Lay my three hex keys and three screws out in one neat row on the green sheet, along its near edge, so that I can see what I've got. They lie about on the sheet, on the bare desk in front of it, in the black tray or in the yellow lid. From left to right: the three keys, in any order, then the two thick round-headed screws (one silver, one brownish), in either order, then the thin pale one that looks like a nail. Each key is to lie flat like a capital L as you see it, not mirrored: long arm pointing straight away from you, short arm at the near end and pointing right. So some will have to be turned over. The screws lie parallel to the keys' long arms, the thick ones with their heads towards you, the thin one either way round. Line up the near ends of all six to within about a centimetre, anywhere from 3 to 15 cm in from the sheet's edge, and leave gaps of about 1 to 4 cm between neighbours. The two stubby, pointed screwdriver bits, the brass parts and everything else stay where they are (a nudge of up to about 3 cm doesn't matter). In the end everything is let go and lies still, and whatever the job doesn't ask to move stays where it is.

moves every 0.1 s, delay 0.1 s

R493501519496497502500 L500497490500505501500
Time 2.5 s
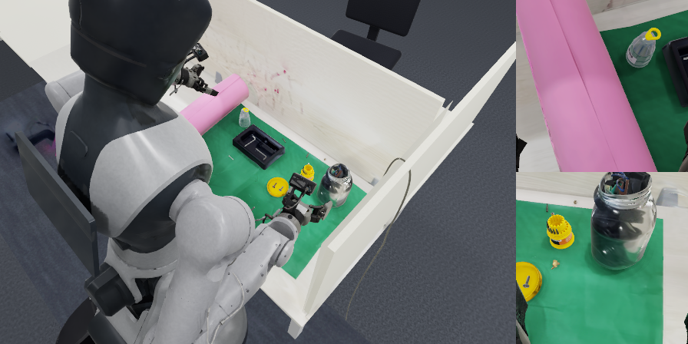C554 R544727394557528577581498441121e458706286 L458726513568560541553498415121e385719422

R486503537492494503500 L500494480500510501500
R482498552492491503500 L499492474501513502500
R481498556491491503500 L497492472500514503500e463491510
R482498557490491503500 L497491471500514503500e456487514
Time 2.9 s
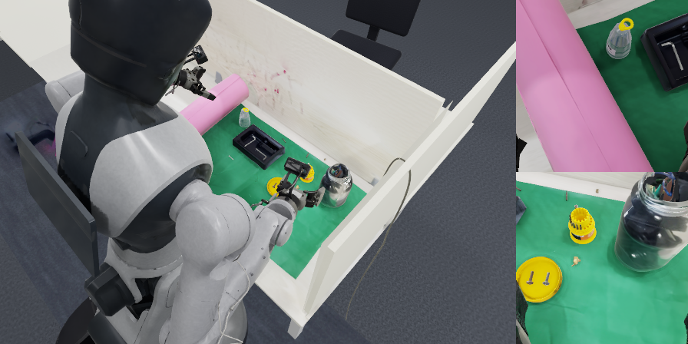C554 R538730411548542577586494450121e465714296 L459722503574561529537498407121e379717424

R481498558491491504500 L497493470501515504500
R482498558491491504500 L499493469501516503500
R481498558491491504500 L499492469500516502500e465481515
R480498558490490504500 L498492469500515503500e461477519
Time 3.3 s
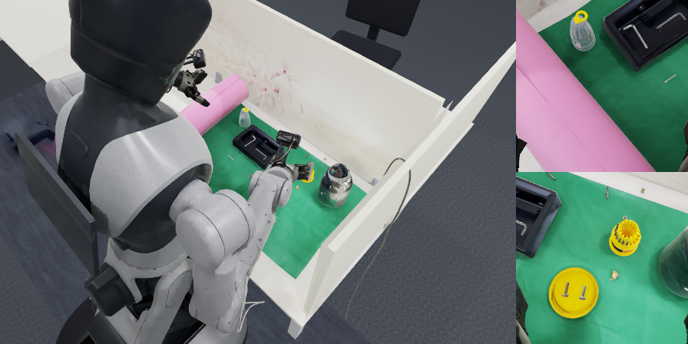C554 R530731433535557575592493462121e477722318 L458719490577563512516499401121e366712429

R479499558489490505500 L496494469501515504500
R479500553486487506500 L498493469501515503500
R478501549483484507500 L499492469500515503500e473474520
R482502535479488506500 L499492469500516503500e471468524
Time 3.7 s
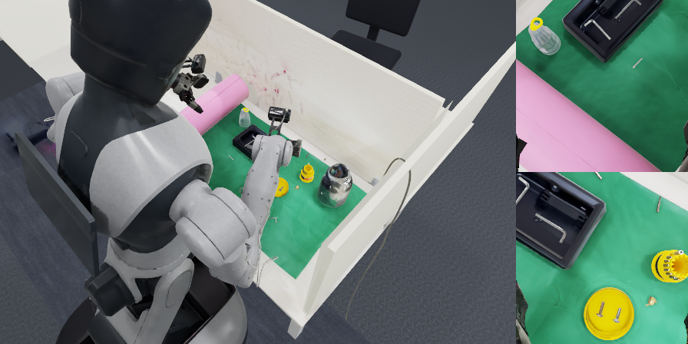C554 R521734453516575565598496481121e491720342 L457715478575566496495500400121e355704436

R483503524476492504500 L497494469501516504500
R484504509475495503500 L498493470501515503500
R508515485467497495500e625402528 L499492472500514502500e484472520
R521516473466499494500e581401531 L499493475500513502500e484469521
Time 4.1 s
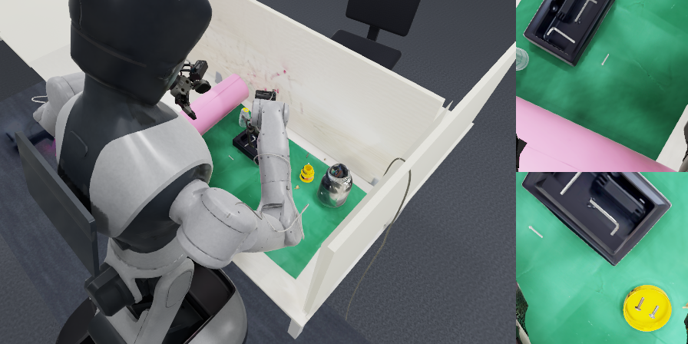C554 R508737458501592538600503492121e517702359 L457712466571568481474500403121e348694444

R519509472470499494500e544413532 L497496476501512503500
R518504476478499494500 L498495478500511502500
R508503479482498497500 L499494480500510502500e496481515
R503502487489499499500e502472512 L500497489501505501500e496485510
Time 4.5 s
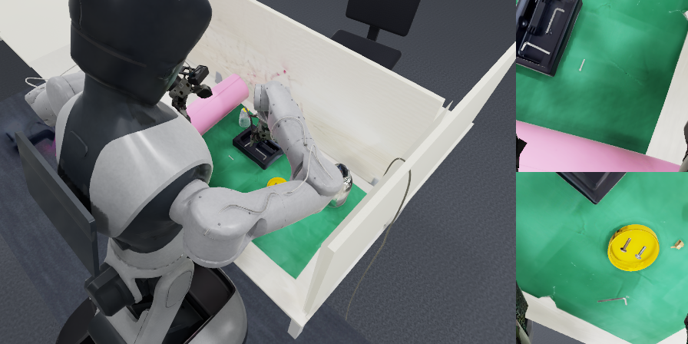C554 R511742447502600503600498495121e534676368 L455710457565570470459498409121e345686450

R505499497497500498500 L500499496
R503499501
hold
hold
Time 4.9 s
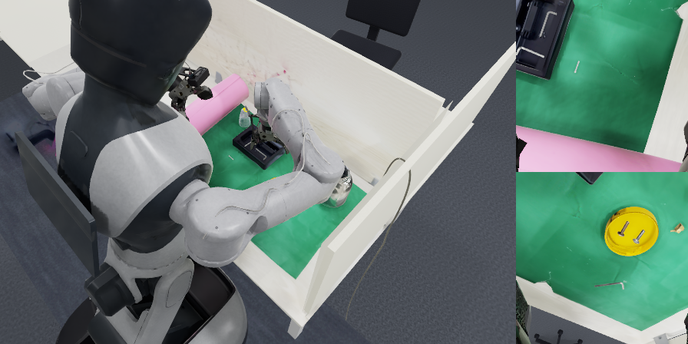C554 R512741446504600500600496495121e534671371 L455709456564571470458499409121e344683451

R502501503501498498500e500498501
R506501508504492494500e501494502
R508500515508485488500e502488503
R508498521512477484500e502482504
R505497525513469481500e502477504
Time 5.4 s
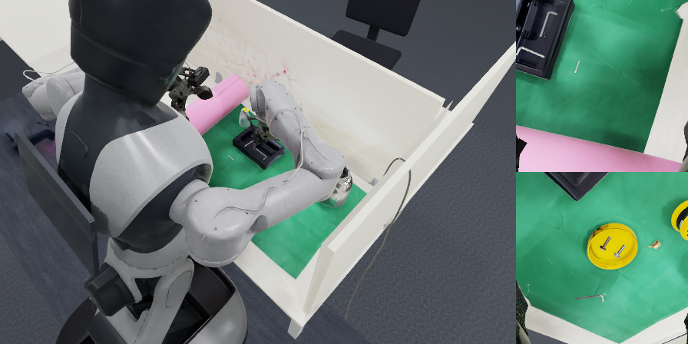C554 R515741452517598513597482513121e535666371 L455709456564571470458499409121e344683451

R500498523512464480500e502472504
R492502516510459480500e502468504
R485508504506455482500e501465502
R482517487500453485500e501463501
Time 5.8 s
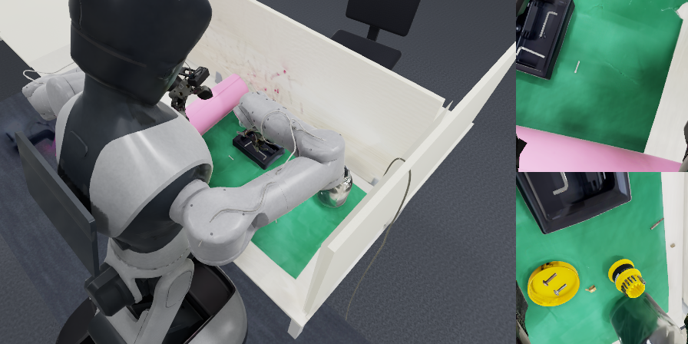C554 R511742460525588541567454557121e535655373 L455709456564571470458499409121e344683451

R483525468494455489500e500462499
R488531447488458492500e499462497
R496533429483462495500e497463496
R505530416480469497500e496465495
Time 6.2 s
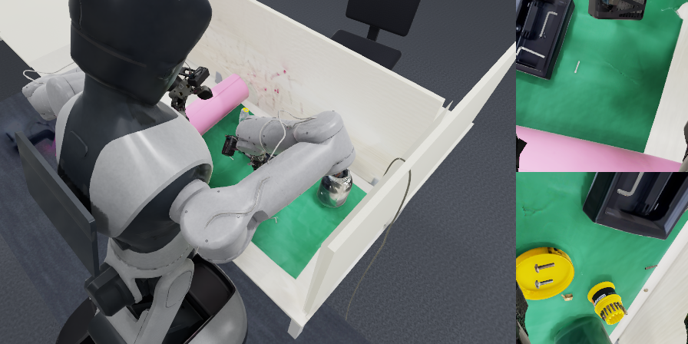C554 R503754441508592539516460590121e535641372 L455709456564571470458499409121e344683451

R512523411478476498500e496468494
R515516414478481499500e495473494
R515508425481487500500e495478495
R513503442485492501500e496483496
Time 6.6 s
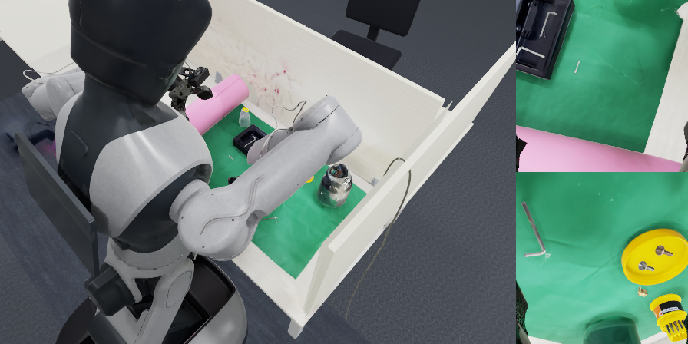C554 R506761411500599515490485598121e534632370 L455709456564571470458499409121e344683451

R508500465491496501500e497490498
R505500486496498500500e499496499
R501500496
hold
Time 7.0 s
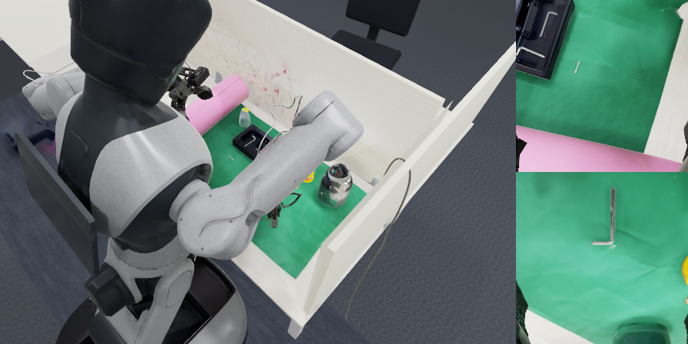C554 R509762398499600504485496599121e533628369 L455709456564571470458499409121e344683451

hold
hold
R500505501500500500460
R500509502500500500460
R499512502500500500460
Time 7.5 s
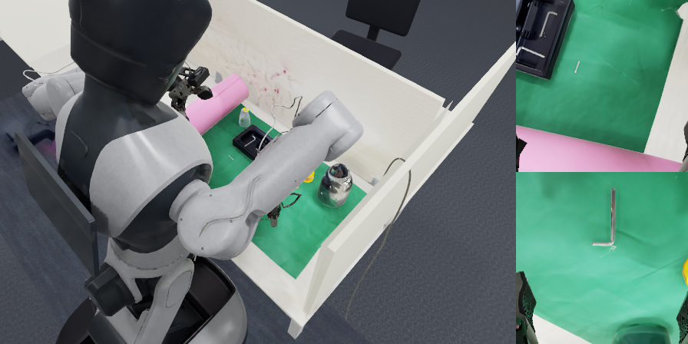C554 R509763398499600503485496599100e533628369 L455709456564571470458499409121e344683451

R499512502500500499460
R500513501500500499460
R501513502500500499460
R502514501500500500467
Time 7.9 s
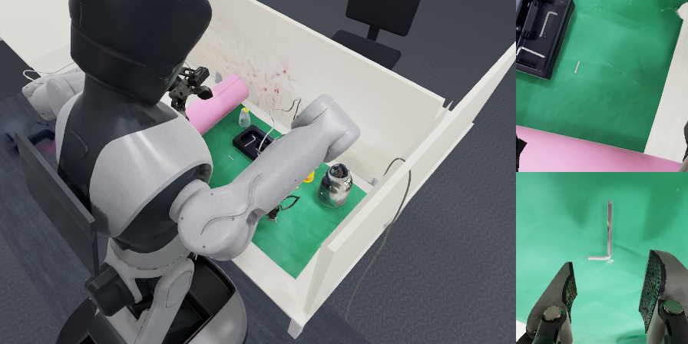C554 R508768399499600503485496599043e533633372 L455709456564571470458499409121e344683451

R502516501500500500480
R501515499500500500492
R499513499
R500510500
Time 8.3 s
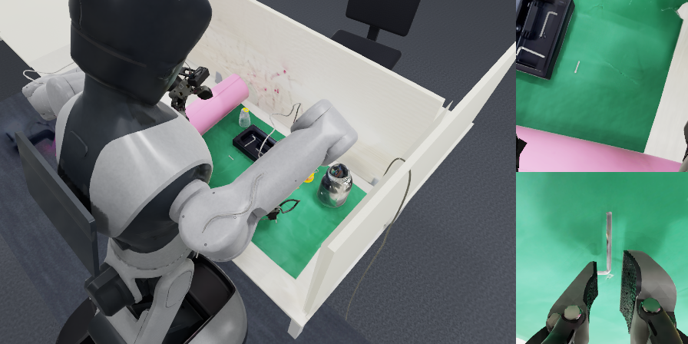C554 R509774399499600504485496599017e533638373 L455709456564571470458499409121e344683451

R500507500
R500504500
hold
hold
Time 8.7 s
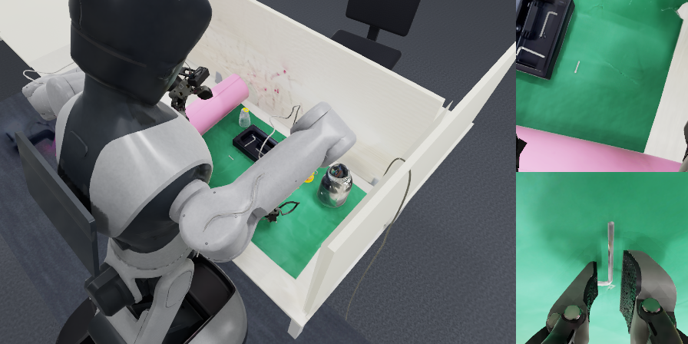C554 R509775399499600503485496599017e533639374 L455709456564571470458499409121e344683451

hold
R500501501
R500502501
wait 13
R500502501500500500483
R500502501500500500483
R500499500500500500491
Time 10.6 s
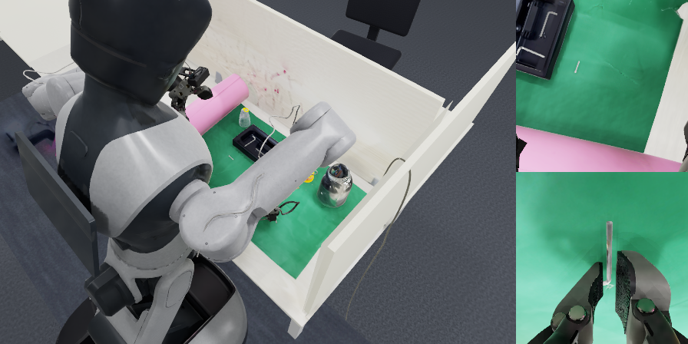C554 R509775399499600503485496599005e533639374 L455709456564571470458499409121e344683451

hold
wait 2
R500492499
R500484499
R501480500
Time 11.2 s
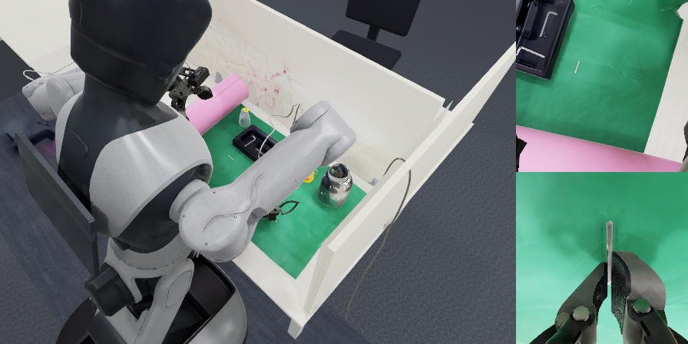C554 R509773398499600503485497599002e533637373 L455709456564571470458499409121e344683451

R500478502
R499486502
R499494502
hold
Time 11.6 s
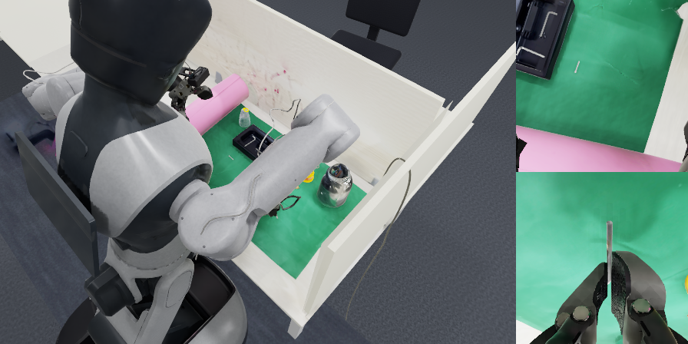C554 R509767399499600504485496599002e533632371 L455709456564571470458499409121e344684451

hold
R498485500501503505498 L507500498496501494460
R498470501502506509498 L513499495492502489460
R498458510503511516498 L518500494489501486460
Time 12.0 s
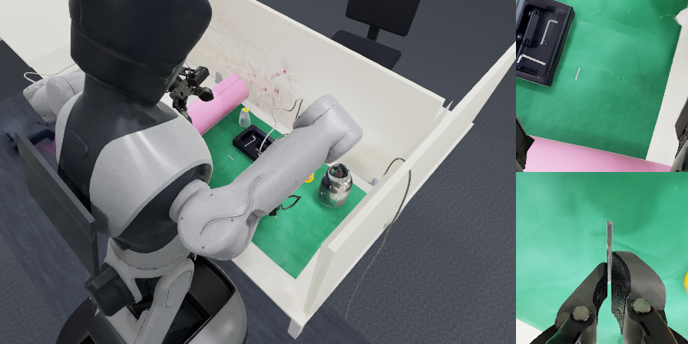C554 R508762399493600504489495599002e535629366 L458709455569564465456498410090e346687449

R496452517504514522498 L520499494488501484460
R495453528506515523498 L520500493488501484460
R493457534506516523498 L521500493488501484460e514523485
R490462538506516524498 L521499493487501483469e501497505
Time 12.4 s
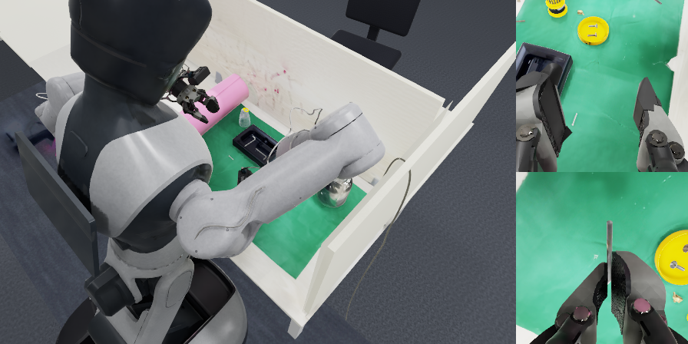C554 R503743407462591513511490599002e540623353 L466708452580540455453494412036e350696444

R489465540506516524498 L520500493488502484483
R488467540505515524498 L517504492489503485494
R487467540504514524498 L518504491488503486500
R487468539504515523498 L517503493489502487500
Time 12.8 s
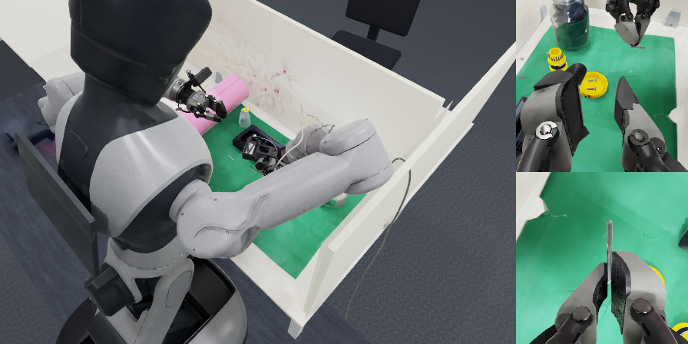C554 R498728423437572530535492593002e544627348 L475707449585511449449491414019e352695448

R487469539505515523498 L517502494490502487500e516506510
R487472534504513522498 L516501494491502488500e517508508
R489474531503511520498 L514502494492502489500
R491479525503509516498 L512501495493501491500
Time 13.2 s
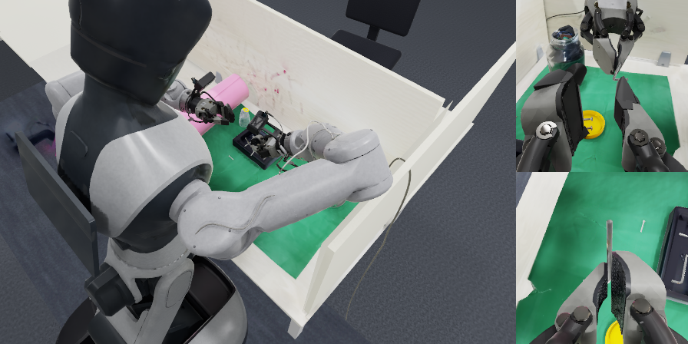C554 R493716438426548547554501584002e546633349 L481706446584489447446490417019e358698451

R492483521503508513498 L511501496494501492500e515508502
R496491512501505508498 L507500498497501496500e509502504
R499498504 L503502499
hold
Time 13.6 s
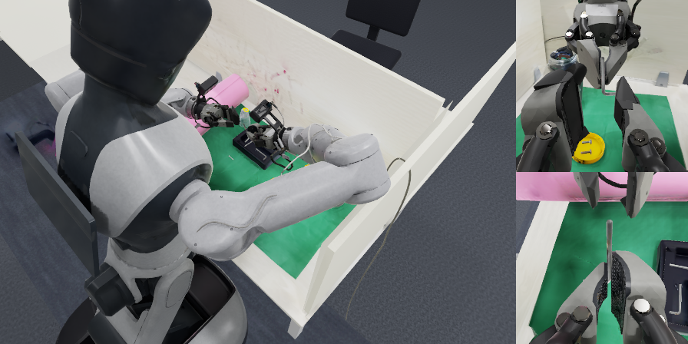C554 R491711443424538553559506580002e546636350 L483707445582481446444490418019e362700451

hold
hold
L510497494
L519495489499500499500
L519493486
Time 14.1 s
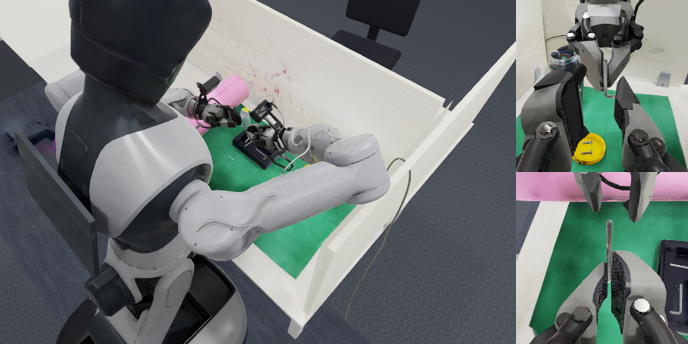C554 R491712443424538553559506580002e546636350 L487706444583481447444489418019e364701452

L515495489e506493514
L508496494500500500481e501490515
L501500496501501501481
L500500499500500500491
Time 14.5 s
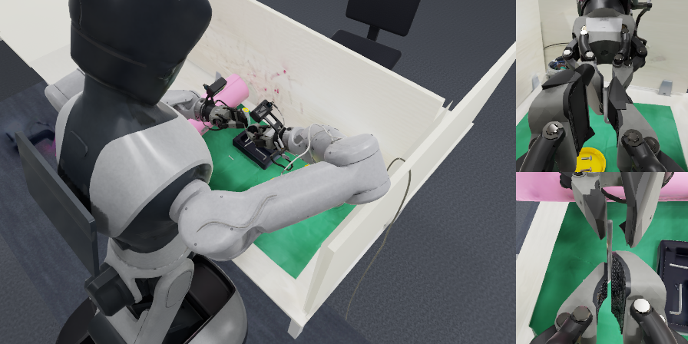C554 R491711443424537553560506580002e546636350 L491704441582480447444489418006e366700454

hold
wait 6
R500500500500500500520
R500500500500500500520
R500500500500500500516
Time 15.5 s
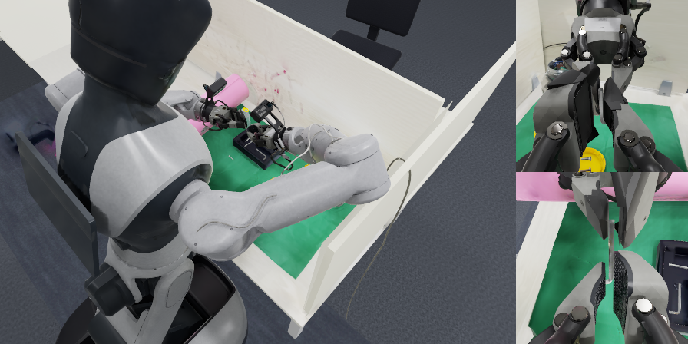C554 R491712443424538553559506580018e546636350 L491705441583480447445489417002e366700454

L499500498
hold
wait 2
R511495494501496497495 L489505506500497507499
R522491487501493494495 L478511513499495514499
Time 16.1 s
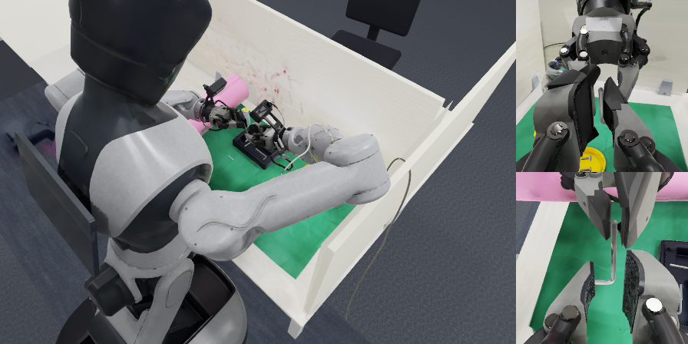C554 R491711441423538551557506582020e546636349 L490705441584483448446487417002e363697455

R524494489502487489500 L475519513499492521499
R519500491503481486500 L479525508499490525499e466453515
R514504495503478484500 L481528501498491527499e473455514
R512508497503478484500e486491528 L482530498498491528499
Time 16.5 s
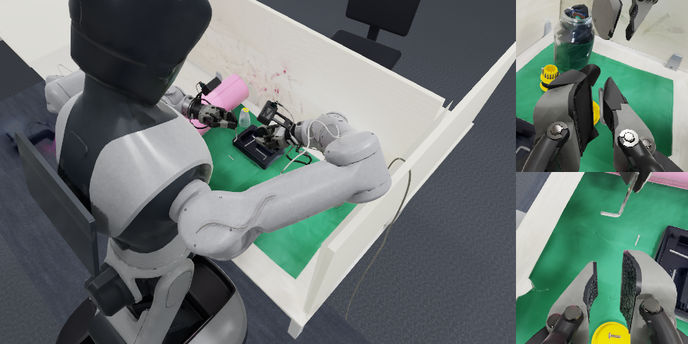C554 R499711436421551532535494594017e544633352 L481715447591512461466470411002e351683459

R509511498502478485500e482489533 L484529498498491527499
R509516497501478483500 L484529498498491526499
R509517497502478483500 L485528499498490526499
R508516497502478484500 L484528498498490526499
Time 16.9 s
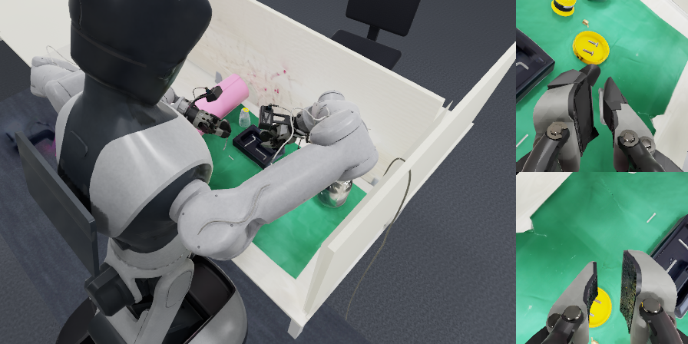C554 R502716434427568510501487599017e538631363 L475727447585546474495459409002e347673462

R507516498503478484500e472487533 L485527498498491525499
R507517498503477484500e468485533 L486526499498491525499
R511520495501477482500 L488525499497490525499
R511520496501477483500 L489525499497490525499
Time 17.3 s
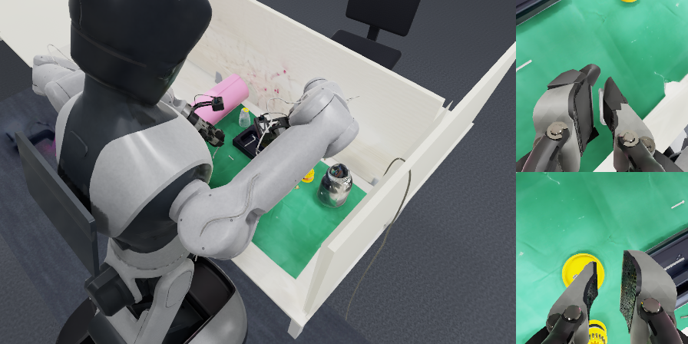C554 R505723432444582492467487593017e530628373 L468740448564576484524461411002e350676463

R511520496502477484500 L489525498498490525499
R511521496502478484500 L490525500498490524499
R513523495502478483500e478496516 L491525500498490524499
R513525494502477483500e479497515 L490527501498490525499e540524506
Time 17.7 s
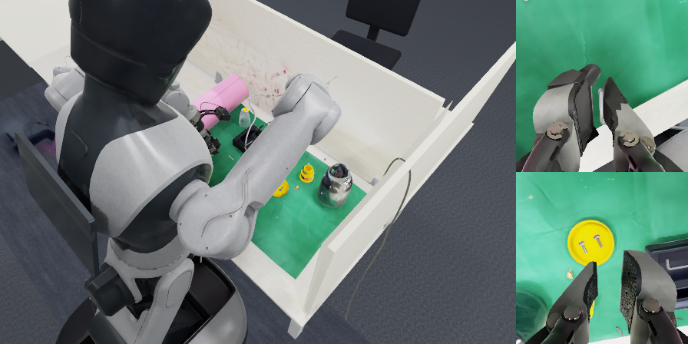C554 R509732430468593480437495577017e522627380 L462751448533594489551473418002e362686465

R516529493502477483500 L492528500498490525499e544519508
R517533493502477483500 L493529501498490525499
R516541492501481486500 L496527501498491523499
R514546492501484489500 L498525502499492522499
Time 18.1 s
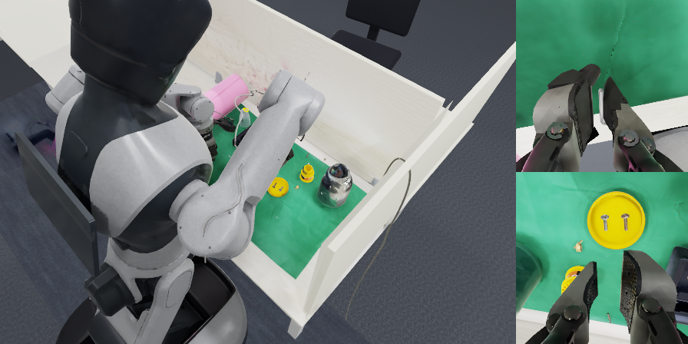C554 R516746427496597478417509554017e516629385 L458763447499599488569492428002e378692467

R510545493500491494500 L499525502500495515499e535498508
R504541496500497498500e508533505 L501525502500497508499e522498504
R502524500e511523500 L499522502500498504499
R500509500 L500518501
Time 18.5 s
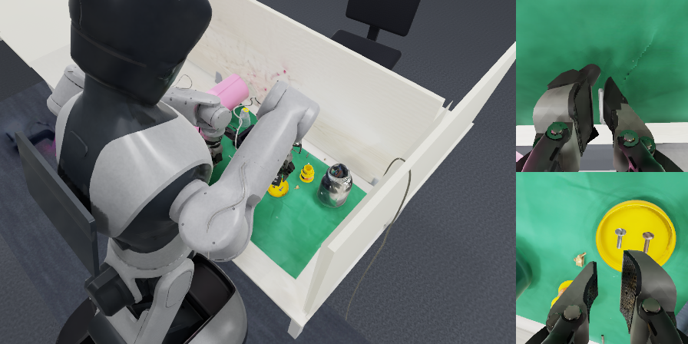C554 R518761425503597478413514547017e516637388 L458772448486598488573502431002e388693469

R501500502 L499510500500500500515
R503500502 L498504498500500500515e501497502
R502500502 L500500499500500500512e501496503
R502500502
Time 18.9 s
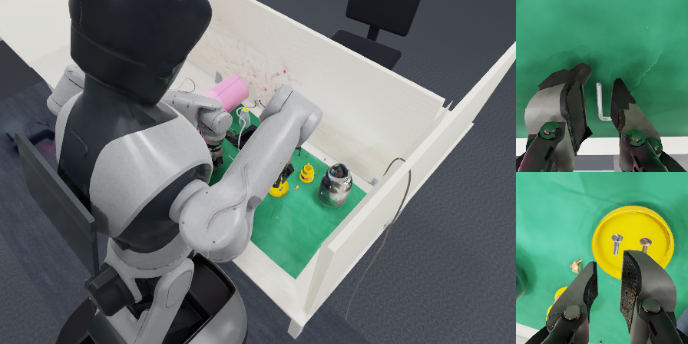C554 R518761425503597478413513548017e517639387 L458775447486598488573502431015e389693469

R502500501
hold
hold
hold
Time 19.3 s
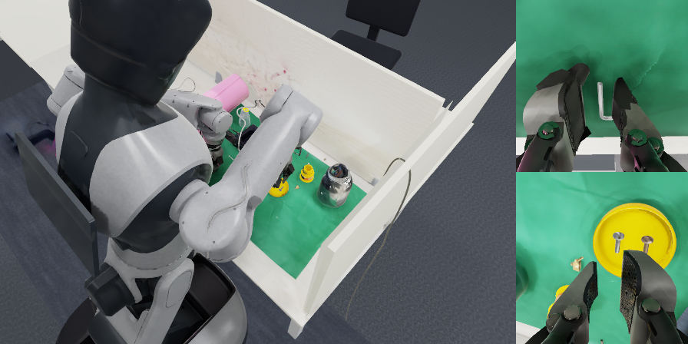C554 R519761425503598478413513548017e517639387 L458775448486598488573502431016e389692469

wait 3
L501484502
L503468503501501499500
L519468518503502497500
L531477530504503496500e521480514
Re506504497 L539487537504502496500e528482511
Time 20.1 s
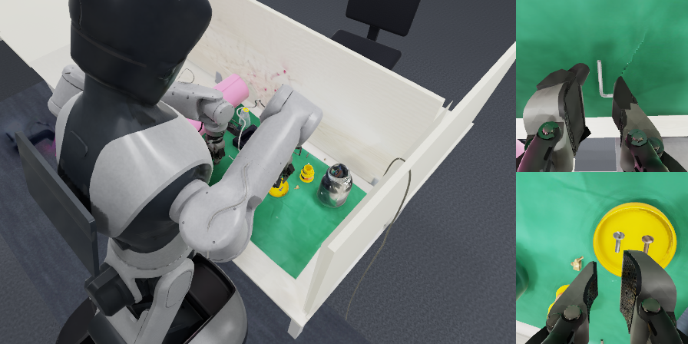C554 R519761425503598479413514548017e518639387 L462765451487599489571502430016e392688472

Re507505496 L540492539505503496500
R497515500499503501500 L540495538504502496500
R498528500499505500500 L540495538504502496500
R499531499499504500500 L539495537504502496500e533487501
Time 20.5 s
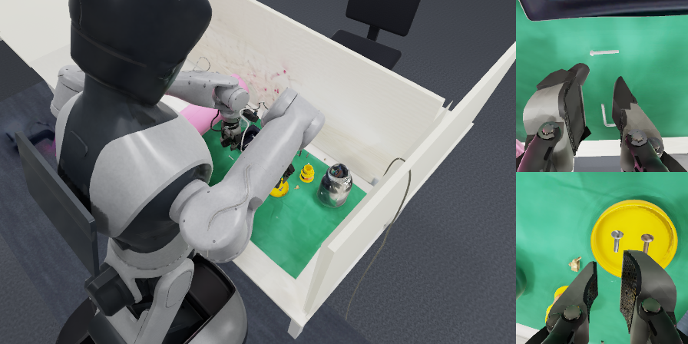C554 R518765426503598478415514551017e519644387 L479762468493600496568502427016e405683475

R500526500 L538495535503502497500e533485500
R501519501 L532495532503501498500
R501514500 L528496527503501497500
R501507500500500499483e505510497 L516498514
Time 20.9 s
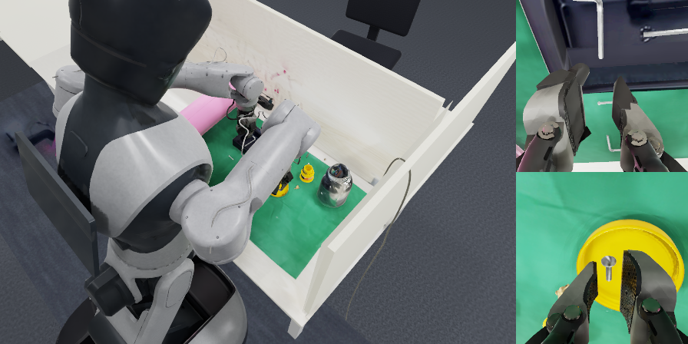C554 R518773426502597478416513552017e518651388 L493761480497600500566501425016e415679474

R502503501500500499483e505506497 L505499505
R500501501500501501491
R500501499500500500491
R500501499500500500491
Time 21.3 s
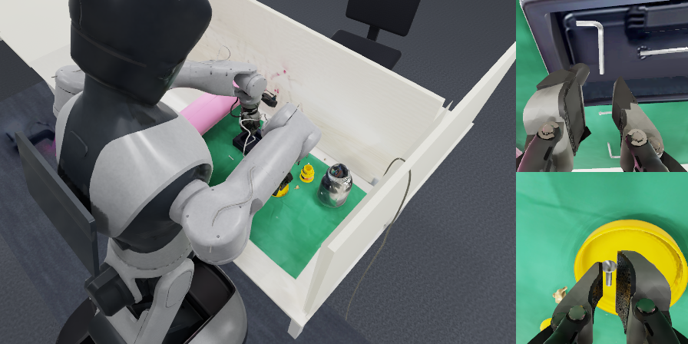C554 R519774426502598478416514552009e519653388 L494760481498600500566501425016e418679473

R500493499
R500486500
R501480501 Le502492503
R501479501 Le503490504
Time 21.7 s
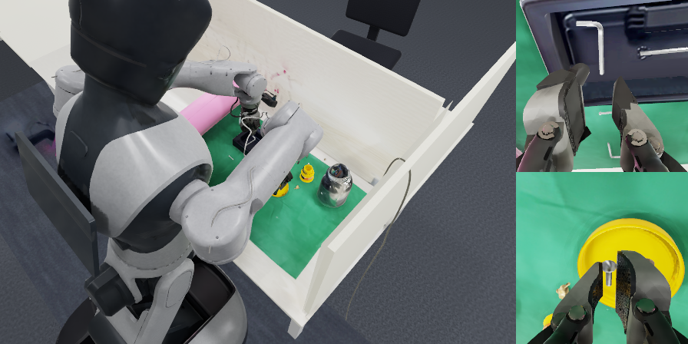C554 R518770426502598478416514552009e520650387 L494760481498600499566501425016e418678473

R501487500 L499499502
R501494500
hold
hold
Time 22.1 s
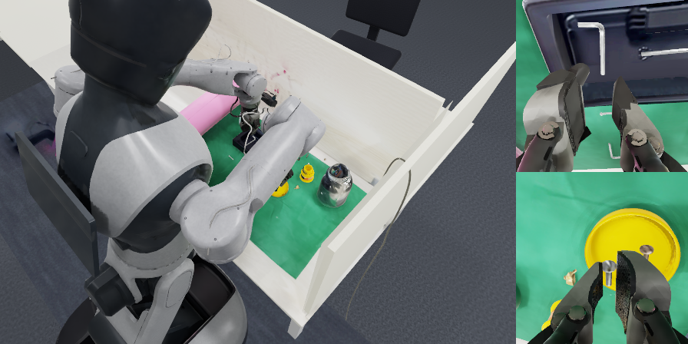C554 R518767426502598478416514552009e520647387 L494760482498600500566502425016e418677474

hold
hold
hold
hold
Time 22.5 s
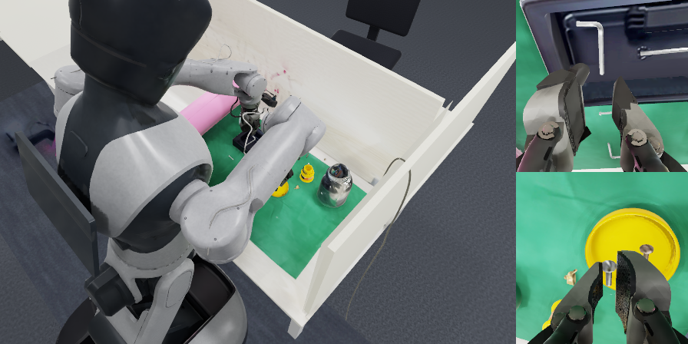C554 R518767426502598478416514552009e521646386 L494760481498600500566501425016e418676474

hold
R482497493501503502491
R463494486502506504491
R449494482503506505491
R446496481504507505491
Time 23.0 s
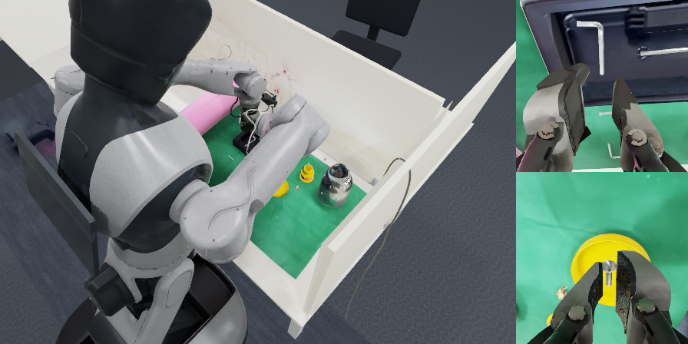C554 R506765421497598480419510558009e523644385 L494760482498600500566501425016e418676474

R444498480504507505491e504493496
R445499480504507505491e498493500
R452503482503505504491
R456506483503504504491
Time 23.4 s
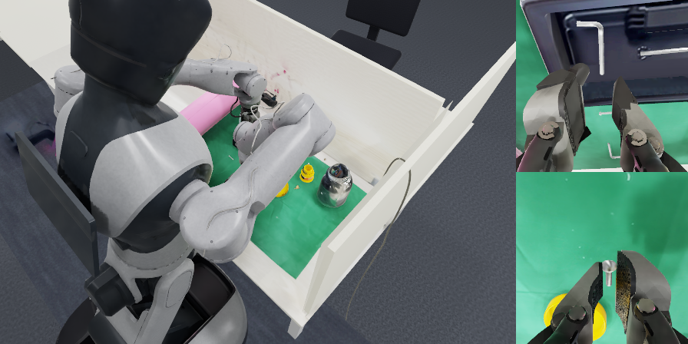C554 R487765415490598486425502567009e524643383 L494760482498600500566501425016e418676474

R471517488503504503491e494509506
R484525493502504503491e491513509
R498525497
R501520499
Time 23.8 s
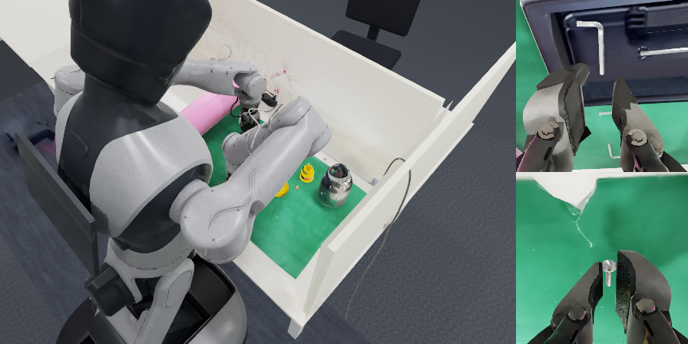C554 R476772411484598490430496571009e523647385 L494760482498600500566501425016e418676474

R501511501501500499514
R501505501500500499513
R501502501500500499511
hold
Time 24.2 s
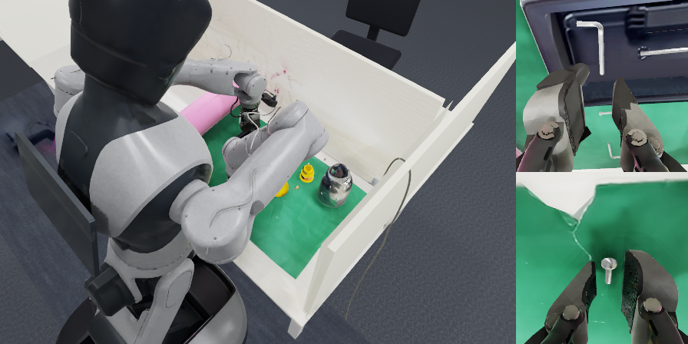C554 R477774411485598490430496571021e522649385 L494760482498600500566501425016e418676474

hold
hold
hold
hold
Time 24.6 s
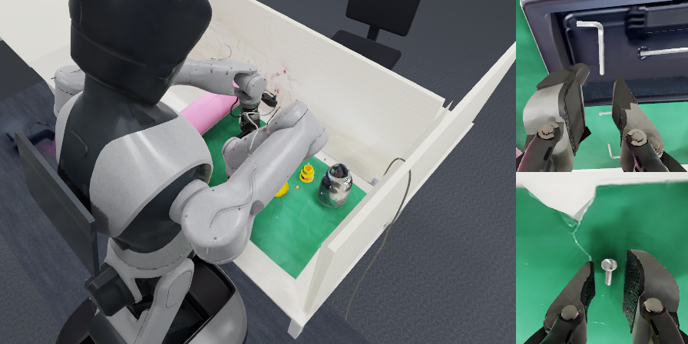C554 R477775411485598490430497571021e523647385 L494760482498600500566501425016e418676474

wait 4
R503483499
R505466498
R522465492
R537473484e516462478
R548482476e518467474 L500513500e505499498
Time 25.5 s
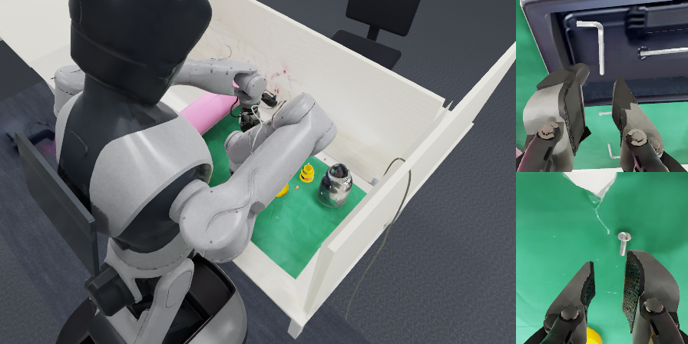C554 R484764408485598490429496571021e527639380 L494760482498600500566501425016e419677474

R552485475 L500526500500499500500e507505494
R551487474 L497529501
R550488475 L498526498
R548489475 L499520498
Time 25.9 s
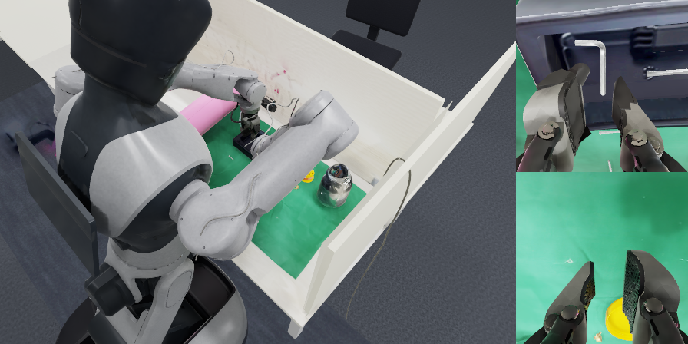C554 R502759399486598490429497570021e532629370 L494769482498600500567501425016e420678473

R547489476 L499516498
R540490479 L500511499
R535491482 L500508499
R519495490 L500504499
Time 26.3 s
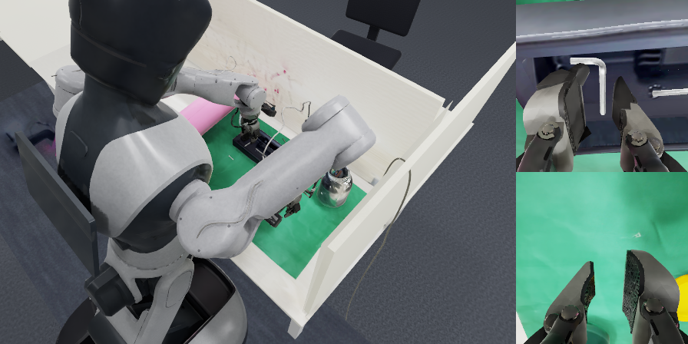C554 R521756389485598490429497570021e537624360 L494774482498600500567501426016e422681471

R506497496 L499502499
R498499499 L499502499
R498499499 L499502499
R498499499 L499502499
R498499499 L499502499
L499502499
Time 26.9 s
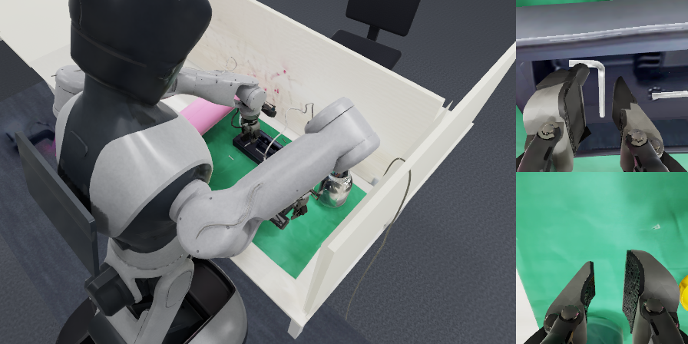C554 R523755389486598490430497571021e537623358 L494774482498600500567501426016e422681470

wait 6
L499502499
L499503499
L499503499
L499503499
L499503499
L499503499
L499503499
L499503499
L499503499
L499503499
L499503499
L499503499
L499503499
L499503499
L499503499
L499503499500499501484
L499503499500499501484
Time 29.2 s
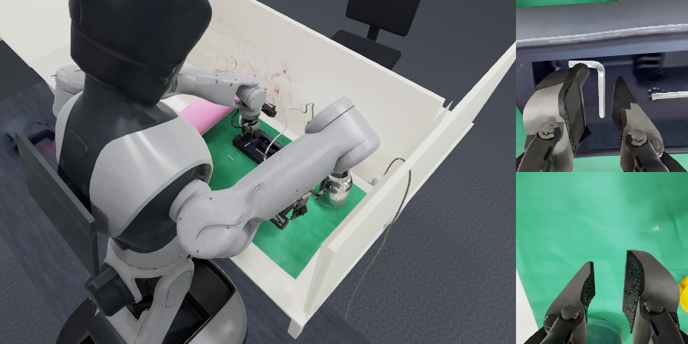C554 R523755388485598490430497571021e537622358 L495774482498600500567502426008e422681470

L499503498500500500493
L498502498
L498502498
L498502499
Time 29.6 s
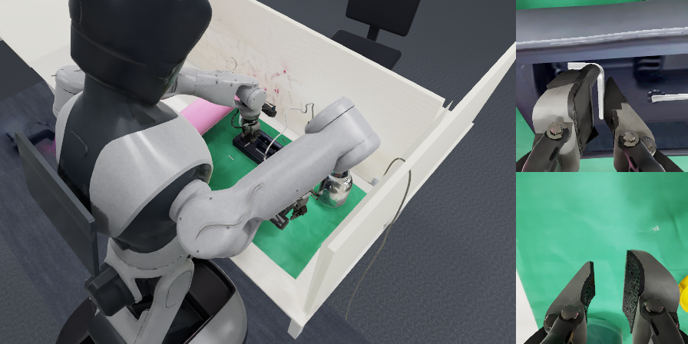C554 R523755388485598490430497571021e537622358 L495774482499600501567502426003e422681470

L498490499
L498478499
L502468501
L503466502
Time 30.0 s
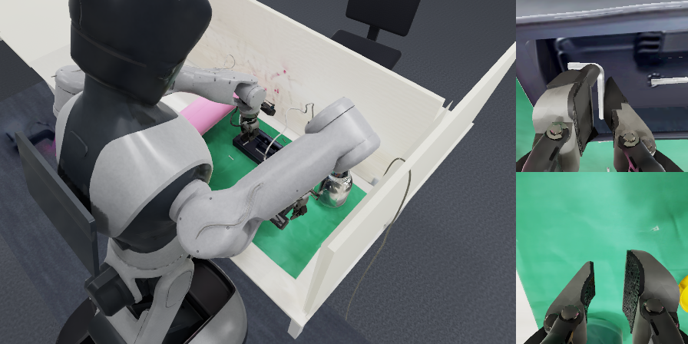C554 R523755388485598490430497571021e537622358 L493768481497600500567502426003e420679472

L503478502
L503490502
L501497500
L501498500
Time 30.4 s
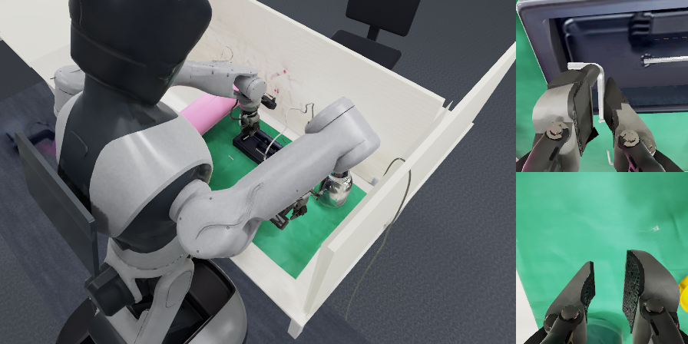C554 R523755388485598490430497571021e537622358 L494763481498600500567502426003e419676474

L501498500
L501498501
hold
hold
hold
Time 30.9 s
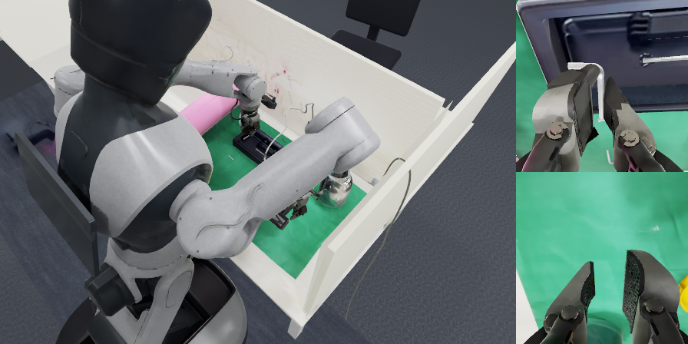C554 R523755388485598490430497571021e537622358 L494763482498600500567502426003e418675475

hold
L496496495500510500498
L492493489500520500498
L489493486500526501498
L488495484500527501498
L487496484501528500498
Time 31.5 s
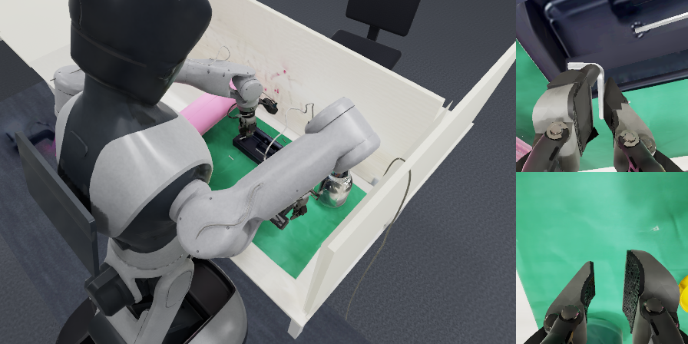C554 R523755388485598490430497571021e537622358 L490760476498600500539501408003e415673477

L486497483501528500498
L486497483500527500498
L487498483500527500498e493487506
L487499484501528500498e495486506
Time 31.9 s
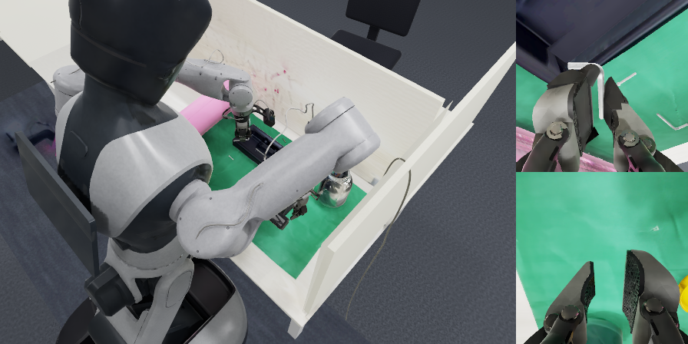C554 R523755388485598490430497571021e537622358 L484759469499600501500501400003e411670479

L486498483501528500498
L486499483501528500498
L487499483500528500498
L487500483500527500498
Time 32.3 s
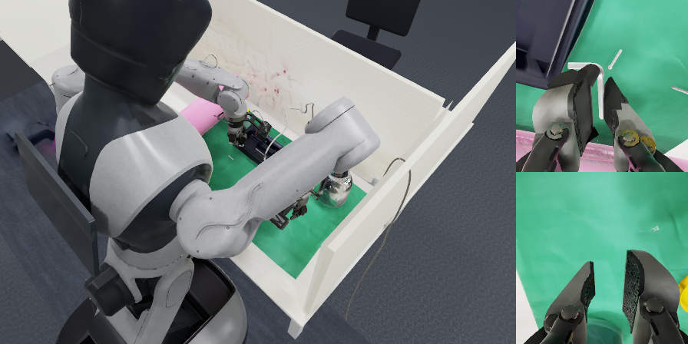C554 R523755388485598490430497571021e537622358 L479758464499600502464501407003e409666481

L487500483500527500498
L487500482500528500498
L487500482500528500498
L487500482500527500498
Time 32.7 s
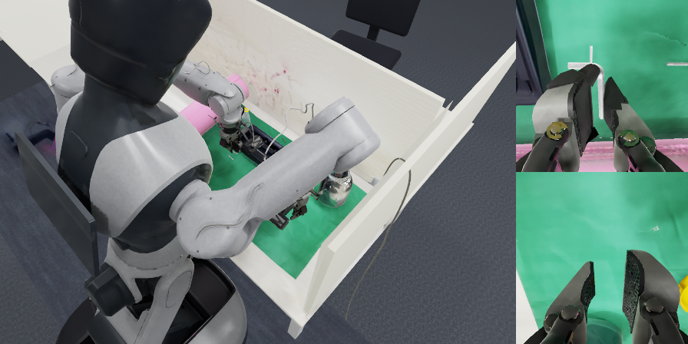C554 R523755388485598490430497571021e537622358 L474758457500600502431501428003e407664482

L487500482500527500498
L487500482500528500498
L486500482500528500498
L486501482500527500498
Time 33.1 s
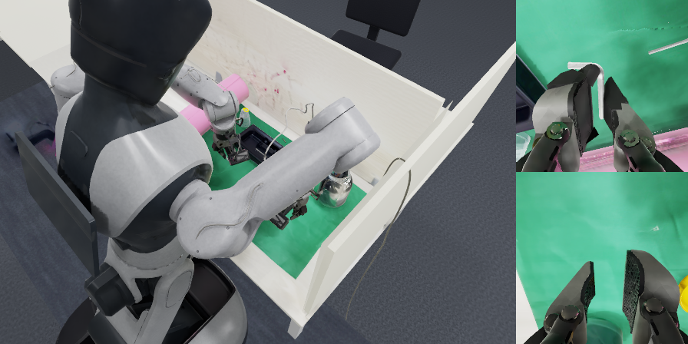C554 R523755388485598490430497571021e537622358 L468758450501600502406502466003e406663482

L486502482500527500498
L487504482500528500498
L487507482500528501498
L487511483500527501498e506498499
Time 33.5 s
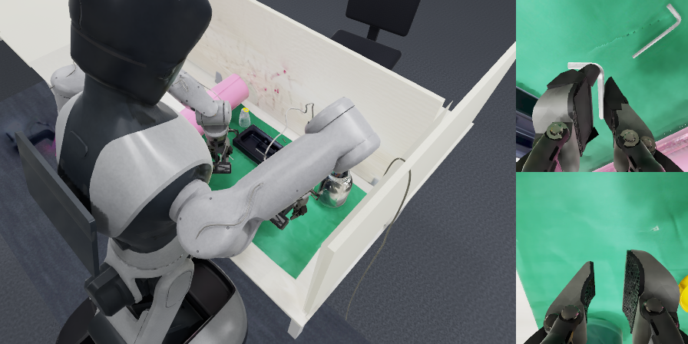C554 R523755388485598490430497571021e537622358 L464759444502600502400502506003e406663482

L488514483499527500498e513491500
L489516488500528501498
L491518492501528501498
L494519495501525501498
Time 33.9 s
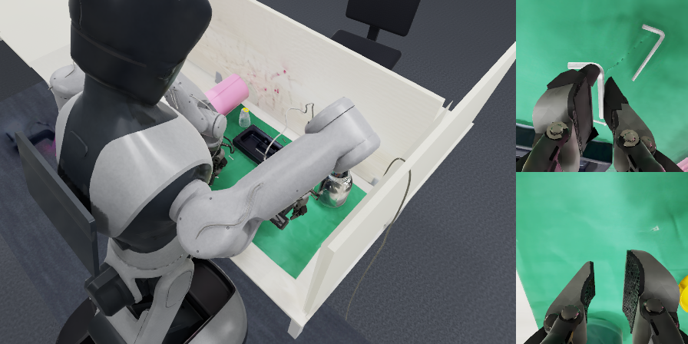C554 R523755388485598490430497571021e537622358 L461765439503600500410503544003e411660482

L495518498501523501498e529482494
L498516500501518500498e531479493
L498513504502516501498
L498514503501509501498
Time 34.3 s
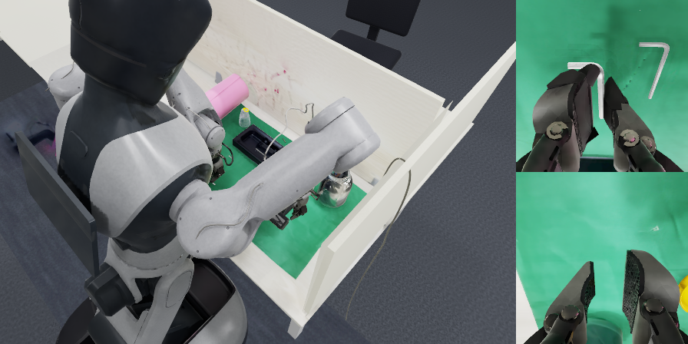C554 R523755388485598490430497571021e537622358 L460771438502600499425502566003e419656480

L499515502
L499510501500500500514e513497495
L498505500500500501514e512493496
L500501503501501501511
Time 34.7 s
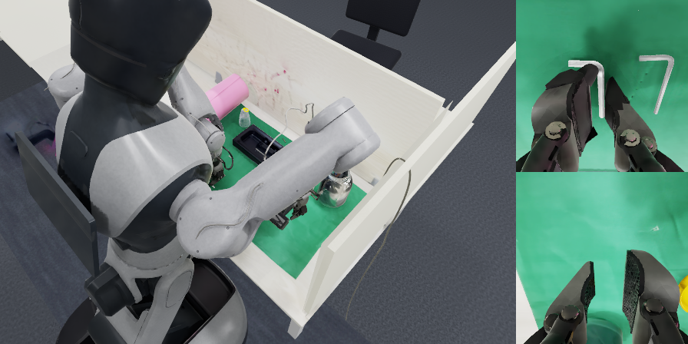C554 R523755388485598490430497571021e537622358 L460775438502600499427503568009e423655478

hold
hold
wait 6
L500489500500495500500
L500478500500490500500
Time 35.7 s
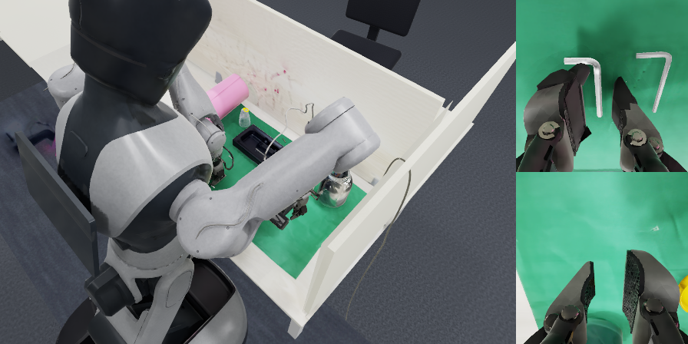C554 R523755388485598490430497571021e537622358 L460774439501600500425501566015e423653478

L503474503500482499500
L505477506500476499500e491485504
L507484510500473499500e497483502
L508487517501475500500
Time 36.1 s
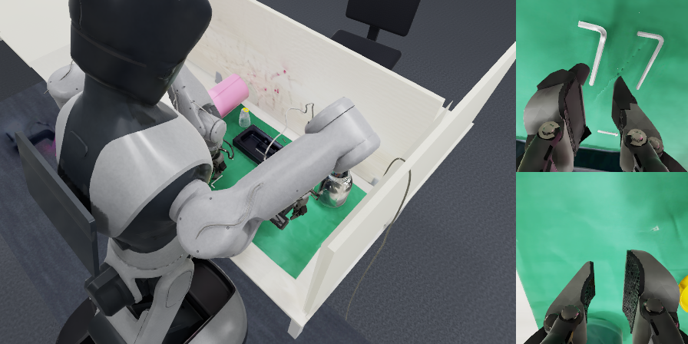C554 R523755388485598490430497571021e537622358 L461765441502600500408502540015e419650480

L508493519500474500500
L512495521500473499500
L511498520500473500500e497497501
L510498520500474500500e499497500
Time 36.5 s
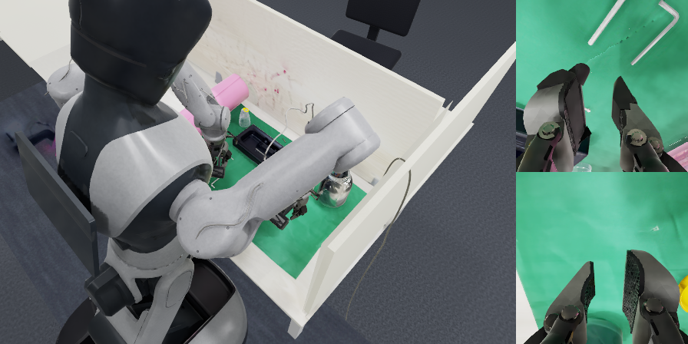C554 R523755388485598490430497571021e537622358 L464763447502600501400502507015e417648481

L510498522501475500500
L510498521500474500500
L510498520500473500500
L509498520500473500500
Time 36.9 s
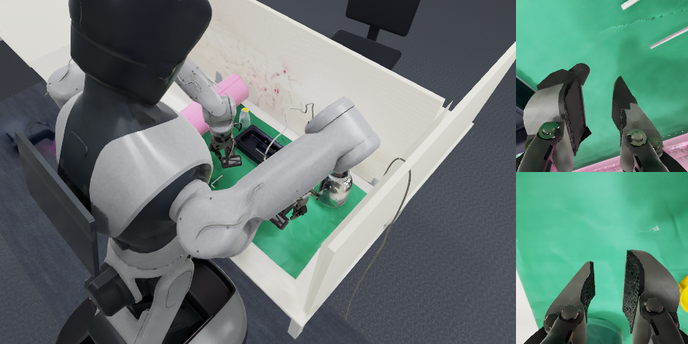C554 R523755388485598490430497571021e537622358 L468763455501600502405502470015e416648481

L509498519500475500500
L509498518500476500500e493510502
L508499515500479500500e494511502
L506500513499481500500
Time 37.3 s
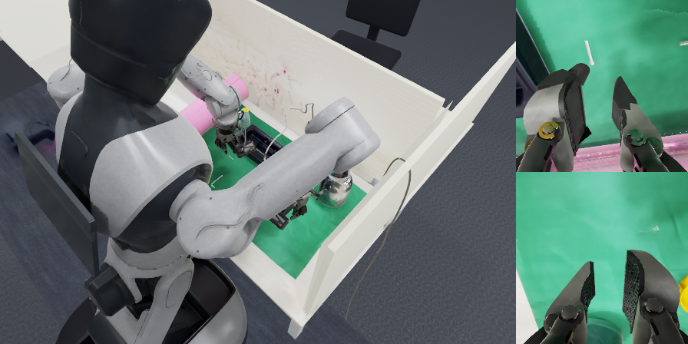C554 R523755388485598490430497571021e537622358 L472762462500600503423502436015e414650482

L503500507499490500500
L501500503
hold
hold
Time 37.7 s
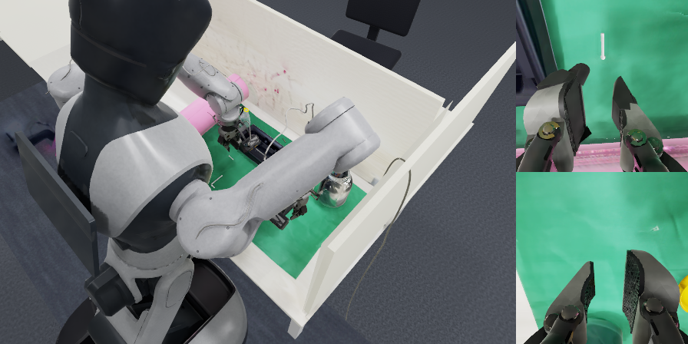C554 R523755388485598490430497571021e537622358 L473762464500600502429502429015e414652482

L500512498500499501500
L500525497500498501500
L499529497
L497526498
L499519499
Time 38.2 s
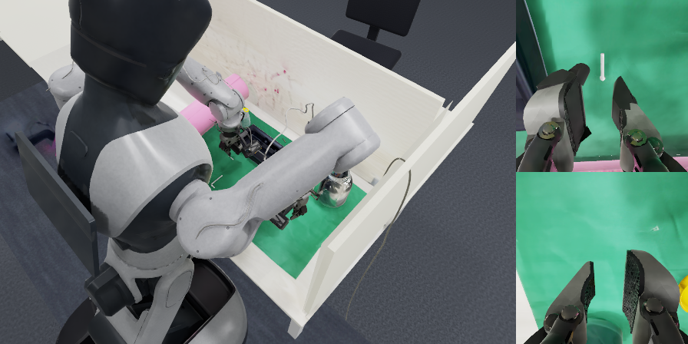C554 R523755388485598490430497571021e537622358 L473771464500600502430502428015e416657481

L499515499
L499510500e498510499
L499508500e497509499
L499504499499499500485
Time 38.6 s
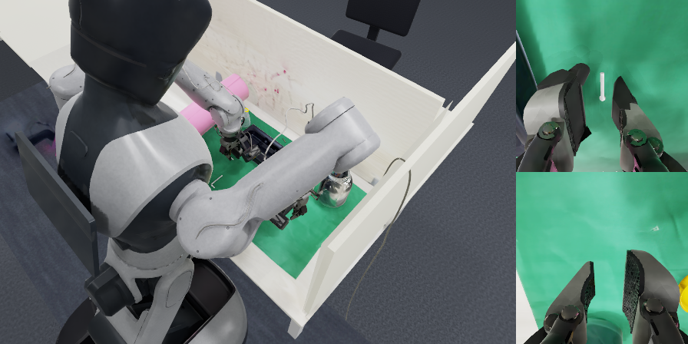C554 R523755388485598490430497571021e537622358 L473775463500600502430501428015e417660480

L499501500500499500485
L498501499500500500493
hold
hold
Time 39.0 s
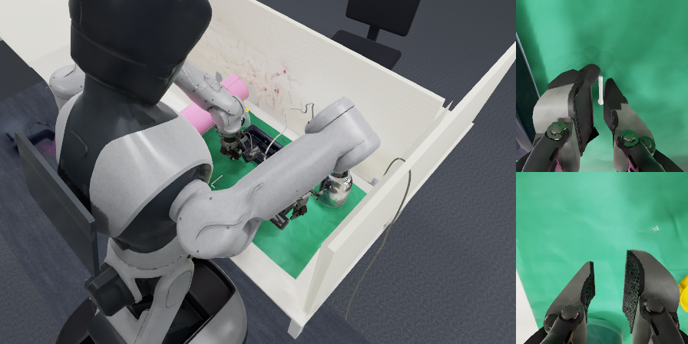C554 R523755388485598490430497571021e537622358 L473776464500600502431502428002e417661480

hold
L499493499
L499485500
L501479501
L502477501
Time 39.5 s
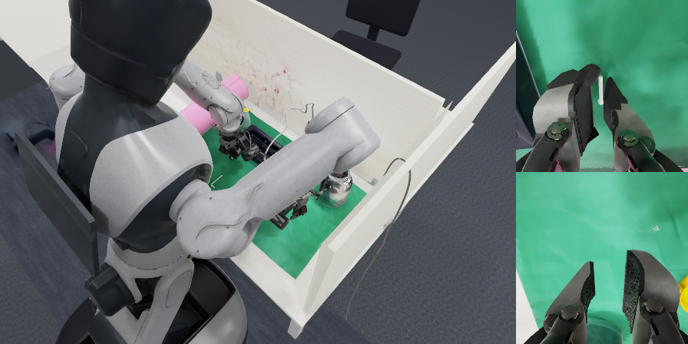C554 R523755388485598490430497571021e537622358 L472771463499600502431501428002e416659481

L502486500
L502494501
hold
hold
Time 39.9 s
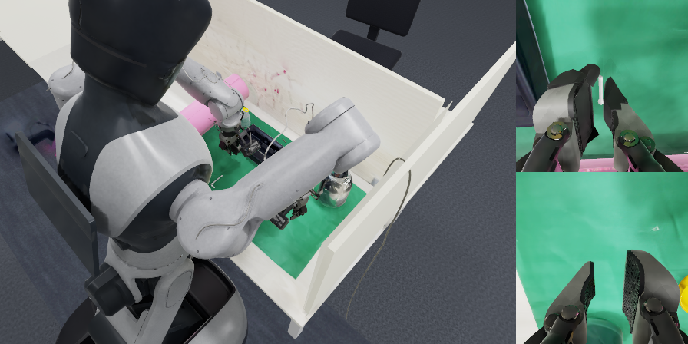C554 R523755388485598490430497571021e537622358 L473768463500600502431501428002e415656481

L503495488500509500499
L506491475500519500499
L509492465500525500499
L509494463500526500499
L509496461500527500499
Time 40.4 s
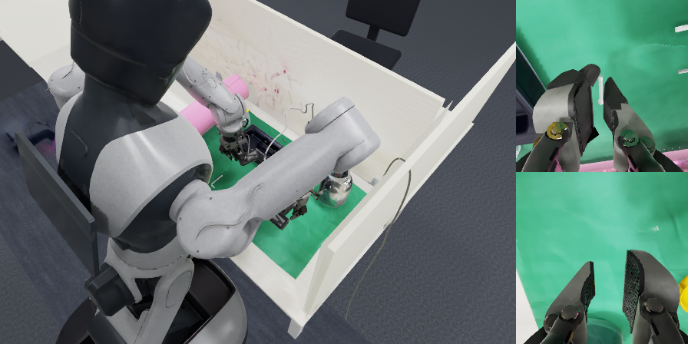C554 R523755388485598490430497571021e537622358 L475765452500600502412501453002e420655479

L509497461500527499499e517506492
L509498461499527499499e517508491
L509499460499527500499
L509499460500527500499
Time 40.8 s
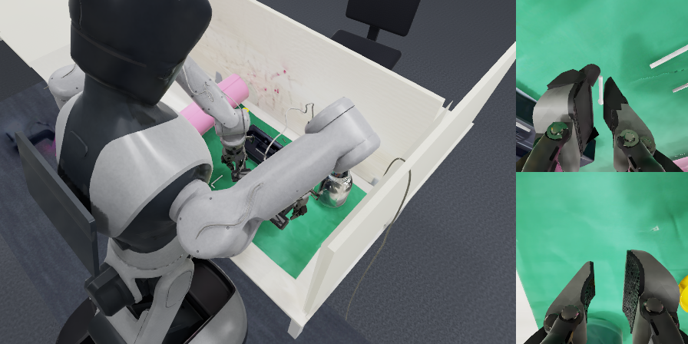C554 R523755388485598490430497571021e537622358 L479764438501600502401501490002e428657475

L509499460500527500499
L508499460499527500499
L509499460499527500499
L509501461500526499499e531492476
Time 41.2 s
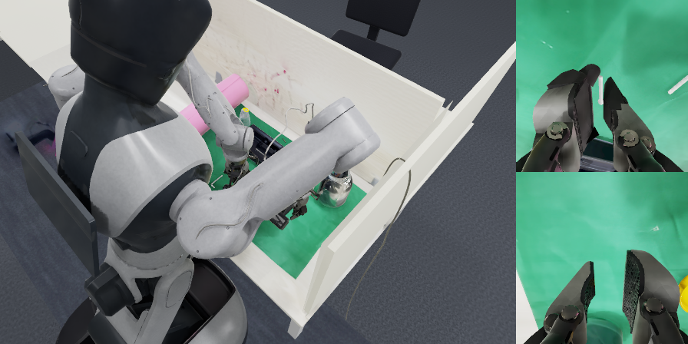C554 R523755388485598490430497571021e537622358 L482764423501600501404501529002e438657468

L510502462500526499499e533489472
L508508473501524500499
L507515480501521500499
L502520488501516500499e518499479
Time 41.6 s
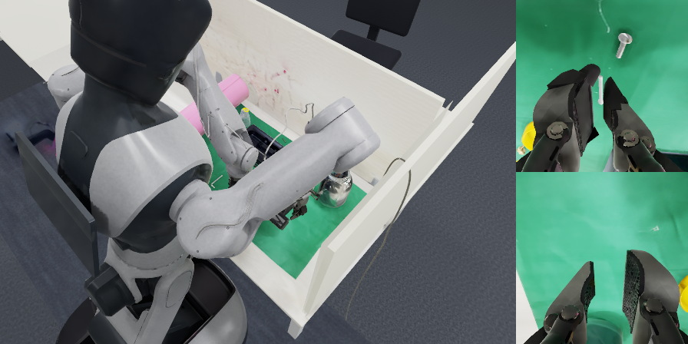C554 R523755388485598490430497571021e537622358 L485766411502600500418502557002e447656460

L500521494500513500499e517494479
L501517503501507500499
L502515504
L501509500501500500514e506500492
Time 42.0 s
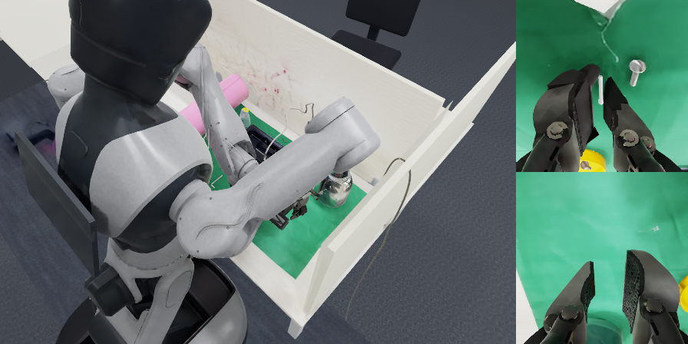C554 R523755388485598490430497571021e537622358 L486774409502600500426502568002e452656454

L500503499500500500514e505496493
L501500501500501499510
hold
hold
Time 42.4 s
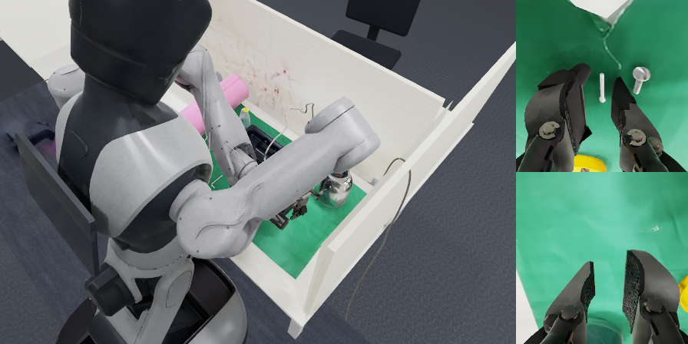C554 R523755388485598490430497571021e537622358 L486775409502600499427502568014e453655453

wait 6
L501485501500495500500
L501470502500489500500
L508469514500481500500
L511475526500476500500e493475510
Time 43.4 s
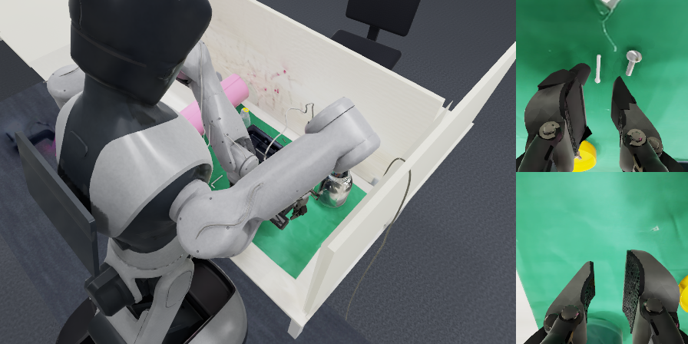C554 R523755388485598490430497571021e537622358 L486767411502600500417502556014e451651456

L513486537501474500500e493479509
L515493543502474499500
L514498543501473500500
L514498542500473500500
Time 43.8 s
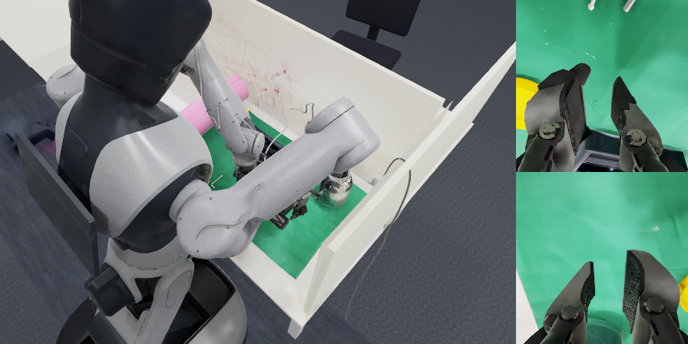C554 R523755388485598490430497571021e537622358 L490763426501600501402501521014e447646461

L515498541500472499500
L514498541501472500500
L513498541501473500500
L514498541500473500500
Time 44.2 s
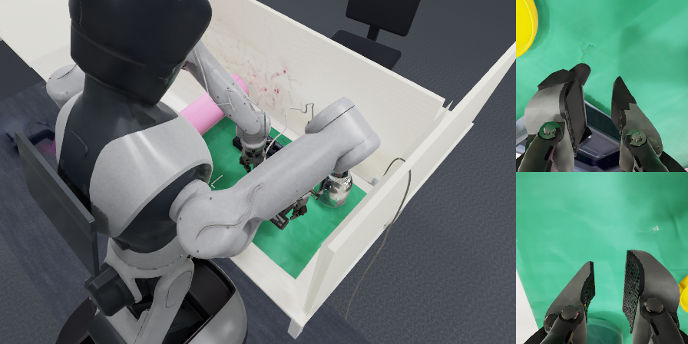C554 R523755388485598490430497571021e537622358 L496762441501600502402502482014e444647465

L513499542500473500500
L514499542501473500500
L513498539500474500500
L513498537500475500500
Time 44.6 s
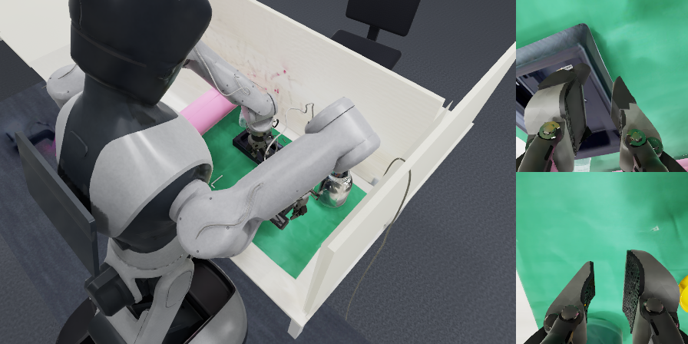C554 R523755388485598490430497571021e537622358 L500761455500600502413501451014e442649466

L511499533500478500500
L510499528500481500500e497514501
L506500514500489500500e498511501
L503501503499496499500
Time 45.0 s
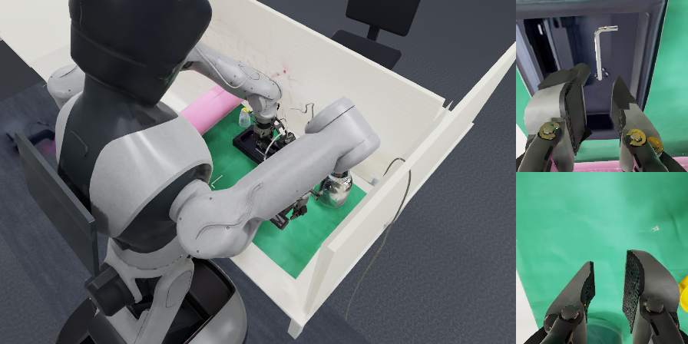C554 R523755388485598490430497571021e537622358 L504760468500600503431502427014e441652467

L500501498
hold
hold
hold
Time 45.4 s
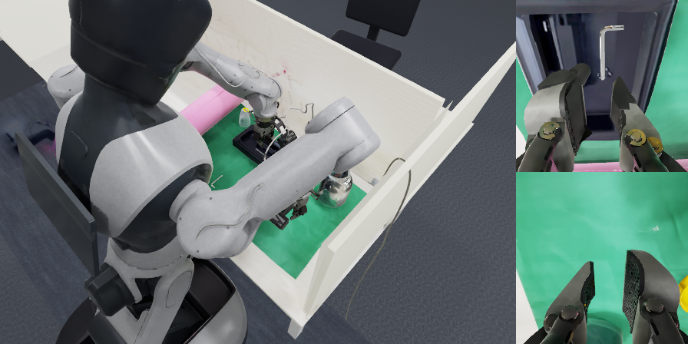C554 R523755388485598490430497571021e537622358 L504761467500600502431501427014e441654466

hold
L500513499
L500525499
L498529498
L498525499
L499519500
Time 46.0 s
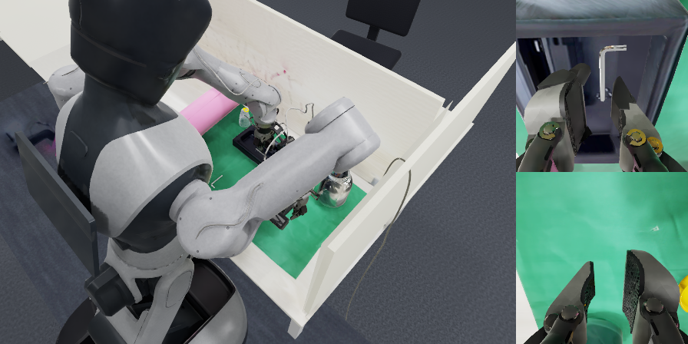C554 R523755388485598490430497571021e537622358 L505770467500600502432501427014e442660464

L499515500
L499510500
L499507500
L500504500501500500486
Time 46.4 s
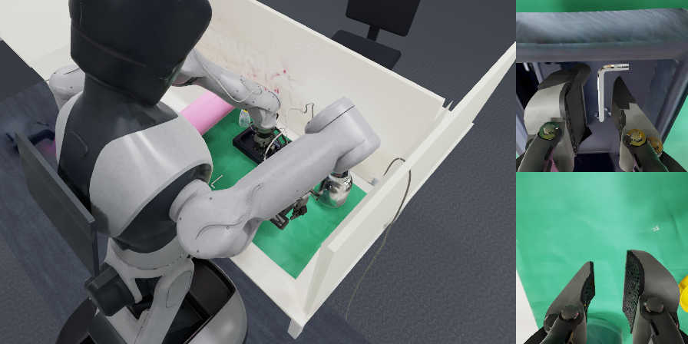C554 R523755388485598490430497571021e537622358 L505774467500600502432501427014e443663463

L499503500501500500486
L498502498500501501494
L498502498
L498502499
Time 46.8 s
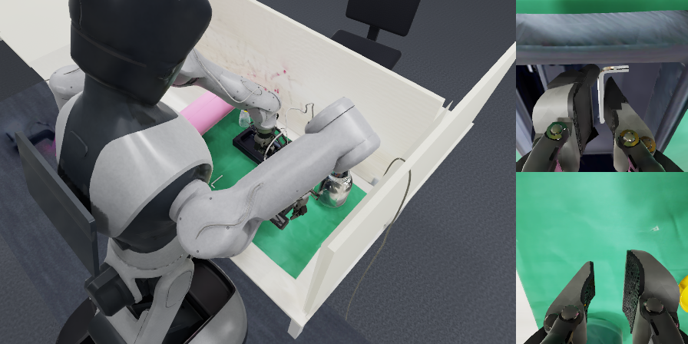C554 R523755388485598490430497571021e537622358 L505774467500600502431502427003e443663463

L498502499
L498490499
L498478499
L501468502e490482513
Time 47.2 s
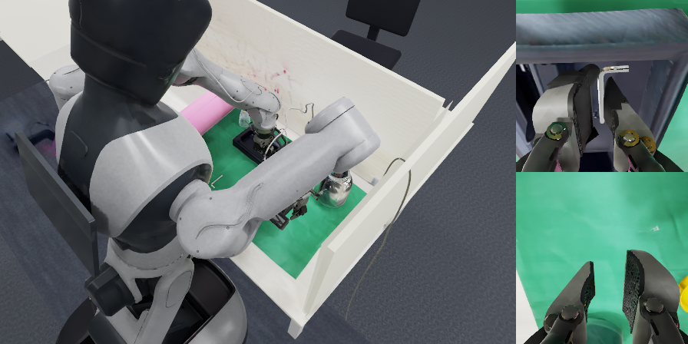C554 R523755388485598490430497571021e537622358 L503772466499600502431501428003e443661464

L504466503e489483513
L504479501
L503491500
L501498500
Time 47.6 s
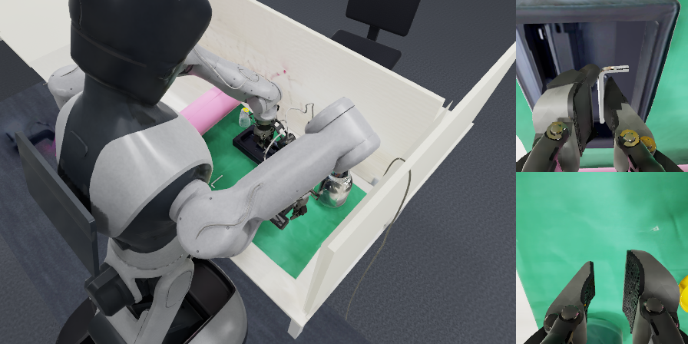C554 R523755388485598490430497571021e537622358 L504763467500600502431501428003e440657467

L501498501
L501498501
L501498501
L501498501
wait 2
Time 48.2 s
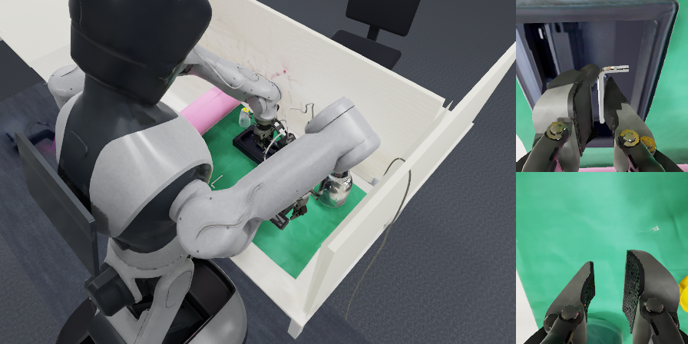C554 R523755388485598490430497571021e538623358 L504763467500600502431502427003e438656469

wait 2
R491492513500504508500 L495491498496499493498
R482483526499508515500 L490482497493499486498
R479477538500511519500 L483472499491499481498
R476476541500511520500 L480468495489499477498
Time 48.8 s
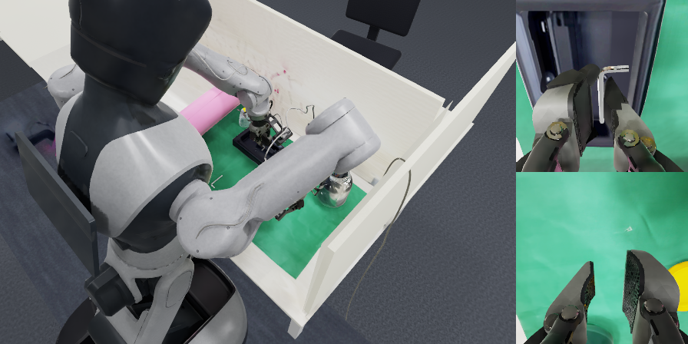C554 R516749396466594490439486578021e538624358 L502757466517598494433507426003e426651476

R476476541500512521500 L478466495488499476498
R476476540499512521500 L477466494488499476498
R476477540499511521500 L478466494488498475498e422506509
R475477540499511521500 L478466495487498475498e425511501
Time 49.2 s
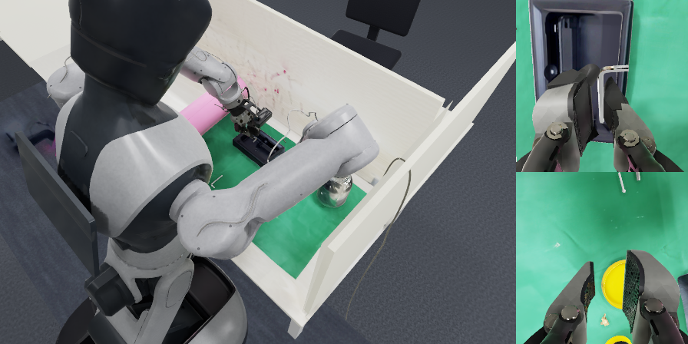C554 R506738413438579498460471587021e539630361 L494743464551584479438518423003e397648484

R474477539499511521500 L477467495487498476498
R475476539499512521500 L477468495488498476498
R475476539499512521500 L477468495488498476498
R474476538499511521500 L477469495488498477498
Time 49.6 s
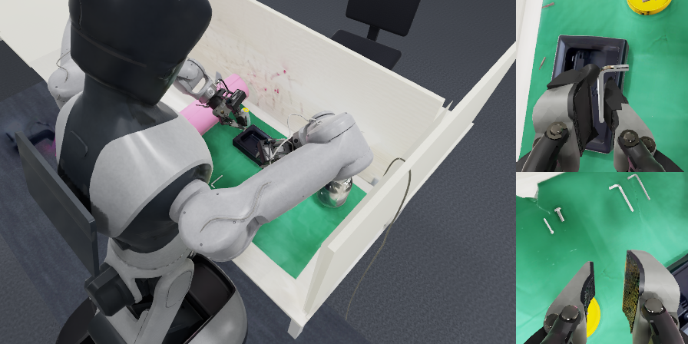C554 R496727429418557509485464592021e540639365 L487729461577555467448524418003e373651481

R473477538498511522500 L477470496488498477498
R473476538498511522500 L476471495487498477498
R474477537499511521500 L476472495488498477498
R475477537499510521500 L477472496488498477498
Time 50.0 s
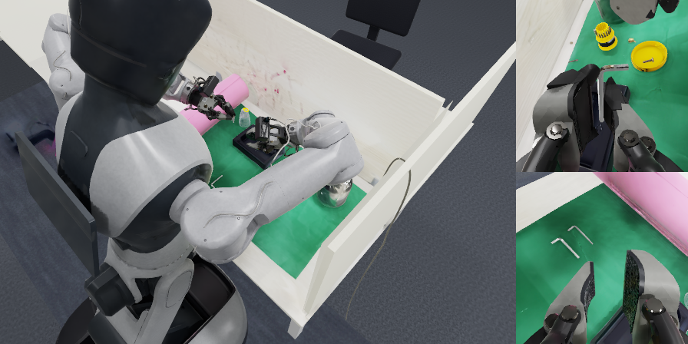C554 R487716445407530523512465593021e538649369 L479714459591518463459526413003e361652477

R477480532499509519500 L479475497489499480498
R478482529499508517500 L481479497491499482498
R483486524499507513500 L484482497492499485498e496509497
R485488521499506511500 L487487497493499488498e497509497
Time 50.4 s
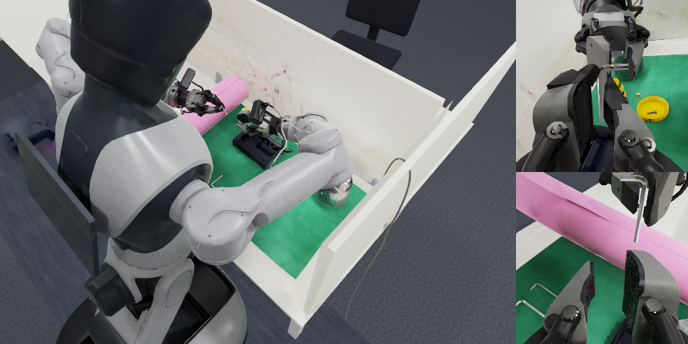C554 R480708457406507535531472591021e536657372 L472703458592487464467524409003e358655475

R491494511499503506500 L493493499496499493498
R496499503 L497500499
hold
hold
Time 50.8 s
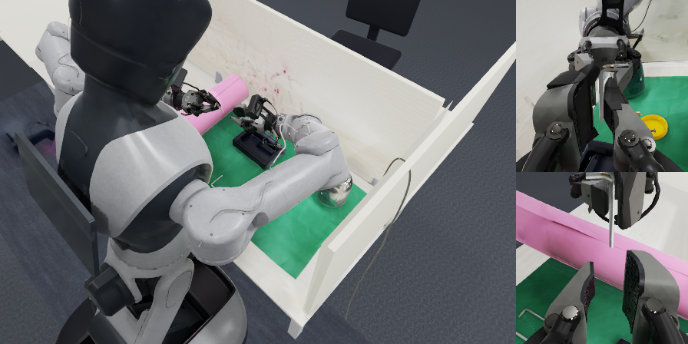C554 R478706460407502537535474590021e535659373 L470701458592480465469522407003e358656475

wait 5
R489501504
R478502508
R476501507
R480500505
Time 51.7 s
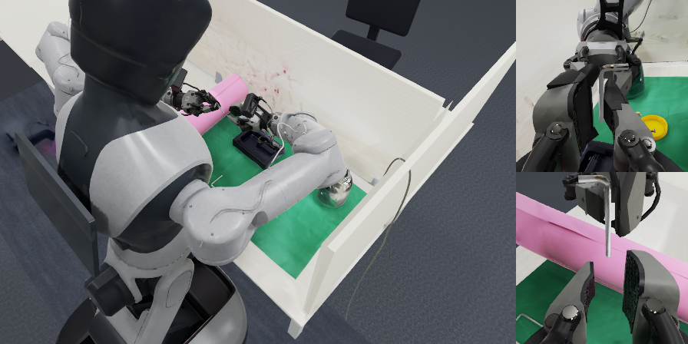C554 R472707462407503537535474590021e534660374 L470701458592480465469522407003e358656475

R489500503501500500478
R495499500501500500479
R499500499500500500489
hold
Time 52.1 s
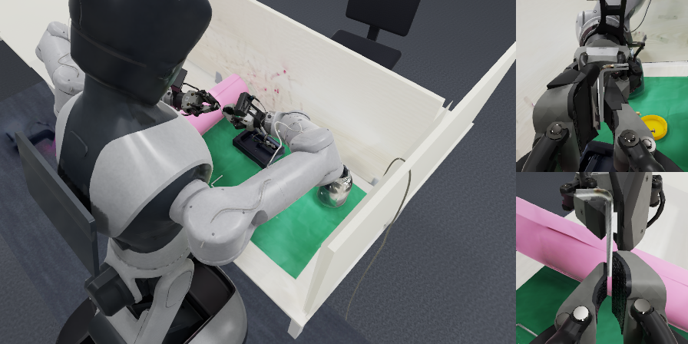C554 R469707463407503537535474590003e533660375 L470701458591480465469522407003e358656475

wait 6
L500500501500500500520
L500500501500500500520
L500500501500500500515
hold
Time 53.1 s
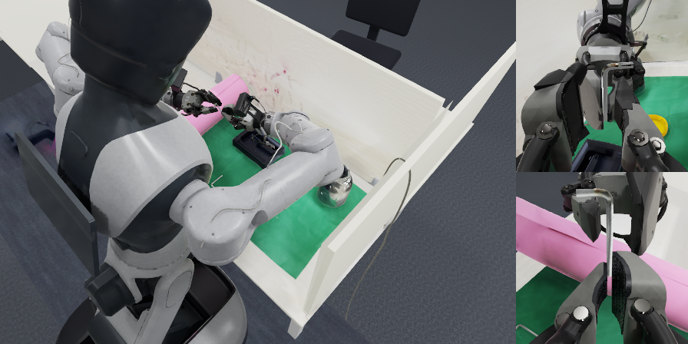C554 R469707463407503537535474590003e533660375 L470701458592480465469522407021e357656475

hold
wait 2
R514505493500497494498 L487504506502500504500
R527509485501493487498 L474508512504501508500
R522521483502490480498 L477513518508500516500
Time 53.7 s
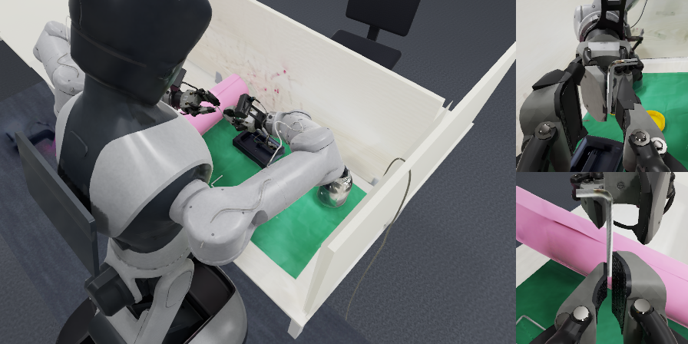C554 R473709459406511532527471592003e533657376 L465703460592486463467523408021e354654473

R509532483502488476498 L487516520512500523500
R497538481502486475498 L497513521513501523500
R495538481502486474498 L503513521513501522500
R494538481501486474498 L506514520513502523500
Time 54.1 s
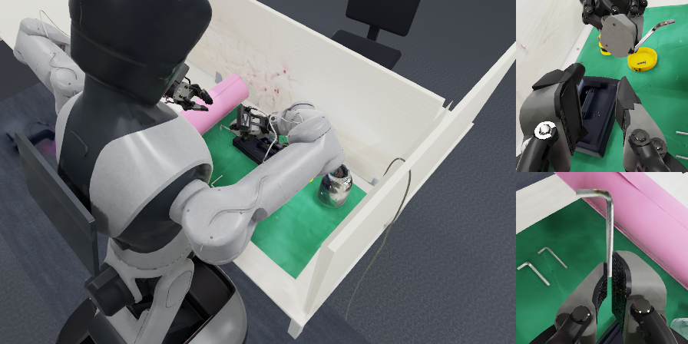C554 R475722453410539518503464593003e531652378 L461711467591520463459524412021e348649468

R494538481501486475498 L507513520513502523500
R494539481502485475498 L508512520513501522500
R494539480502485474498 L508513518512502523500
R494538480501485474498 L508514518512502523500
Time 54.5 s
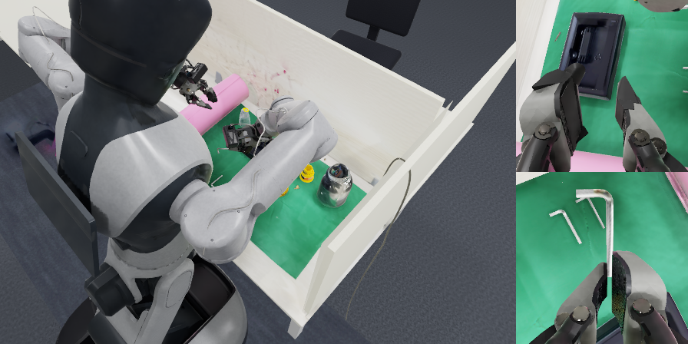C554 R472741444431573502468467589003e524645383 L463719476573561469447521418021e351648471

R494537479501485475498 L509514520512502523500
R495539481501485475498 L507515519512502523500
R496540482501485475498 L508515520512502523500
R496537486501486476498 L508515520512502524500e544503519
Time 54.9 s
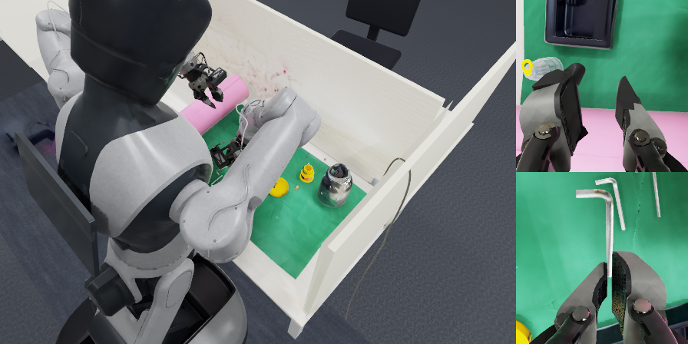C554 R471755438458590493445480581003e516643389 L464725484550584479440516422021e362648477

R496535489501487479498e476517514 L507516519512502524500e549503517
R496533493500491486498e487525508 L508516516511502522500
R493531496500496494498 L506516517511502522500
R496524499 L505514516509502520500
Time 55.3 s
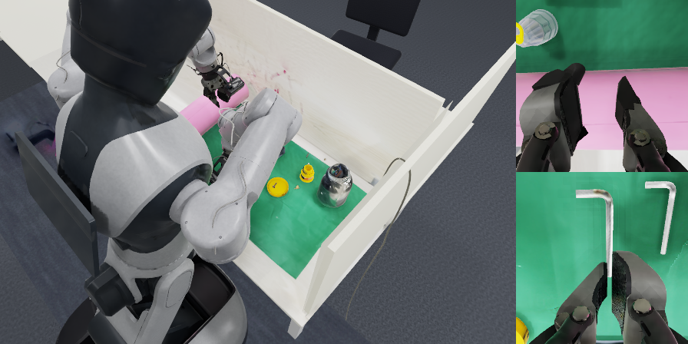C554 R471770434484598490430496571003e507649394 L466732493515599495433506426021e383648484

R499519498 L505512514508502517500
R500510500500500499514e503513498 L503507508505501509500
R500505500500500500514e505508498 L501503502502500503500
R499501501501501501511 L498501502
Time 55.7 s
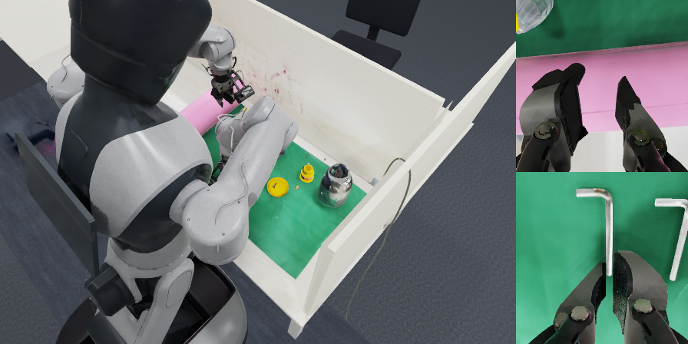C554 R471775434486598489429497571008e506654394 L468735496500600502431502427021e395647485

hold
hold
hold
hold
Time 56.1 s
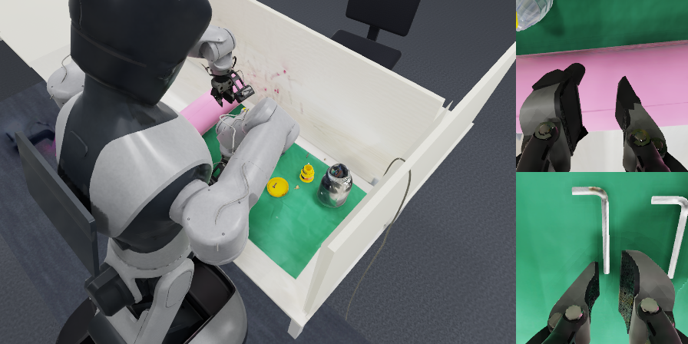C554 R471775434485598490430496571014e508654394 L467735497500600503432502427021e395647485

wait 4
R500490500500505499500
R500480500500510498500
R503477501501519498500
R505480501501525497500
R509484499500527496500
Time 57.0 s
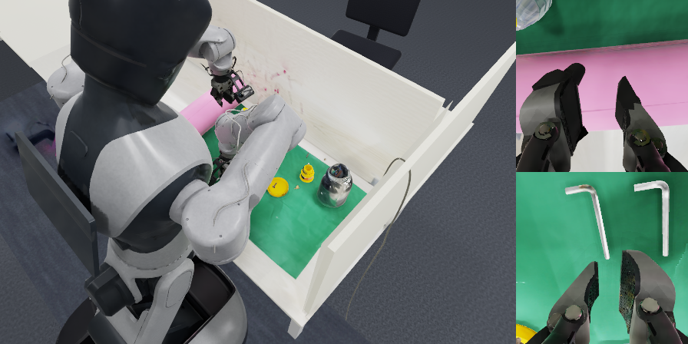C554 R471768434486599495450498587015e512650392 L467735497500600503432502427021e395647485

R511486500500526496500
R515490500500526496500
R517492500499526496500
R518495499499527496500
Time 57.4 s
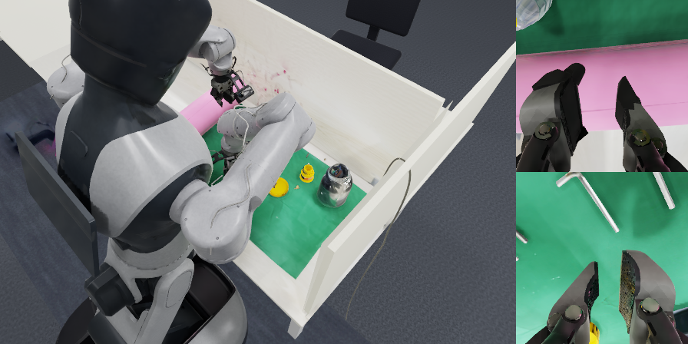C554 R476764435490599498487501599015e516647389 L467735497500600503432502427021e395647485

R520497499499527496500
R520498497498526496500
R520498498497526496500e513504492
R519497498497527497500e514506491
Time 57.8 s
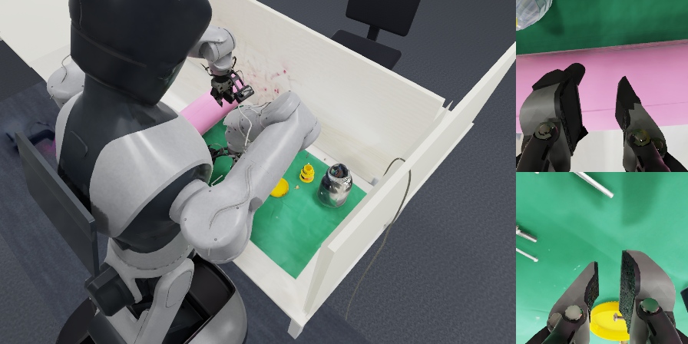C554 R485764434496600498525503597015e519646387 L467735497500600503432502427021e395647485

R516497500498528499500
R518498500497527498500
R518498499497527498500
R517497500497527498500
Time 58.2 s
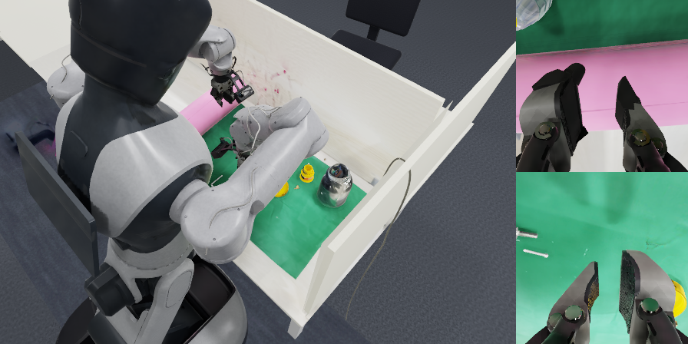C554 R492763433497600495561505579015e523647385 L467735497500600503432502427021e395647485

R517497499497527499500
R518498500497527499500
R518498499496527500500
R517497500496527500500
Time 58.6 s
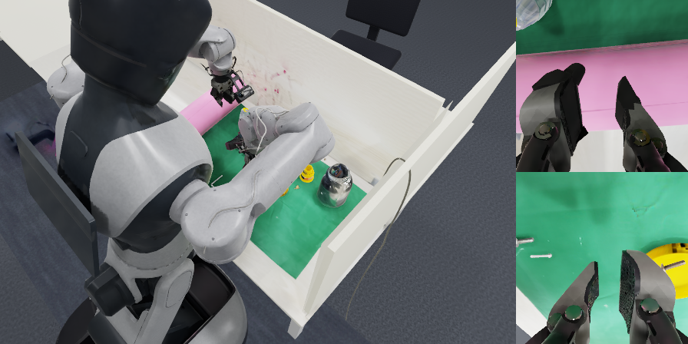C554 R498763432496600492584507553015e526649382 L467735497500600503432502427021e395647485

R518497500497528500500
R518498500497528501500
R518498499496527501500
R518498499497527502500
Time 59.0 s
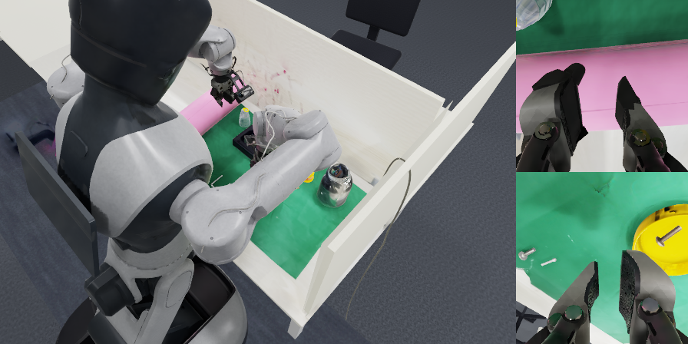C554 R506762431491599488599510511015e531651378 L467735497500600503432502427021e395647485

R517497500497527502500
R518498500497527502500
R516497500498526502500
R515498500499522502500
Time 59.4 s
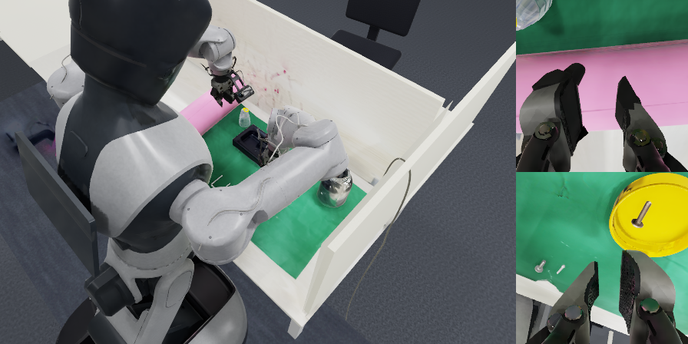C554 R513761429484598488595512473015e535653374 L467735497500600503432502427021e395647485

R513498502499519502500
R508499502500511502500
R504499503501504501500
R501499503
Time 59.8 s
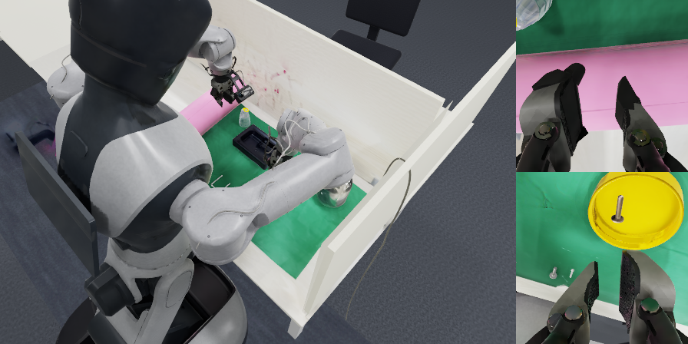C554 R516761429480597489589514457015e537654370 L467735497500600503432502427021e395647485

R501499503
R501499502
R501499502
R500500502
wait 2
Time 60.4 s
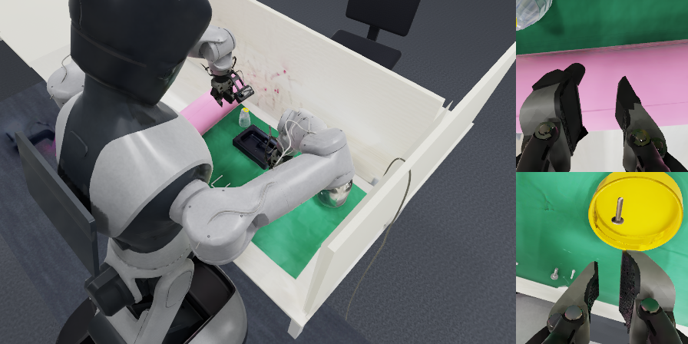C554 R516761429480597490589514457015e538655370 L467735497500600503432502427021e395647485

hold
R500514501500503499500
R500528501500507499500
R498531499499505500500
R498527498
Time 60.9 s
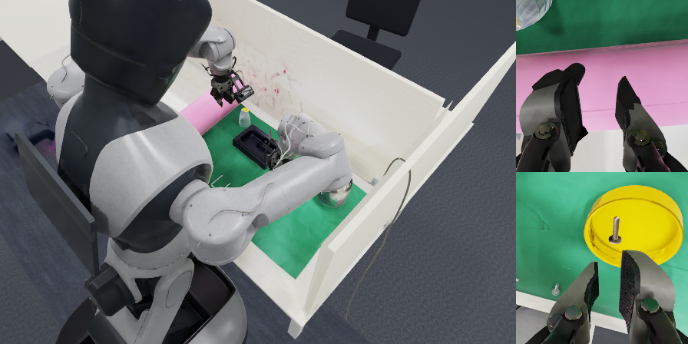C554 R516769430480598492586514451015e537659371 L467735497500600503432502427021e395647485

R499519499
R500515498
R500508499500500500484
R500504499500500500484
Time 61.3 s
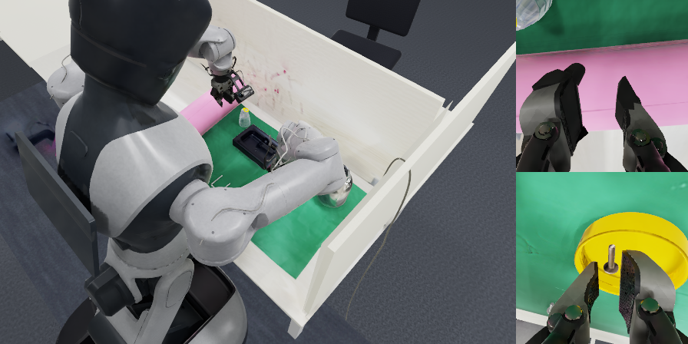C554 R516774430480598492586514451009e535664372 L467735497500600503432502427021e395647485

R500501499500500500491
R500501499500500500491
R500501499500500500491
R500494499
R500487499
R501481500
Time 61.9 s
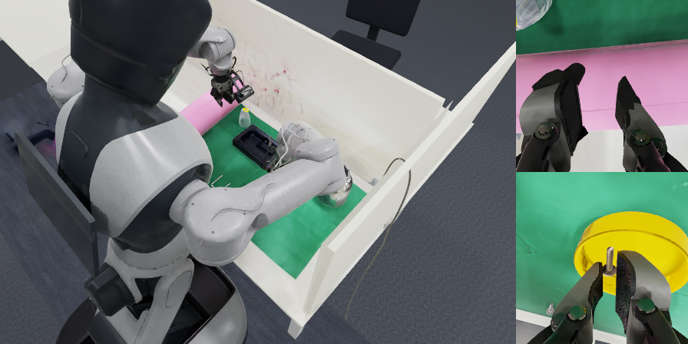C554 R516772430480598492586514451009e536663371 L467735497500600503432502427021e395647485

R501479500
R500486499
R500494499
R499498498
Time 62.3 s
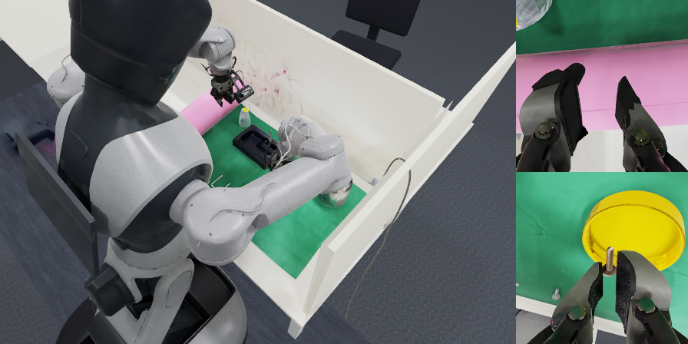C554 R516767430480598493586514451009e537659370 L467735497500600503432502427021e395647485

R499499498
R499499499
hold
hold
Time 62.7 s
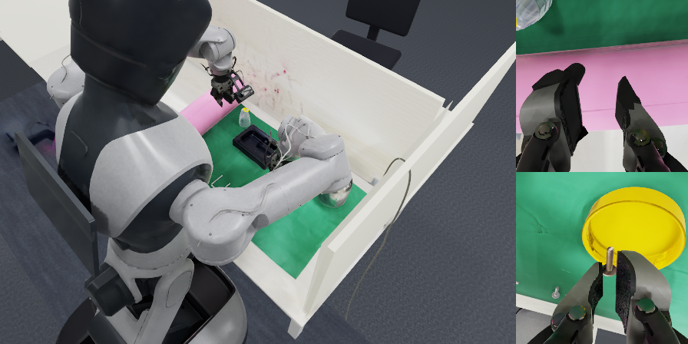C554 R516767430480598492586514451009e537659370 L467735497500600503432502427021e395647485

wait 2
R481496494499503498491
R462493488498506496491
R447494485498506496491
R445496484497507496491
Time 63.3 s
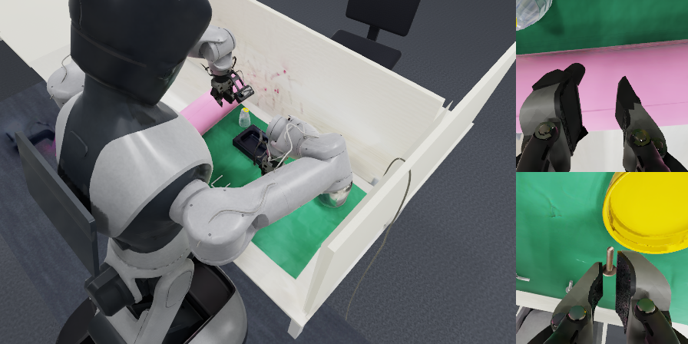C554 R505765426485598491582507443009e537659370 L467735497500600503432502427021e395647485

R441499482497507497491
R440500482497506497491
R444504483497506498491e481494524
R454507486498504496491
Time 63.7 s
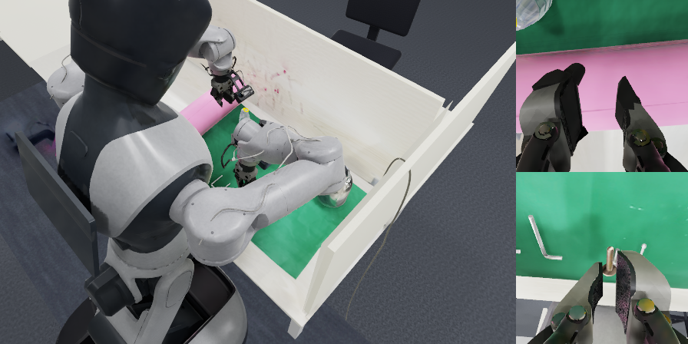C554 R482765419486598487574502433009e534663373 L467735497500600503432502427021e395647485

R475518491498503495491
R485526494498502497491e481507517
R496526497499502498491e483500515
R501519499
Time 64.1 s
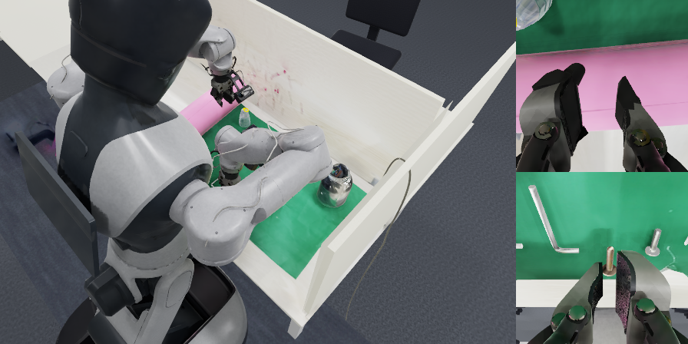C554 R474773416489598485571497430009e527663380 L467735497500600503432502427021e395647485

R504510501500499498514
R502505500500499499513e496498504
R500502500500500500511
hold
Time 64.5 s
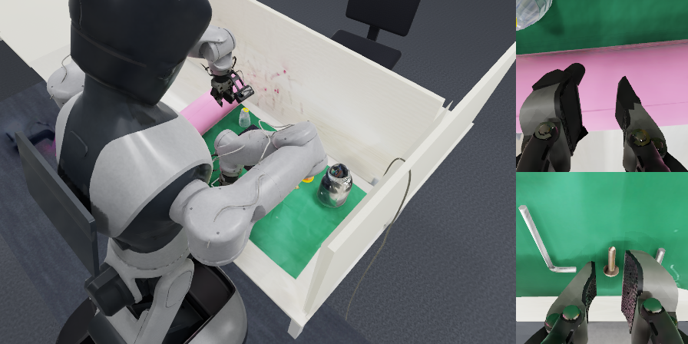C554 R475775416490598485571496430021e525662382 L467735497500600503432502427021e395647485

hold
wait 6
R500486501
R500472501
R504460510e499459504
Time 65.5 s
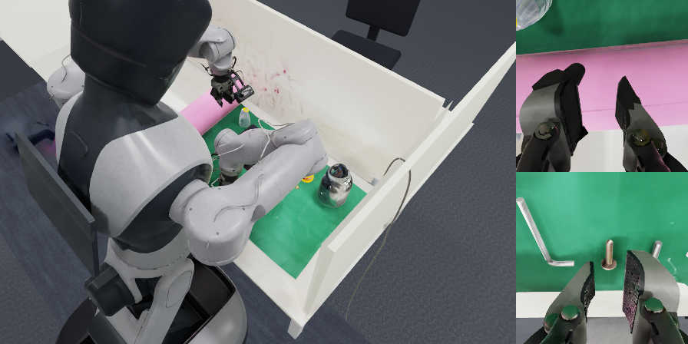C554 R474770416490598484571496430021e525657383 L467735497500600503432502427021e395647485

R507456517e493451506
R512457524501499498540
R511460526501499499540
R510463528501499499540e484464504
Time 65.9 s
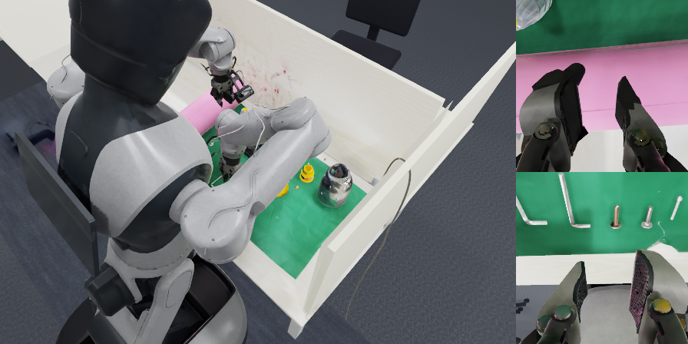C554 R478754423490598484571496430052e523643384 L467735497500600503432502427021e395647485

R509464527501500499540e480463506
R511469523501500498540
R509473520501500499540
R505485511500500500527e488484502
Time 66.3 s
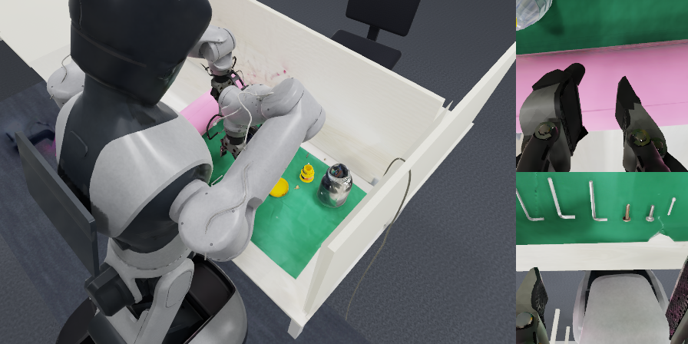C554 R481742432491598485571496430107e518633385 L467735497500600503432502427021e395647485

R501494505501500500513e490489502
R502500499
hold
hold
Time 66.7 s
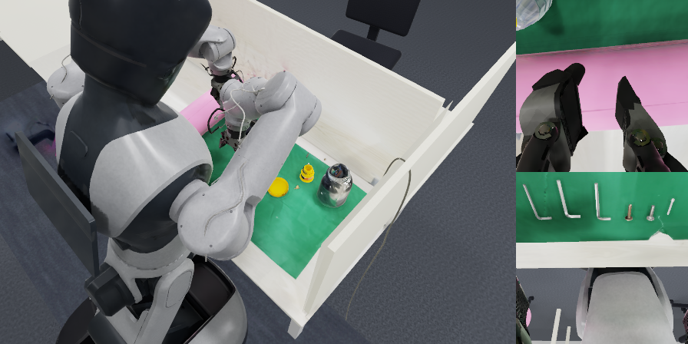C554 R481740434490598485571497430119e515630386 L467735497500600503432502427021e395647485

hold
hold
hold
hold
hold
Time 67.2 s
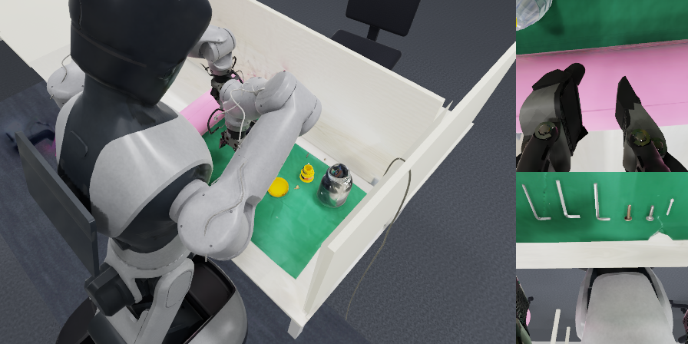C554 R481740433491599486571496430119e515630386 L467735497500600503432502427021e395647485

hold
hold
hold
hold
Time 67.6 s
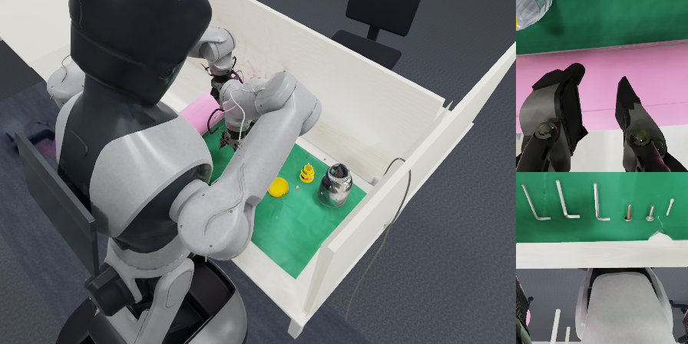C554 R481740433491599486571496430119e515630386 L467735497500600503432502427021e395647485

hold
hold
hold
hold
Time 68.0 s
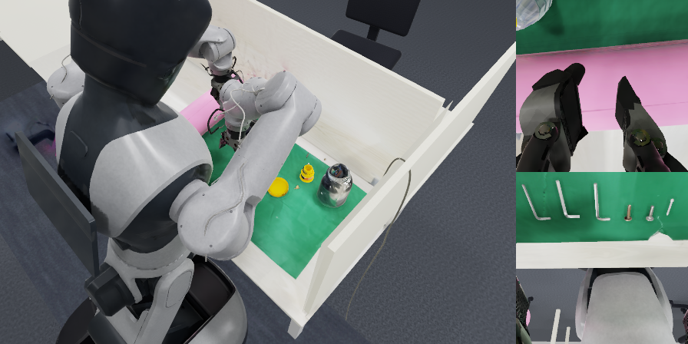C554 R481740433491599486571496430119e515630386 L467735497500600503432502427021e395647485

done
